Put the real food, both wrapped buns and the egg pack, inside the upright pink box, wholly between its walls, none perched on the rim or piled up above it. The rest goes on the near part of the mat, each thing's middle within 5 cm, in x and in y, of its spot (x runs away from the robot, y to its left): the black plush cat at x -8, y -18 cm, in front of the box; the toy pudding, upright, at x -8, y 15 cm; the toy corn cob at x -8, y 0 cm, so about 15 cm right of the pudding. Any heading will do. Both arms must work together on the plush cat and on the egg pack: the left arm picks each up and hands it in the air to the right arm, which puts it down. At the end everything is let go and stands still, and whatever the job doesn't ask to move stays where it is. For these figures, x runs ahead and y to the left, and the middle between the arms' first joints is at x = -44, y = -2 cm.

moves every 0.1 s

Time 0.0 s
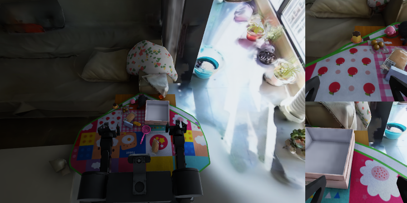C557 R540788390497537593600500504099e556798274 L425788385495539592600501505099e418797270

R495500492495500501500 L500501515496501500469
R488500484489499503500 L501501531491502500469
R484493480490498504500 L501497544491502500482
R481491480491498505500 L501496545492503500500
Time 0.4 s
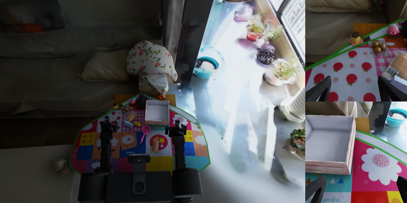C557 R539789384497551586600502503099e554798274 L425788396496548587600501504067e418797282

R480494480490498505500 L500503540490503500500
R479495480490497506500 L499505540489503501500
R479495480490497506500 L499502541489503501500
R481494480490498505500 L499501541489503500500
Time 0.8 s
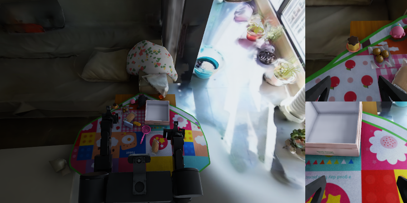C557 R534790376492567574600508503099e551798274 L425789410500561580600501500067e415792301

R479493481490498505500 L499502541489502500500
R479494482490498505500 L498504540489502501500
R479493484491498504500e499500511 L499504540489503501500
R479492486491498504500e513498516 L498504539488502500500
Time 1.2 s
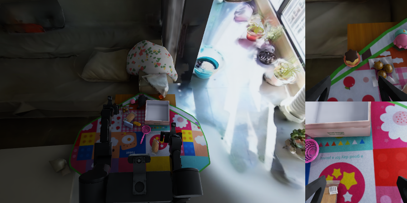C557 R527790367486579560599517501099e552797278 L425790425502571570600501497067e414784317

R479494486490496503500 L497516533491501500500
R490493494496497500500 L498515518495501500500
R494499487492492494500e626415605 L499527511494501500500
R485503482489492497500e575416600 L500529514496501500500
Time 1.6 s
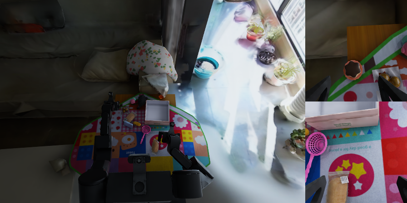C557 R522789364482584551597522498099e584780304 L424796434503575567600500496067e414779325

R472500480485493501473e531420604 L499521509495500500500
R472501477482494501473 L500505505
R474500480482494501485 L502495504
R474502482484495502500 L502495504
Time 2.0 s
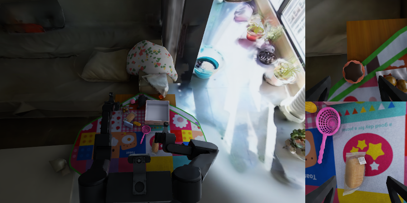C557 R512788357476593528597526497070e587759332 L424800435503577564600500496067e414778327

R479502488490497503500 L502496503
R486509492494498501500 L502497502
R493512497 L502497502
R494516497497500500500 L501498501
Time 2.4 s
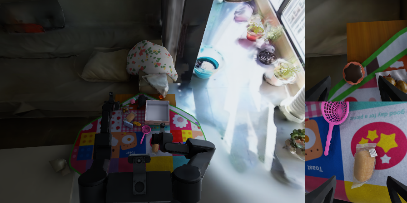C557 R508791354473594520596527499071e584760335 L424799435503577564600500496067e414777328

R495517495496500500500
R496514496496501500500e498504498
R496510499e499500501
R497508500
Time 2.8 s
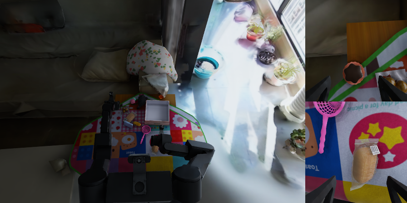C557 R507795352473595517596528497071e583763333 L424799435503577564600500496067e414777328

R497508500499500500500
R496510498
R497509496e499502499
R498506497e500499501
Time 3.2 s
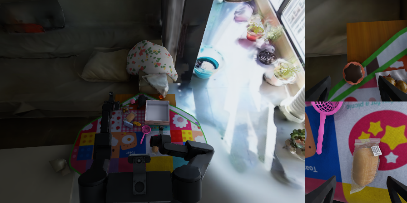C557 R506798351473595515596528497071e583764332 L424799435503577564600500496067e414777328

hold
hold
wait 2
R501512500 L500510503
R503525498 L498519505
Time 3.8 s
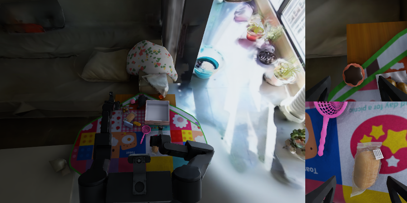C557 R505799353472594518596528500071e583765331 L424801437503576565600500495067e414777328

R504534494496501500500 L498527504
R504533494496502499500 L499528504
R502523500498503499500 L500522503
R500519498 L499516503
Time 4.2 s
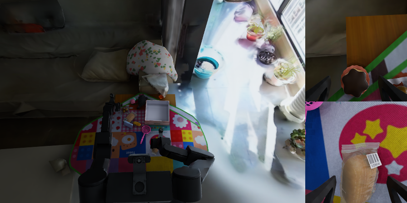C557 R506809352474595516596527498071e584771323 L423809438503577564600500496067e414776329

R497513498 L500510502
R497509497 L500507501
R498506496 L501504500
R499505496 L501502500
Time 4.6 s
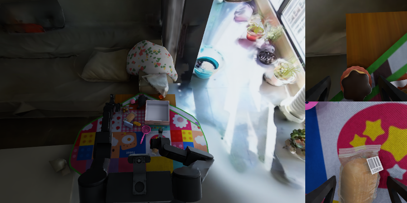C557 R506810352474595516596527498071e583772322 L423812439503577564600499496067e414775330

R499505496498500501495
R499505496498500501495
R500505497499501500492
R499503498499501500492 L502500500
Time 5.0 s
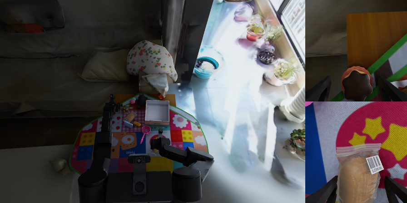C557 R506811351473595516596527497062e583773321 L422812439502577564600500496067e414775330

R498501498499500500492
R499501499500499500492 L502500500
R500501500500500500492 L502500500
R501501499500500500492
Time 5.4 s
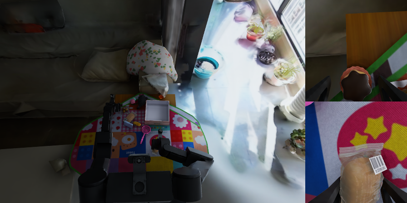C557 R505811351473595515596528498049e583773321 L423812439503577564600500496067e414775330

R501501499500500500492
R501500500500500500492
R501500500500500500492
R501500500500500500492
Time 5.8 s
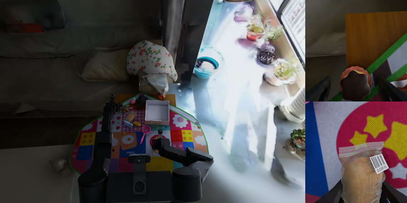C557 R505812351473595515596528497042e583773321 L423812439503577564600500496067e414775330

R501500500500500500492
R501500500500500500495
R500500500500500500495
R500493501500500500506
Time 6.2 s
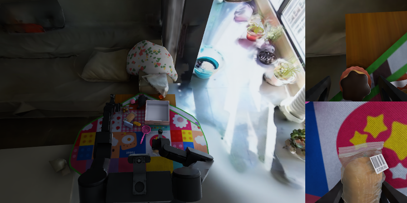C557 R505812351473595515596528497041e583773322 L423812439503577564600500496067e414775330

R501485501
R502474508
R503467514503498500500
R505470515503498500500
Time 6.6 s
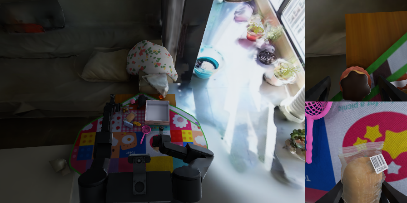C557 R506804354473595514596528495041e583768327 L423812439503577564600500496067e414775330

R505477510
R505481507
R504483507
R503485506
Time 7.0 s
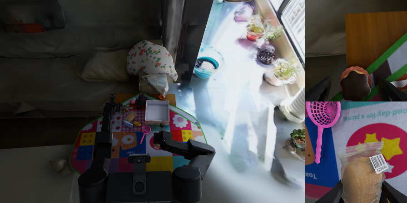C557 R507798357473595514596528495041e585763331 L423812439503577564600500496067e414775330

R502488504e505483512
R503489504e506482512
R505487506504499498500
R504488504
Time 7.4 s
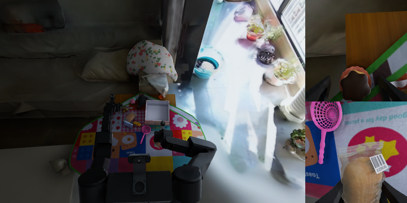C557 R508795359473595515596528495041e586759334 L423812439503577564600500496067e414775330

R502490502
R502492502
R502495500
R501496499
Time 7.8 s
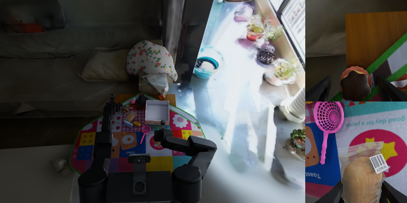C557 R508794359473595515596528495041e586758335 L423812439503577564600500496067e414775330

R501496499
R501496499
R501497500
hold
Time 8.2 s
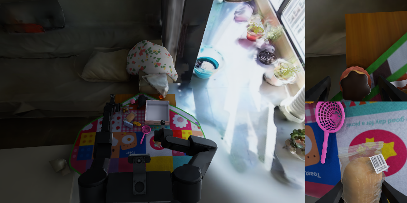C557 R509793359473595516596528496041e586756336 L423812439503577564600500496067e414775330

hold
hold
R505497514500500497500 L500500500501501500495
R510494528500500493500 L500500500501501500495
R515492541501502490500 L499502499500500500492
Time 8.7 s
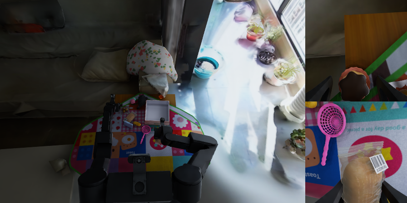C557 R510790365477596515597523499041e586751340 L423811439503576564600500495061e414775330

R512497529500503492500 L498502499500500500492
R512499527500503492500e497473518 L499501499500500500492
R511499530499501491500e495468520 L498500500500500500492
R516491545502502489500 L499500500500500500492
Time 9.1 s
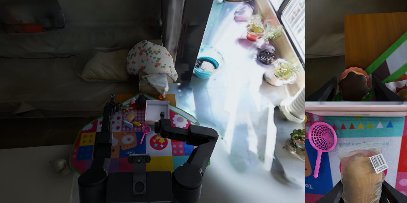C557 R514788375488598515599512499041e584740347 L423811439503576564600500495048e414775330

R511495532501503493500 L498500500500500500492
R509502527499503493500 L499500500500500500492
R506504530498501491500 L499500500500500500492
R508500541500502490500e480469521 L500501500500500500495
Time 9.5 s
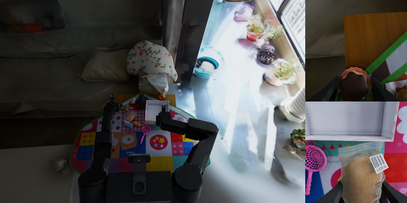C557 R518788386499599514600501497041e582731352 L423811439503576565600500495043e414775330

R504497531501502494500e485475516 L499500500500500500495
R507500531502501492500 L500500500500500500506
R505505534501500491500
R506506541501502489500
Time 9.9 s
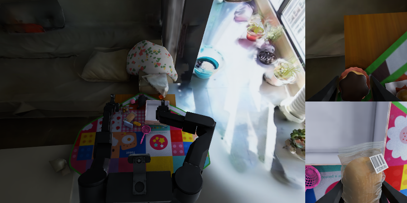C557 R520788397510599514600490498041e576723357 L423811439503576565600500495043e414775330

R504500531501502493500
R506505530501502493500e478487512
R507511533500501491500e472488513
R507510539501502489500
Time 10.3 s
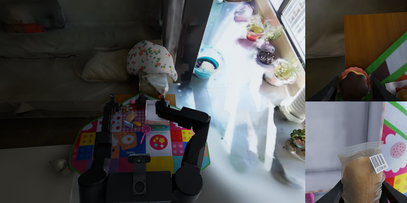C557 R522791408520597513598480498041e568719361 L423811439503576565600500495043e414775330

R503520528502502493500 L500491498
R503532515502502497500 L500482495
R502535504 L500478497
R498538497 L500476488
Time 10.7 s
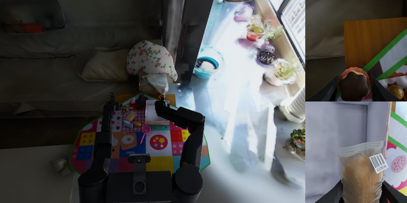C557 R525800414525596515597475496041e562724362 L425805438503577564600501494043e414776329

R495533501 L499476478
R493534501 L498471475
R495524500 L496477486
R496511500 L497484482503500500500
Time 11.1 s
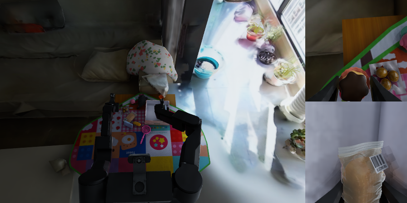C557 R525811413525596514597475497041e559730362 L426797430504577564600501493043e414781323

R495502503 L497492469501501500500
R495501503 L498495460501502499500
R494501502 L495497473
R494500502 L496492476502500500500
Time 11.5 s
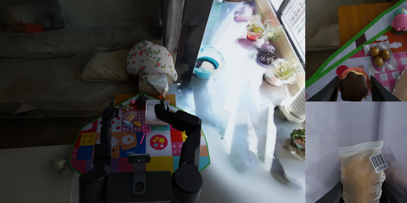C557 R524810414525596515597475496041e559730362 L428796418506577563600500491043e414786314

R495501501 L498492470501501500500
R497502500 L500494462502502500500
R500502500 L496499472
R500502499 L497497474501501500500
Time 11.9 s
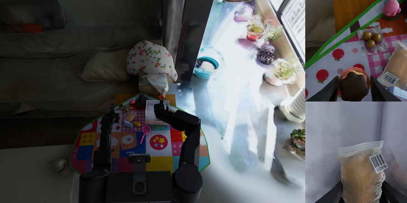C557 R524810415525596515597476496041e558731362 L430795407508577563599500488043e413790304

L499495469501502500500
L500497461
L498501472e488504475
L500500474501501500500e487503477
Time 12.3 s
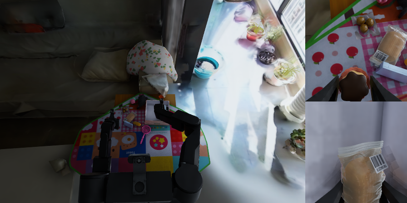C557 R524811414525596515597476496041e558731362 L432795396509577563599499486043e413793295

L502501469501503502500
L508504460501503500500
L506506471
L506502474500502500500
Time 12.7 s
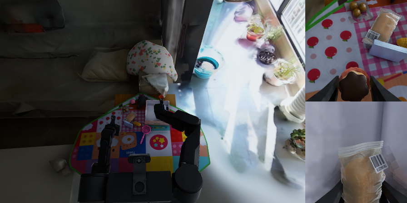C557 R524811414525596515597476496041e558731362 L434796385511577563599500483043e411795284

L507502470501503500500e491501474
L510505461500503500500e490500465
L504507470499503501500
L504506476
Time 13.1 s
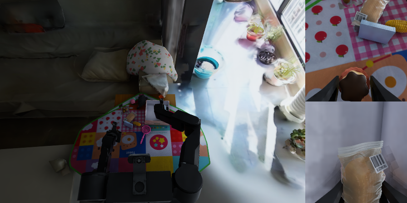C557 R524811414525596515597476496041e558731362 L438798374513576563598499480043e409795274

L504509474501502501500
L506515468499503501500
L503512477
L499510490
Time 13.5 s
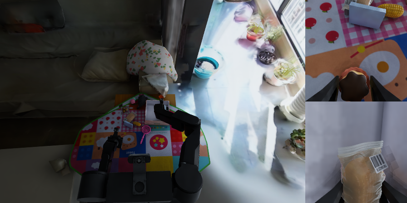C557 R524811414525596515597476496041e558731362 L441802366515576563598499478043e410795266

L497512497
L497518495
L496520495497500502500
L496517496497500502500e493497496
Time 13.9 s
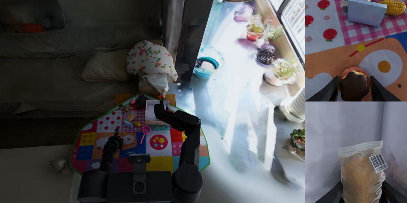C557 R524811414525596515597476496041e558731362 L442806365516575564597499477043e410795264

L496513497
L495513496
L496514496
L496515496
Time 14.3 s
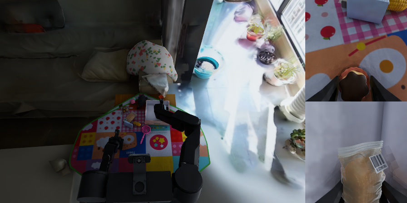C557 R524811414525596515597476496041e558731362 L441809365516575564597499477043e409794263

L496512496
L496508496
L496506496
L496505497
L496505497
L496505497
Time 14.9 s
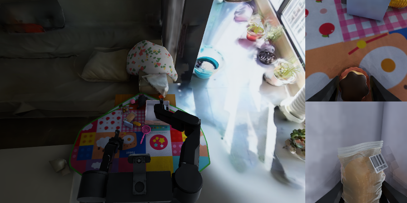C557 R524811414525596515597476496041e558731362 L441810365515576563597499477043e409794263

L496504497
L498503499
L499501500
hold
hold
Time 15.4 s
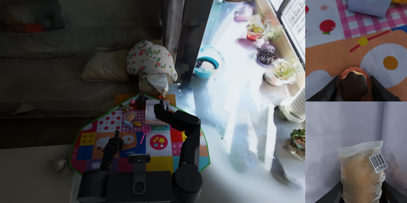C557 R524811414525596515597476496041e558731362 L441811364515576563597500478043e408794262

R500500500500500500514 L500500500500500500521
R500500500500500500512 L500500500500500500521
R500500500500500500507 L500500500500500500513
hold
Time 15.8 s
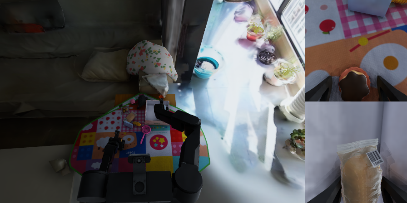C557 R524811414525596515597476496052e558731362 L441811364515576563597500478063e408794262

hold
hold
hold
R499489500502493503500 L500481499497504502500
R499478501505486507500 L500463499494507503500
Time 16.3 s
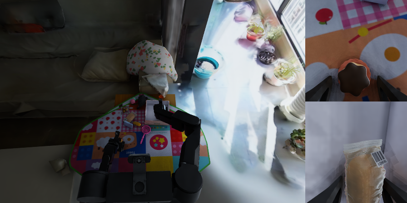C557 R521810414521596518598479503052e560730361 L440812361514583555597500475063e407794265

R502468500507484508500 L503438512498510503500
R509462504508486507500 L506428522500511503500
R503463503508486507500 L512449531500510502500
R501469501507488506500 L515472538500508502500e458467574
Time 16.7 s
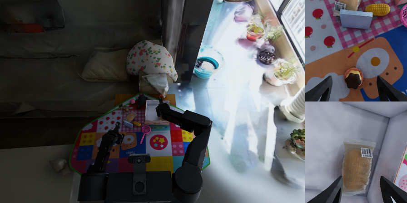C557 R521799414505596528597488522052e574725358 L443792368519586548593500463063e399789285

R503473499505489506500 L512491536496509505500e459460570
R508475499505490505500 L510496537495508505500
R512475498506490505500 L514497538496506504500
R514478495506490505500e532494481 L516498539495506502500e503476550
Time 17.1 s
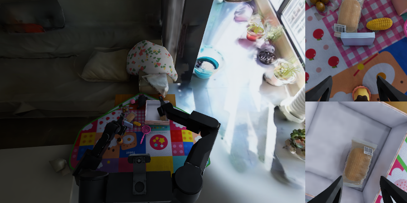C557 R522792413493594534592493538052e583722354 L446792381518590539589503454063e389778306

R512484497504495503500e521497486 L513497525497504500500e498478536
R513488494503495504539 L509495527498503502500
R514494488503491504539 L512497529496506503500
R523492485504491505525 L514496540495505502500e510471545
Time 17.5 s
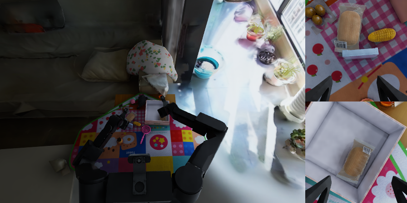C557 R525787411482591538587497549087e591721348 L449793392517593533585503448063e389770319

R521495490502496502506 L516492528497503499500e504473535
R517495489501495502500 L513494526498504502500
R512493488503491504500 L516497527496506501500
R520492487504492505500 L517497533495505501500e516470537
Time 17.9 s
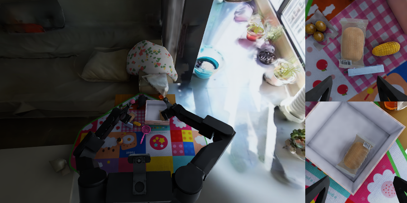C557 R529784407472588539581499559089e599719342 L452793401517595526582501443063e391762330

R523496490502496503500 L519490528497504499500e512469534
R513499494 L509499520500502502500
R503498497 L510509511499502500500
R501498498 L513512506498502500500e508489512
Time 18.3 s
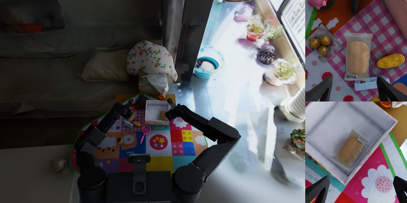C557 R534784406470587540580499560089e603718338 L454795408516596524581501441063e393755338

R501499498 L515508505e506487513
R502499498 L509501507500502500500
R502499498 L507497508
L507499507500501499500
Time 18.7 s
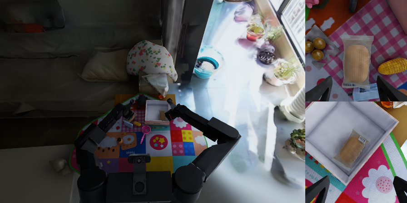C557 R533784406470587540579500561089e603718338 L454799409515596522580501440063e394752340

L510499506e505487510
R502499500 L513498507e505485512
R502500500 L508494507501503501500
R502500500 L506494505
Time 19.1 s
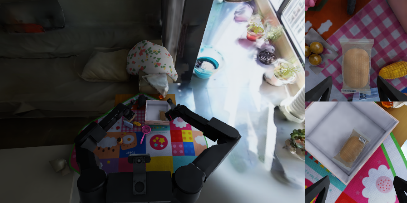C557 R533783406470587540579500561089e603718338 L455801411515596522579501439063e395749342

L506494503
L508492503
L508492503
L508492503
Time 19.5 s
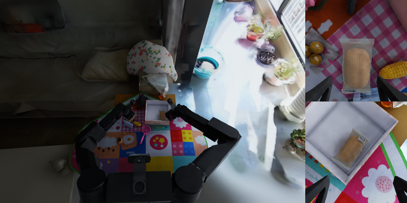C557 R534783406470587540579499561089e604718338 L455801411515596521579501439063e395749342

L507493502
L507496501
L506498500
L504499500
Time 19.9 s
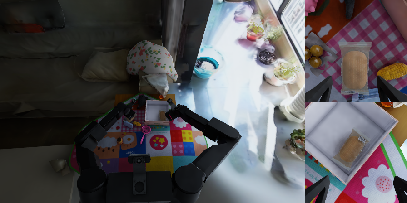C557 R533783406470587540579499561089e604718338 L457800411516596522579501438063e395749343

hold
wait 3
L500511500
L501523500
L499531498
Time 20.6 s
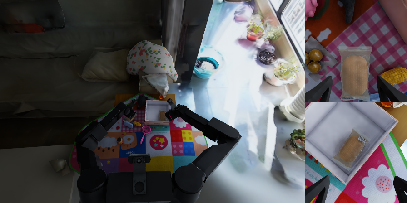C557 R533783406470587540579499561089e604718338 L458802413518596524578501438063e396749343

L497532496
L496530493
L496526494
L498518495
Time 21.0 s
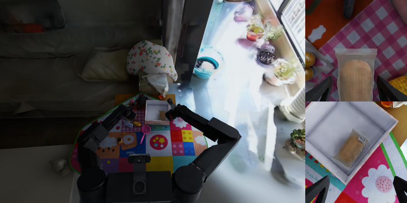C557 R533783406470587540579499561089e604718338 L458809413517596523579500438063e398751343

L498514495
L498512494
L498511494
L498511494499500501495
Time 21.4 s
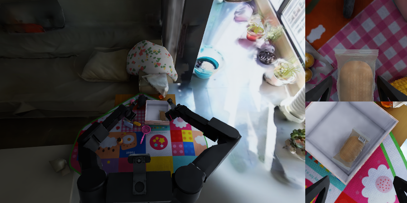C557 R533783406470587540579499561089e604718338 L458810413517596523579501438062e398751343

L498510494499500501495
L499508495499500500492
L499503498500500500492
L499501500500499500492
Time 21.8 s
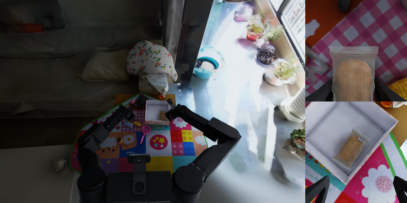C557 R533783406470587540579499561089e604718338 L458812412517596522579500438050e398752342

L499500500500500500492
L499500500500500500492
L499500500500500500492
L499500500500500500492
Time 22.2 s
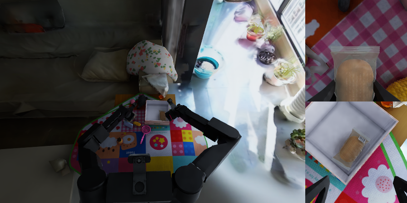C557 R533783406470587540579499561089e604718338 L458812412517596522579500438041e398752342

L499500500500499500492
L499501500500499500492
L500501500500500500495
L500501499500500500495
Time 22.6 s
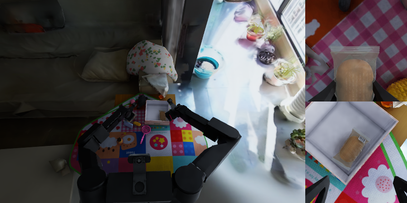C557 R533783406470587540579499561089e604718338 L457812412517596522579500438040e399752342

L502500503500500500506
L505499506
L508497511
L511494515
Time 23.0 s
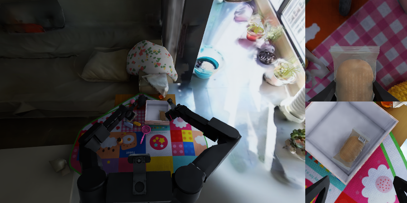C557 R533783406470587540579499561089e604718338 L459812413517596522579500438040e400752343

L510484513
L506476509
L504461509
L505448511503501498500
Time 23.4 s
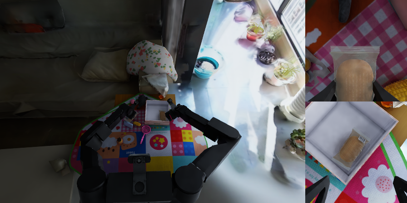C557 R533783406470587540579499561089e604718338 L461807414515597519579500439040e402750346

L506438512504501497500e491470511
L502437511504500498500e490466512
L495457510504501501500
L497479506
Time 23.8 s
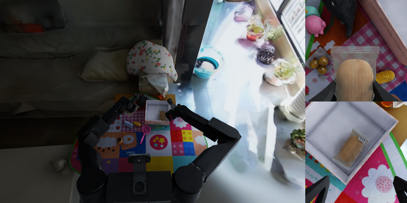C557 R533783406470587540579499561089e604718338 L463790417517596522579500438040e400742349

L497494502
L497495501
L497495501
L497495501
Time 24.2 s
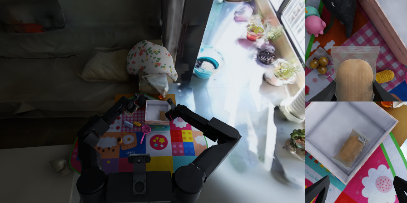C557 R533783406470587540579499561089e604718338 L463790417517596522579500438040e400741349

L496496501
L497496501
L499496501
L500496502
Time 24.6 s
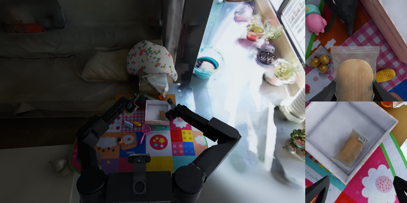C557 R533783406470587540579499561089e604718338 L462790417517596521579500438040e399741349

L501497502
L500498502
hold
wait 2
L513500504505506499500
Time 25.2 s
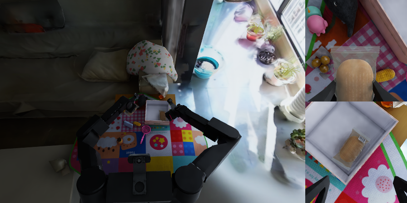C557 R533783406470587540579499561089e604718338 L463789417518596523577500437040e400741349

L527499508509513499500
L534500510510515500500
L540499511510516499500
L542500510510516498500
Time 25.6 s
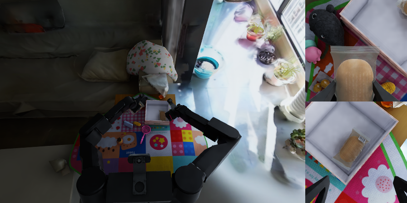C557 R533783406470587540579499561089e604718338 L474788421526591532562509422040e404739352

L538501511510515499500
L536502511510515500500
L537501511510515500500
L538501510510516499500
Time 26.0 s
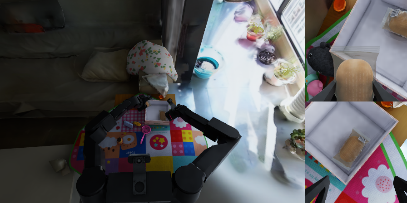C557 R533783406470587540579499561089e604718338 L488788426536585539543521412040e413736356

L538501510510516499500
L536502510510514500500
L536502511510514500500
L534506509509515500500
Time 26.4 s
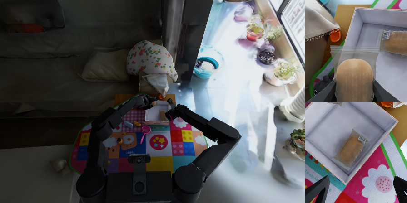C557 R533783406470587540579499561089e604718338 L501788430548577541523535409040e423732360

L530511509509513500500
L517525506505506501500
L508534502
L504536499
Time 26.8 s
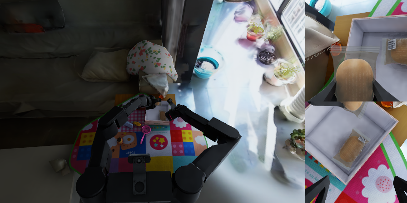C557 R533783406470587540579499561089e604718338 L507793434552574543515542411040e433730361

L504529495
L505528492
L507524493
L507525493
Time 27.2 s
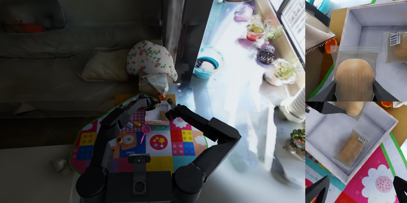C557 R533783406470587540579499561089e604718338 L506800435551574544516542411040e436732361

L507524491
L506522492
L506519493
L507518492
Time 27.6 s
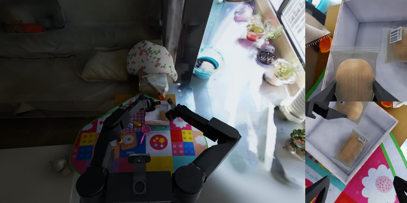C557 R533783406470587540579500561089e604718338 L506804435551574544516542410040e439734360

L507518491
L507519491
L507517492
L507513492
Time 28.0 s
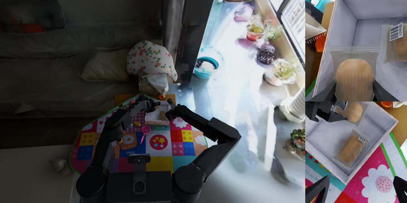C557 R533783406470587540579500561089e604718338 L506806435551574544516542410040e441735360

L507511491
L508510491
L508510491
L508510491
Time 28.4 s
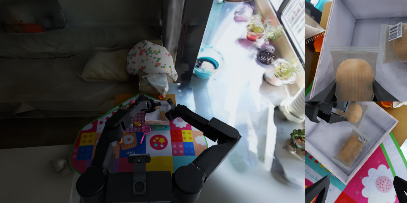C557 R533783406470587540579500561089e604718338 L507807434551575543515541410040e441735360

L507508493
L504504497
L501502499
L501502498
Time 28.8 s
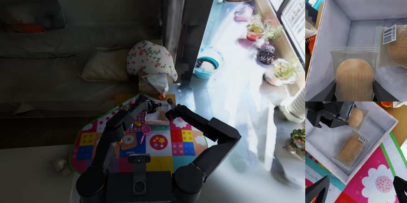C557 R533783406470587540579500561089e604718338 L508809433551575543515541410040e442736360

L501501498
L501501498
L500501499
L500501499500501500514
L500501499500500500514
L500501499499500500510
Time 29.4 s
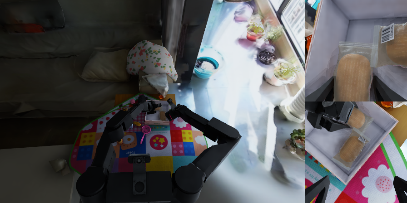C557 R533783406470587540579500561089e604718338 L508810433551575542515541410053e442736359

L500498501
L500497502
L500496503
L499496503
L498483498
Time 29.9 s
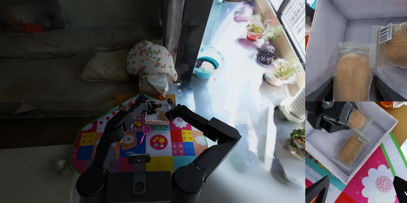C557 R533783406470587540579500561089e604718338 L508810432549576541514540409054e441736359

L497471492
L496450488501502497500
L486440492502501498500
L482445498503496495500
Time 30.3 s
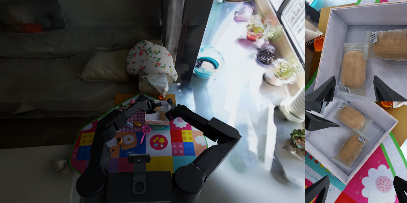C557 R533783406470587540579500561089e604718338 L505796427548577541516539409054e427735359

L481458500502491493500
L476481496500487493500
L472494496499484493500
L469505493496484493500
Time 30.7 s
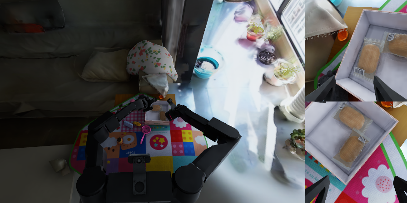C557 R533783406470587540579500561089e604718338 L497787428545572552538538415054e415738356

L469504495497484493500e473528481
L469498498498483493500e475526481
L468499498499483493500
L468500497499483493500
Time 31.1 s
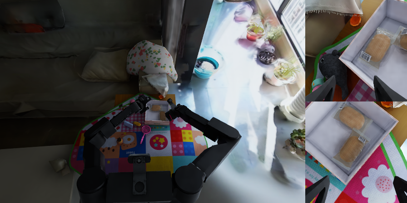C557 R533783406470587540579500561089e604718338 L486787428537570561561531427054e408748349

L466500498498483494500
L467501498498483494500
L467501499499482493500
L467503498498483494500
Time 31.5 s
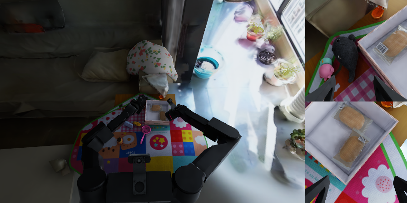C557 R533783406470587540579500561089e604718338 L475788427527569567580522445054e404754344

L466504499498483495500
L465503501499482495524
L465504501499482494524
L465506501499483494513
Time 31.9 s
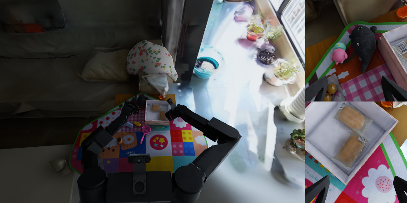C557 R533783406470587540579500561089e604718338 L465789428516568571593513466077e402759340

L464507502498483495500
L464506502498482495500
L464506503499481495500e500514488
L468509501498482495500e503515489
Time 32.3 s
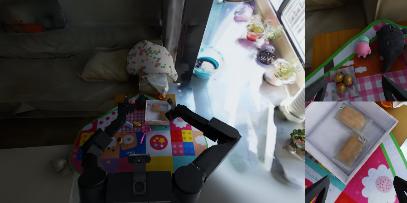C557 R533783406470587540579500561089e604718338 L451791429502569573599506491077e402763336

L474511500497483494500
L488508500498490496500
L495510500499496498500
L495515500
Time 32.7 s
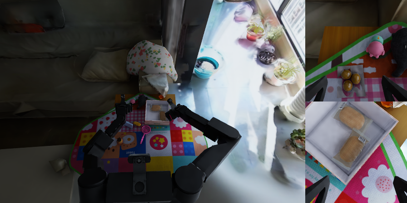C557 R533783406470587540579500561089e604718338 L446793429497569572600501503077e403766335

L494519498499498500500
L494518498499497500500
L496513498
L497511499
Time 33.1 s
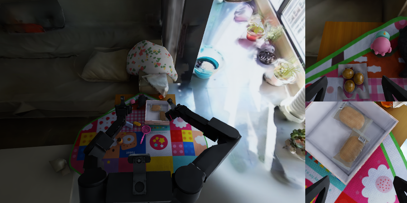C557 R533783406470587540579500561089e604718338 L445798429495569572600502505077e404768333

L496510499499499499500
L496512499
L497512498498498498500
L498510497
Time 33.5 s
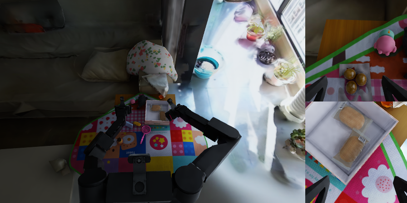C557 R533783406470587540579500561089e604718338 L444801429494570572600501507077e404768333

L499506498
L499504498
L499503499
L499503499
L499503499
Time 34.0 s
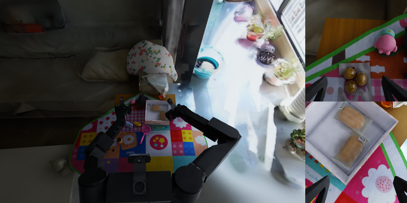C557 R533783406470587540579500561089e604718338 L444801429495570571600501507077e404769333

L500503498
L500503498
hold
hold
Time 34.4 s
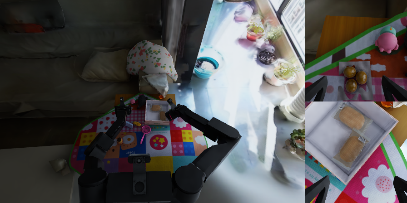C557 R533783406470587540579500561089e604718338 L444802429495570571600500507077e404769332

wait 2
L500509501
L500517500
L499519498
L499518497
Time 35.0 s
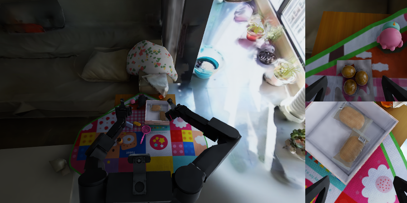C557 R533783406470587540579500561089e604718338 L444807429495570571600500507077e406771331

L499513500
L499512500
L499512499
L499508498
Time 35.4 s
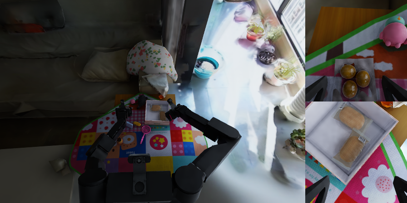C557 R533783406470587540579500561089e604718338 L444810429495570571600500508077e407771331

L499507499
L500508500
L499510499
L499508498
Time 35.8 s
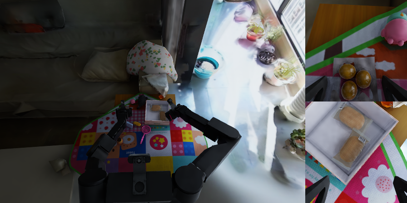C557 R533783406470587540579500561089e604718338 L444813429495570571600500508077e407772331

L499506499
L500504500
L500503500
hold
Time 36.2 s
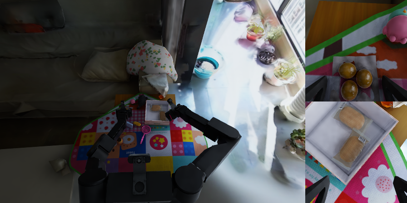C557 R533783406470587540579500561089e604718338 L444814429494570571600500508077e407772330

hold
L500502499
hold
L500502499
L500502499
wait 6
L499501499500500500468
L500502499500500500468
L500501499500500500482
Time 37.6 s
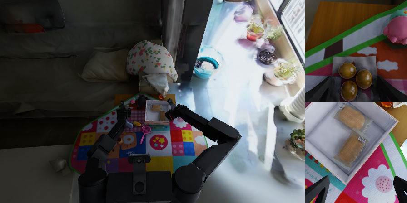C557 R533783406470587540579500561089e604718338 L443814429494570571600500508063e407772330

L501501499500501501483
L500501499500501500483
L500501499500500500483
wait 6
L500493499
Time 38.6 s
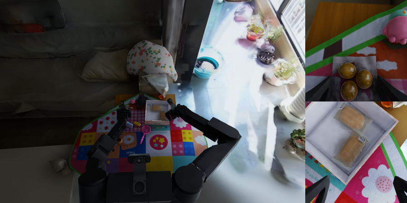C557 R533783406470587540579500561089e604718338 L444814429495570571600500508063e407772330

L501485499
L504471496
L506460495
L506454499505502501490
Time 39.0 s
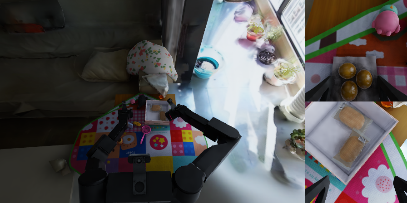C557 R533783406470587540579500561089e604718338 L448809424496574567600499508063e407772330

L504450503506502501490
L504448504506502502490
L505449506507502501490
L505452511508509500490
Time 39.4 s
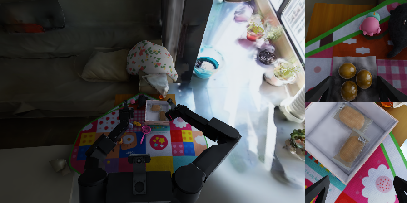C557 R533783406470587540579500561089e604718338 L453800420499574567600498503063e405771331

L503460512508516501490
L498465512506518501490
L497466513506518500490
L501464514507518500490e481482505
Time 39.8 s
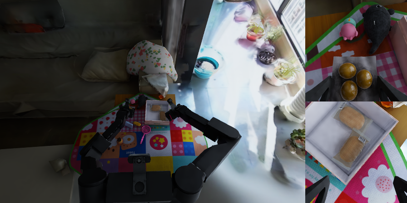C557 R533783406470587540579500561089e604718338 L457795420519573566597498475063e398767331

L502466514507518500490e484482506
R489499502501493502500 L502469513506517498490
R478499505503485505500 L497470515506516500490
R477500510503483505500 L495474514505516501490
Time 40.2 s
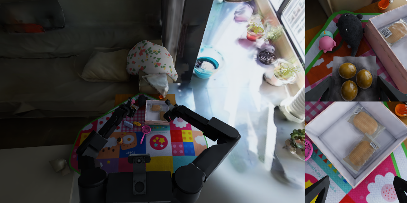C557 R527783404459584535568503573089e603718339 L464790420540570559585495447063e394763332

R477502513503483505500 L498476512505516501490
R476500515504484505500 L499479510505516501490
R478499516504485505500 L500481508505517500490
R477498516504484505500 L498481508505517501490
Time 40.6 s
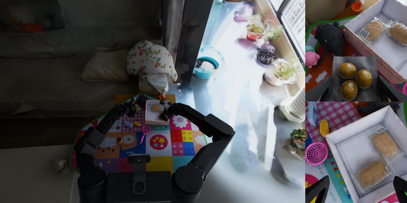C557 R516783406443578525546505589089e597720344 L469788417557568546566496425063e392757335

R477498516504484505500 L497482508504516501490
R477498517504484505500e475507520 L500482507504516501490
R477499517504485505500e472508520 L501484507504516501490
R476498518504486506500 L505484505504517500490
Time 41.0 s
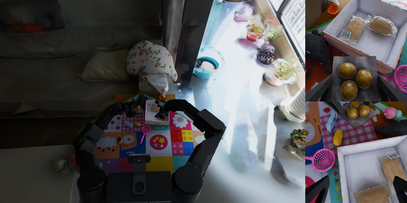C557 R506782408431572511519503598089e587721351 L472787414567568530543497410063e393751340

R477501514503484505500 L506483505504517500490
R477501515503486505500 L513482503504517499490
R478498518504487505500 L515482503504518499490e520481520
R477497515502494503500 L512483504504517500490
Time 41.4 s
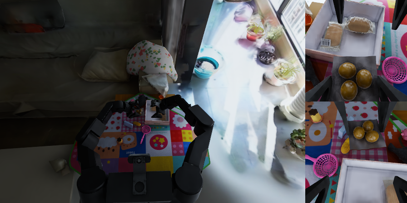C557 R496784409426567496495500600089e574723358 L477787410574566510515497401063e398746346

R477498515 L510484508503512499490
R480499507 L506482509504509500490
R487499505 L502485510503505501490
R488500503 L500486510503501501490
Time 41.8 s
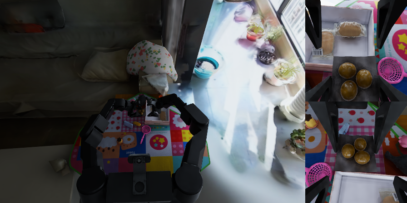C557 R490784411425567497496500600089e568723361 L480786409576565501504497400063e403743350

R488501503 L499485511504500501490
R487501502 L499484509504500500490
R487500501 L499484510504500500490
R489501501 L499484509504500500490
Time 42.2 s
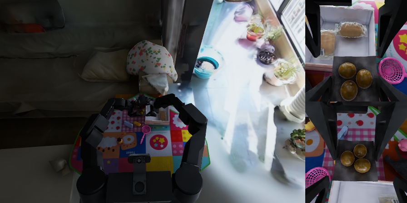C557 R487784412425566498496499600089e566724361 L480785410576565502504498400063e403742350

R489502501 L499487508503500501490
R488502501 L499493503
R489503500 L500497501
R494503501e496507500
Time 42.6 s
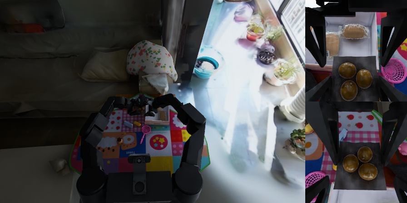C557 R484784412425566498496499600089e564724362 L480783411575566503504500400063e403740351

R497503500
R496502501
R497503500
R497502500
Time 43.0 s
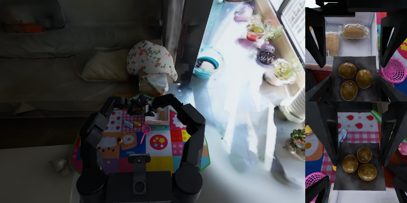C557 R484784412425566498496499600089e564725361 L480783411575566503504500400063e403740351

R497502500
R498502500
hold
hold
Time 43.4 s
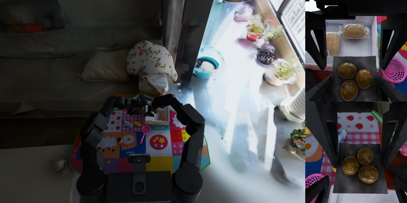C557 R483785412425566497496500600089e564726362 L480783411575566503504500400063e403740351

hold
R500500500500500500460
R501500500500500500460
R500500500500500500470
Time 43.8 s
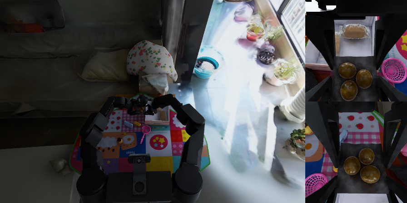C557 R483785411425566497496500600064e564726362 L480783412575566503504500400063e403740351

R501500501501500500482
R500500501501500500482
R501500501500500499482
L500501500500500499517
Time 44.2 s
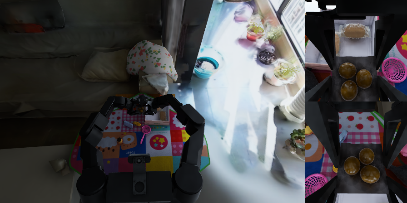C557 R483785412425566497496500600064e564726362 L479783412575566503504500400064e403740351

L500500499500500499517
L500501500500500500514
hold
hold
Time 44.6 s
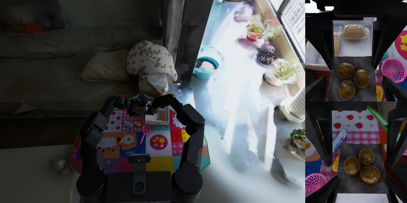C557 R484785412425566498496500600064e564726362 L480783411576565503504500400079e403740351

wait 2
L488491500
L477481500
L476480502
R515501499498499494490 L479490512501492502500
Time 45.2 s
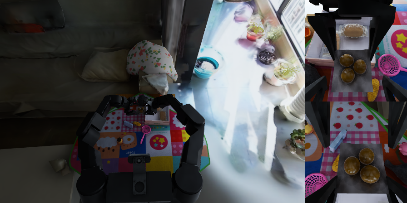C557 R484785411426567496496501600064e564725362 L474778412575566504506499400079e399738350

R530503499496497487490 L489500516500486503500
R527499504498499490490 L497503506500491502500
R530498508499500489490 L496507505499491502500
R536502501496498486490 L493514511497486503500
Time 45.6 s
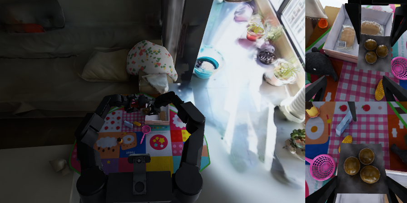C557 R493786410438578489491506599064e563721363 L472778419570569517524500403079e397739349

R530501505498500489490 L493510507498490501500
R526508507499501491490 L495509505498490501500
R527518501497499490490 L495511509498485503500
R521531503498500492490 L497513507498485503463
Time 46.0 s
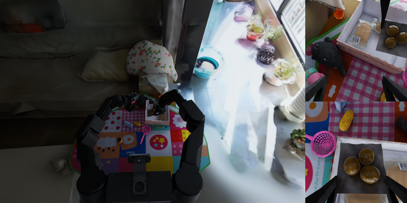C557 R505791412450586487491510599064e561719363 L471781424563572529543499410072e397742347

R507536503500501497490 L500514505498487503463
R497530498 L500511504498491502477
R498533495 L503510504499491501500
R501534500 L505512507499487502500
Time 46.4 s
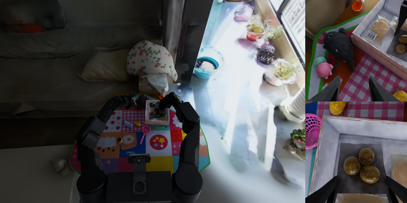C557 R506804413452587487491509599064e555724364 L467785429553575539560500420041e398745346

R499529500 L510512502498491502500
R499518497 L514514501498491502500
R503507499 L510514506498486502500
R504503499 L511519502498492501500
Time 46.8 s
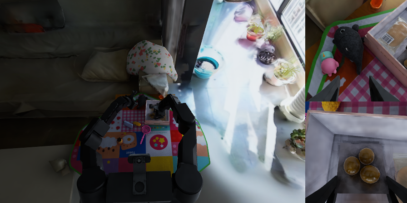C557 R504808413450586487492510599064e551727364 L468789432542578547573501432041e401748347

R504503499 L512521498
R502502498 L507520500
R502502498 L501522500
R503503498 L502520499498499501500e508509498
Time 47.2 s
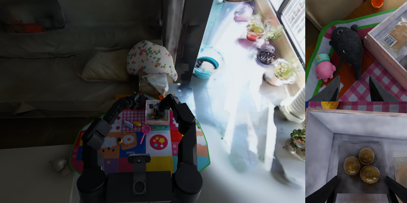C557 R504808413451586487492510599064e550727364 L469793434542578548574502432041e404749347

R502502498 L505518497e509510498
R501502499 L507516496
Re496497501 L504514499498499500500
L502514500
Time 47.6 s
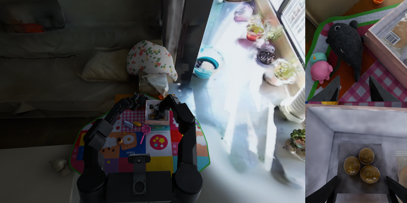C557 R505810412450586487492510599064e550727364 L470797434541578547574501433041e406751347

R502499501 L503512499
L503509497
L503507497
L503507497
L503507497
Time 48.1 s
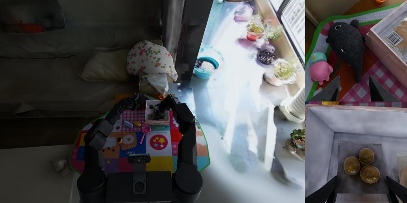C557 R505810412450586487492510599064e550727364 L470798434541578547575501433041e407751347

L503507497
L503506497
L503504497
L501501499
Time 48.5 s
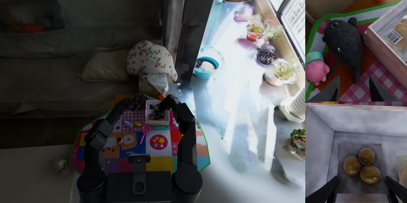C557 R505810412450586487492510599064e550726365 L471799433541579546574500433041e407752347

hold
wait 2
R499502500
R499504500
R499504500500500500514
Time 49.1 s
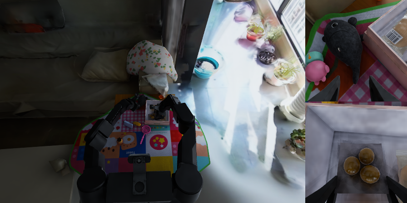C557 R505810412450586487492510599064e550726365 L471799433541579546574500433041e407752347

R499504499500500500512
R499503498500500499510
R498502498
R496500498e497501500
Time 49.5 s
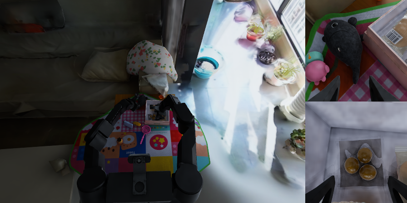C557 R506811413452587488493510599074e549726365 L471799433541579546574500433041e408752347

R498501498
R501487498500499503500 L504509502
R500470499502500506500 L506519505
R502471501502500506500 L504519503
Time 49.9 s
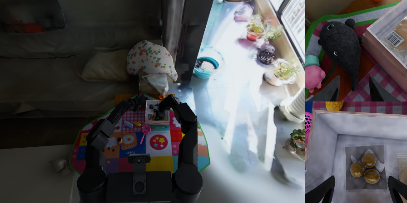C557 R505806411449585487492510599074e554725364 L473803434542578546574500433041e410752348

R506467503502500506500 L498517501
R504466502502501506500 L495515502
R500462501503500508500 L495518500
R511463496504501507500 L498516499
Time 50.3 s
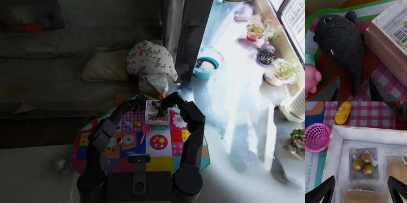C557 R507795412443581490492507599074e564720362 L473807435542578547574500433041e412753348

R513464489503501508500 L498515498
R511470485502499507500 L497512498
R513479481503499507526 L497511498
R512485474503499507526 L498509498
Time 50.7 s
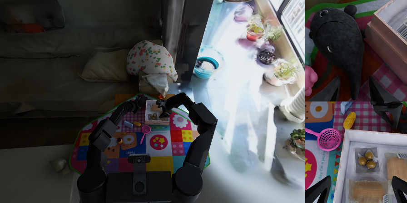C557 R512785407436577494493502600091e579717357 L473810435542578547574500433041e413753348

R516490470501499506515 L499507498
R511497479500500504500e525507482 L499506498
R504499482500499504500e518510486 L498505499
R502497483500499505500 L498505498
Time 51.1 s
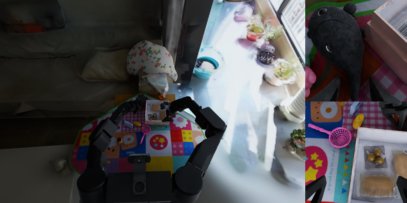C557 R517784400433574494492501600099e589718350 L473811435542578547574500433041e413753349

R507497484500500504500 L498504499
R511498487500501503500 L498504499
R507499489 L498504499
R504499490 L499503499
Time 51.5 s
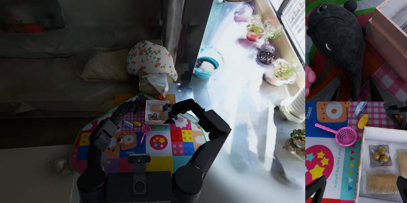C557 R520783396431572495492500600099e594719347 L472812435541578546574500433041e414753349

R504499490500500502500
R505499490
R507500490500501502500
R504500493
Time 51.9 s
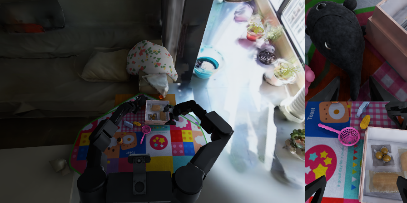C557 R521782394430571495493499600099e596719344 L472812435541579546574500433041e414753348

R503500495
R501500497
R501500497
R501500497
R501500497
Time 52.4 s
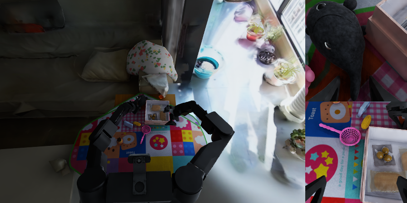C557 R521782393429571495492499600099e597719344 L472812435541579546574500433041e414753348

R501500498
hold
hold
hold
L500499500500499500460
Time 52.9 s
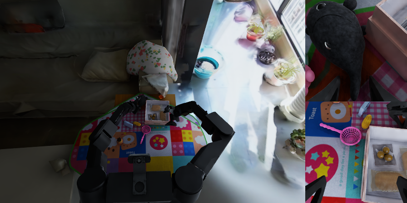C557 R522783393429571495493499600099e598719343 L472812435541579546575500433034e414753348

L500499500500499500460
L501499500500500500474
L501499499500500500490
L501499500500500500490
L501499499500500500490
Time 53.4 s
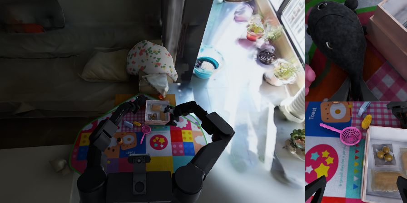C557 R522783393429571495493499600099e598719343 L472812435541579546575500434011e413753348

L499494499
L498488497
L495480496
L491473497
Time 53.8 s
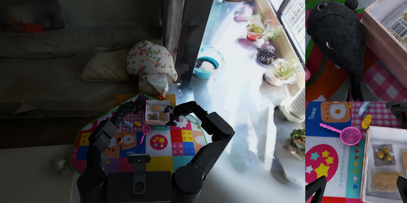C557 R522783393429571495493499600099e598719343 L474809432540580545574501433011e412754347

L488466497
L490464496
L493475498
L494488501
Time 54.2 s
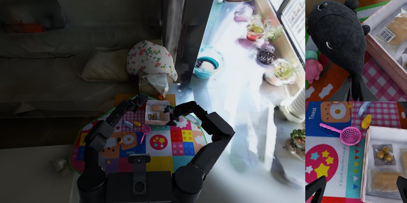C557 R522783393429571495493499600099e598719343 L473799430541579546574501432011e407754346

L493497502
L492498502
L492498502
L492498502
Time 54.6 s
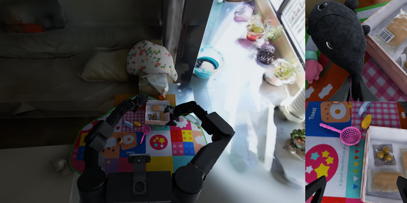C557 R522783393429571495493499600099e598719343 L473799430541579546574501433011e407754346

L492498502
L494499502
L498499501
hold
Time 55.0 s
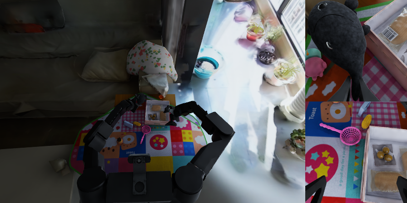C557 R522783393429571495493499600099e598719343 L471798431541579546575501433011e405753345

hold
L498487494501508499490
L496475487501516498490
L492472485502518499490
L494471486504518499490
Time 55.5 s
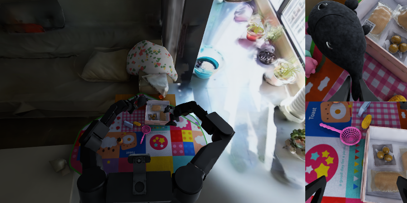C557 R522783393429571495493499600099e598719343 L470793423552578535558497419011e400751344

L505478480504518498490
L510487475503519498490
L513495470502520499490
L511497470501518500490
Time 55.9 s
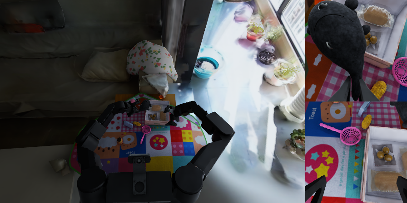C557 R522782393429571495493499600099e598719343 L475790412563575521534498406011e396749343

L511496470502518499490
L511497469502519499490
L511499469501519499490
L512499469501519499490e504502501
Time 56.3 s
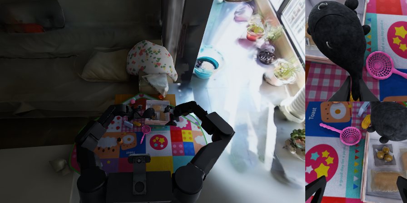C557 R522782393429571495493499600099e597720344 L479789398568573503506498400011e395748343

R485501501500498502500 L510498475502516499490e505502501
R470501502500496504500 L512497479502513498490
R460502503499495505500 L512499480501512499490
R466502504500495504500 L511501485501509500490
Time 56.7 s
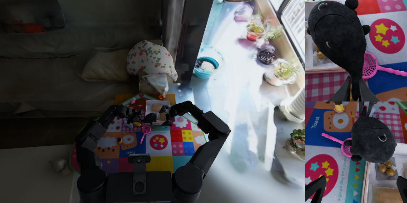C557 R512782392426566491487499599099e593721347 L481788390569572493490500400011e395748343

R476504505 L510501492501505500490
R481505504 L509500496
R479505501 L508501497
R481503498 L508501498
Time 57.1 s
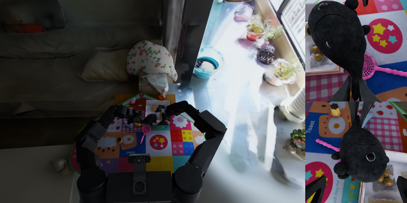C557 R506783394425566493489498599099e590723349 L481788390569572492488500401011e396748343

R483503497 L508501498
R486504498 L508501498
R483504496 L506500498
R482503495 L502501499
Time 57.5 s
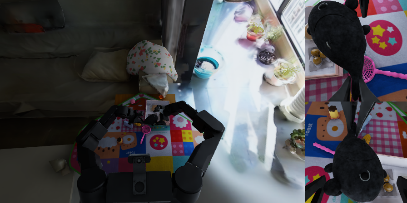C557 R503783394425566493489498599099e588724350 L483788389569572491487501401011e397749344

R484502495
R485502496
R485503495
R486503495
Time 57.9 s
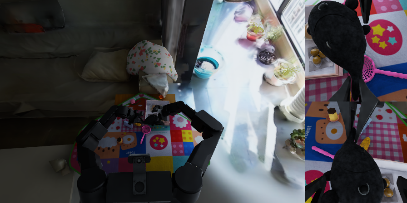C557 R500783394425566494489498599099e587724351 L483788389569572491487501401011e397749344

R489502495
R492501496
R493501497
R493501497
R493501497
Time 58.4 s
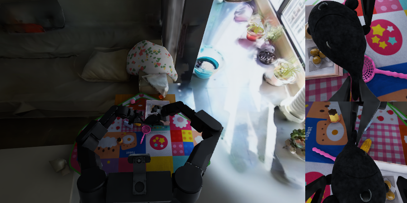C557 R498783394424565493489498599099e586725351 L483788389569572491487501401011e397749344

R494502498
R498502498
R500502499
hold
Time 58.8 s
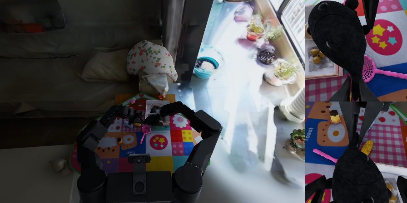C557 R497784393425565492488498599099e585725352 L483788389569572491487501401011e397749344

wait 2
R499503499
R499506498
R499507496
R499505497
R499502498
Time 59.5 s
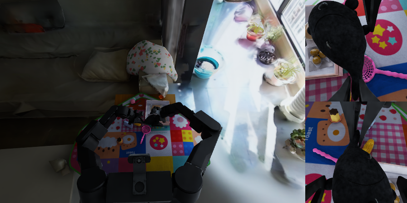C557 R497785392425565492489499599099e585726352 L483788389569572491487501401011e397749344

R500501499500500499460
R500501499500500499460
R499500498500499500460
R499499499500499500475
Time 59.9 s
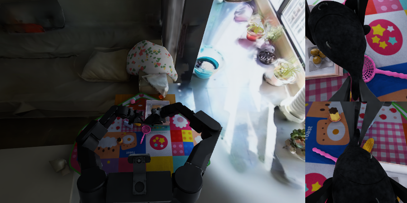C557 R498786392425566492489499599064e585726352 L483788389569572491487501401011e397749344

R499499500501500500477
R499499499501500500477
R499499498500499500477
hold
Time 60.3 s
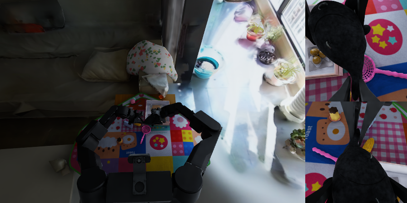C557 R498786392425566492489499599064e585726352 L483788389569572491487501401011e397749344

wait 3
L501499500500500500530
L501499500500500500530
L500500500500500500524
R501500503 L500501500500500500505
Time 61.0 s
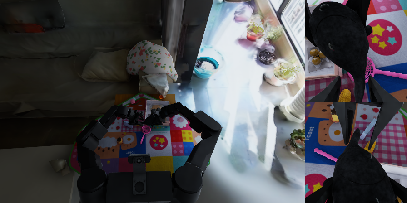C557 R497785391425565491488499599064e585726352 L483788389569572491486501401039e397748344

R501500503
R501500503
R501501503
R501501502 L494496501502502508500
L489491502504503516500
R513502492500501501490 L490487505506504516500
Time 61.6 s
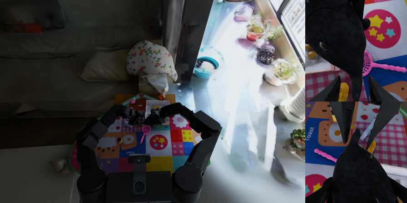C557 R497785391425565491487499599064e586726351 L481788388558581490483500401040e397745346

R524503482500502502490 L489487508506504513500
R533506474 L489495506503503512500
R536508472499502502490 L489500506503502513500
R529504474500501504490 L492500508504502513500
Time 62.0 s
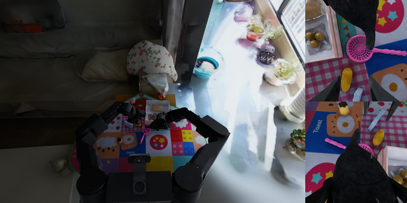C557 R508789383423563492489499599064e596727343 L477787390541591492478502402040e399737350

R527504474500501503490 L496500508504503512500
R528510475500502502490 L496502509504503512500
R527514475500502503490 L493504510504502513500
R525516474499501503490 L492505511503501513500
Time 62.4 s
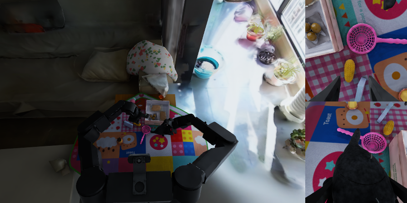C557 R518794375421560493491499600064e604729334 L476789392524597495473502404040e403733354

R524519477499501502490 L493505510503502513500e515478511
R521519481500502502490e513512477 L494505511504502513500e516476511
R518519483499502502490e511512479 L492503511505502513500
R513513487 L494502509503500508500
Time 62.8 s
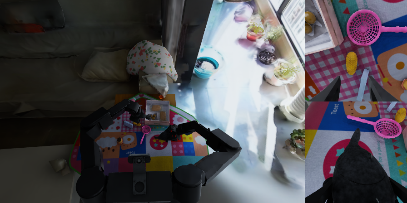C557 R524802368419558493492500600064e608733328 L475791393509600498469500405040e409727357

R509511495 L495510506501500505500
R508511500 L494513508501499503500e506493503
R506513499 L495515506501499502500e506494503
R506513501 L492510507502499504500
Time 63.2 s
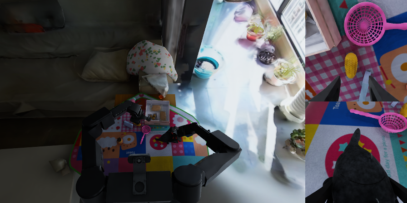C557 R526805366419558493491500600064e608735327 L474796394505600498468500405040e411726358

R505511501 L495505507
R502510500 L496506506501499502500
R501510500 L496508505
R502510499 L496510503
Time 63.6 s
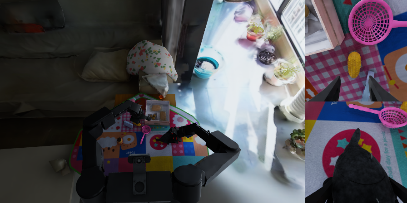C557 R526808367418558494492499600064e608736327 L473798396504600500469501405040e412726359

R502510499 L496510503500499502500
R503508499 L496509501
R502505499 L497508500
R502503499 L497506499
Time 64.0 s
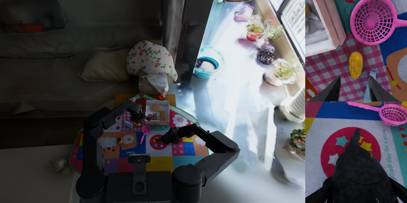C557 R526810367418557494492499600064e607737327 L473799397503600500469501405040e413726359

R501503499 L496506500
R501503499 L496506500
R501503499 L496506500
R501502499 L497505499
L498502499
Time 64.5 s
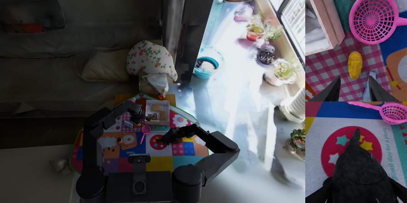C557 R526810366418558494492500600064e607737327 L473800397502600500470500405040e413727359

hold
hold
hold
R501500500500500500529
R500500500500500500529
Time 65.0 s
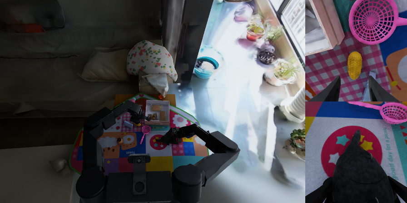C557 R526810366419558494492500600077e607737327 L473800396502600500470500405040e413727359

R501501500500501500524
R500500500500500500506
hold
hold
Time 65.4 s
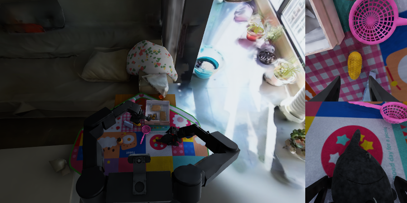C557 R526811366419558494493500600092e607737327 L473800396502600500470500405040e413727359

hold
R503485502 L501512501
R506471502 L502523501
R513461504 L502527498
R519460506503501501500 L506521497
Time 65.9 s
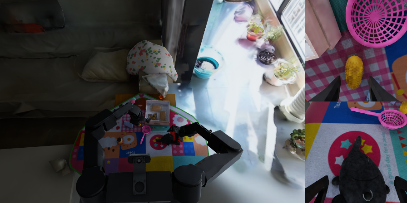C557 R529803366419558493493502600092e610733325 L471808397502600500470500405040e415731358

R518468505 L506513500
R513473503 L504507501
R510476503 L504505500
R509478504 L504504500
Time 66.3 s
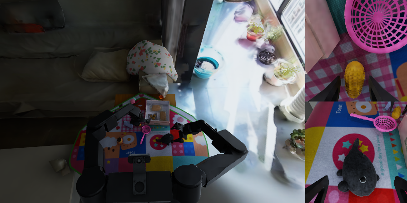C557 R534795367419558493493501600092e613728323 L471811397502600500470500405040e416733358

R508482503 L505503500
R506484502 L505503499
R505485502 L505502499
R505485502 L505502499
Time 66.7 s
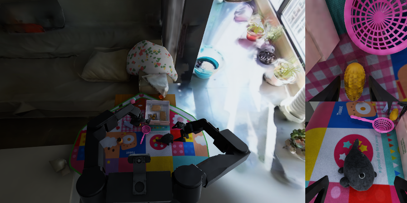C557 R536792367419558493493501600092e614726322 L471812397502600500470500405040e416733358

R505485502 L505502499
R504487502 L505502499
R503490502 L505503499
R501492501 L505504500
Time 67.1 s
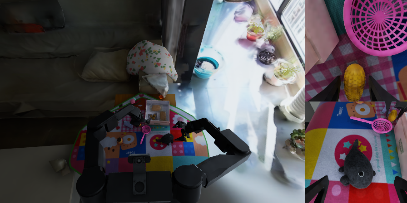C557 R537791368419558494493501600092e615724321 L471813397502600500470500405040e416733358

R502492501 L505503500
R501492501 L505501499
R501492502 L505500499
R500494501 L505500499
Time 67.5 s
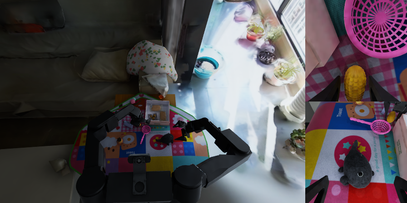C557 R538789368418558494493500600092e615724321 L472813397502600500470500405040e417734358

R500497500 L504500499
L502500500
hold
hold
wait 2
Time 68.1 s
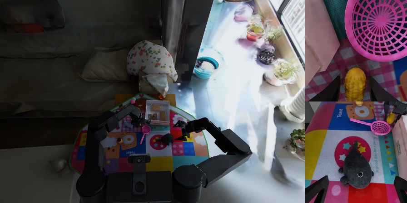C557 R538789368418557494493500600092e615724320 L472813397502600500470500405040e417734358

L501500500500501500470
L501500500500500500470
L500499500501500500484
L500500500500500500488
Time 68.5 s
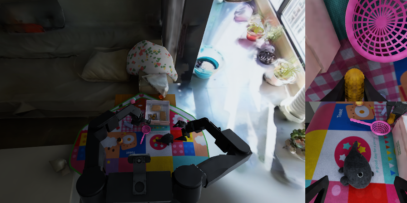C557 R538789368418557494493500600092e615724320 L473813397502600500469500405023e418734358

L499500499500500500488
L500500500500500500488
L500487499
L500475499
L502456496501500499490
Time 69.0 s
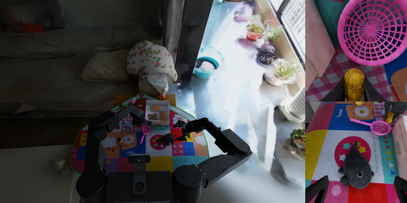C557 R538789368418557494493500600092e615724320 L475810393502600496469497405023e416733358

L496442497503498500490
L492457489505493500490
L494481474503489500490
L497498463499491499490
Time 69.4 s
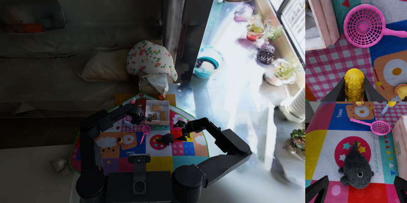C557 R538789368418557494493500600092e615724320 L474796389501600501484502401023e407728357

L498505458498491499490e479497493
L497503459499489499490e480492495
L491500461501492502490
L494505468501492500490
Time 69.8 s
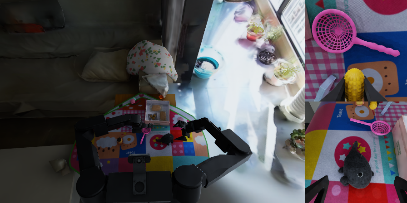C557 R538789368418557494493500600092e615724320 L475798375502600501501501400023e401729354

L496516471500494499490
L495522475499496500490e497502498
L494520486e501493503
L491514499500500503490
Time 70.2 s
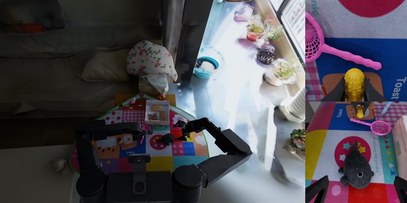C557 R538789368418557494493500600092e615724320 L475807365503600499506499400023e400732353

L495509507
L495510507
L495510505e504494503
L496510503e505493504
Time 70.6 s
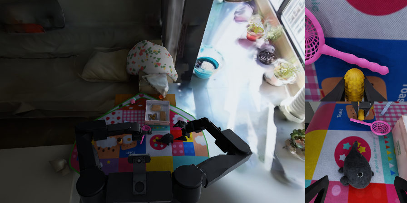C557 R538789368418557494493500600092e615724320 L474811366503600499507499400023e401732353

L496508503
L500503508
L500503507
L499503505
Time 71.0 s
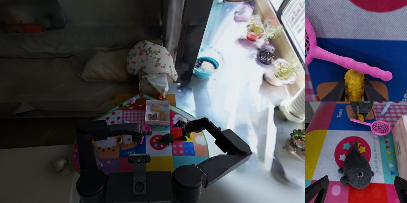C557 R538789368418557494493500600092e615724320 L474813366503600499508499400023e402733353

L499502504
L499500505
L499500505
L499500505
L499500504
L499501504
L499501503
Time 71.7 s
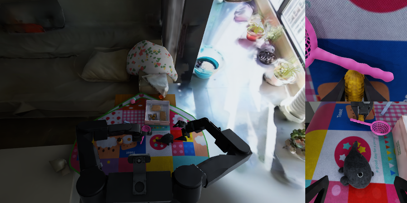C557 R538789368418557494493500600092e615724320 L474813366502600499507499400023e402732353

L498501503
L498501502
L498501502
L498501501
L498501501
L498501501
L498501501
L498501501
L498501501
L498501501
L498501501500500500520
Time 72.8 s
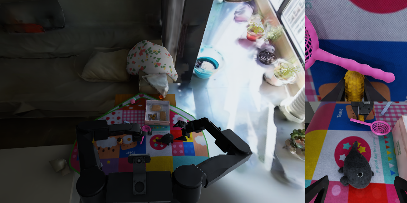C557 R538789368418557494493500600092e615724320 L474814367502600500507500400025e403732354

L498501501500500501520
L498500501500500501515
L503496499
L503496498
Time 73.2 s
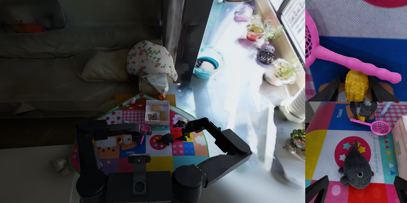C557 R538789368418557494493500600092e615724320 L473815367501600500507500400042e403732354

L503497498
L502497499
L501482501
L499467504
L494455512
L485454517
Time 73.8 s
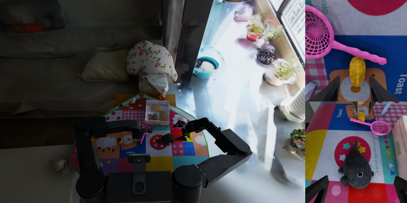C557 R538789368418557494493500600092e615724320 L474802369502600499505499400042e401725355

L478456520
L479456520e482459497
L488472513e490471499
L491490507
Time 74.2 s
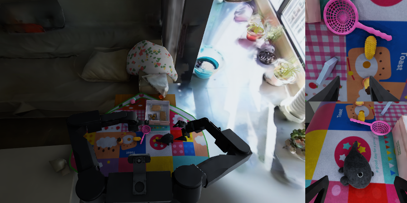C557 R538789368418557494493500600092e615724320 L469787376502600502506502400042e397713354

L493505497
L493507495
L493507496
L493507496
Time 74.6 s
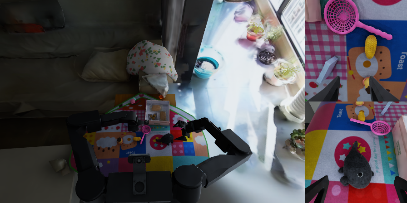C557 R538789368418557494493500600092e615724320 L468787376502600502506502400042e396713354

L495506496
L497503498
hold
hold
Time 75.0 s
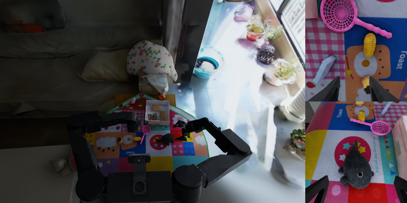C557 R538789368418557494493500600092e615724320 L467788375501600501507501400042e396713354

hold
hold
hold
hold
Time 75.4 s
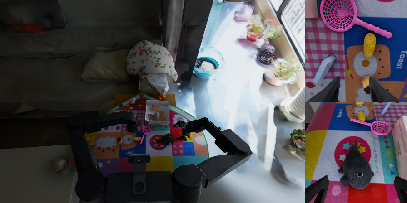C557 R538789368418557494493500600092e615724320 L467788375501600501507501400042e396713354

hold
hold
hold
hold
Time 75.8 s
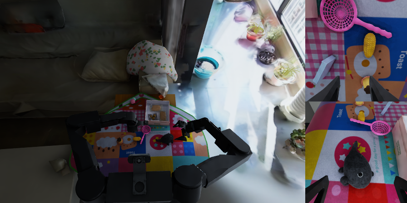C557 R538789368418557494493500600092e615724320 L467788375501600501507501400042e396713354

hold
hold
hold
hold
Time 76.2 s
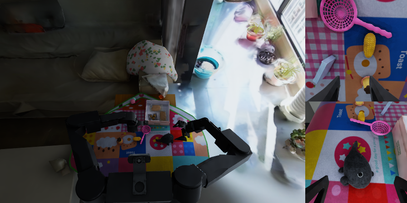C557 R538789368418557494493500600092e615724320 L467788375501600501507501400042e396713354

done
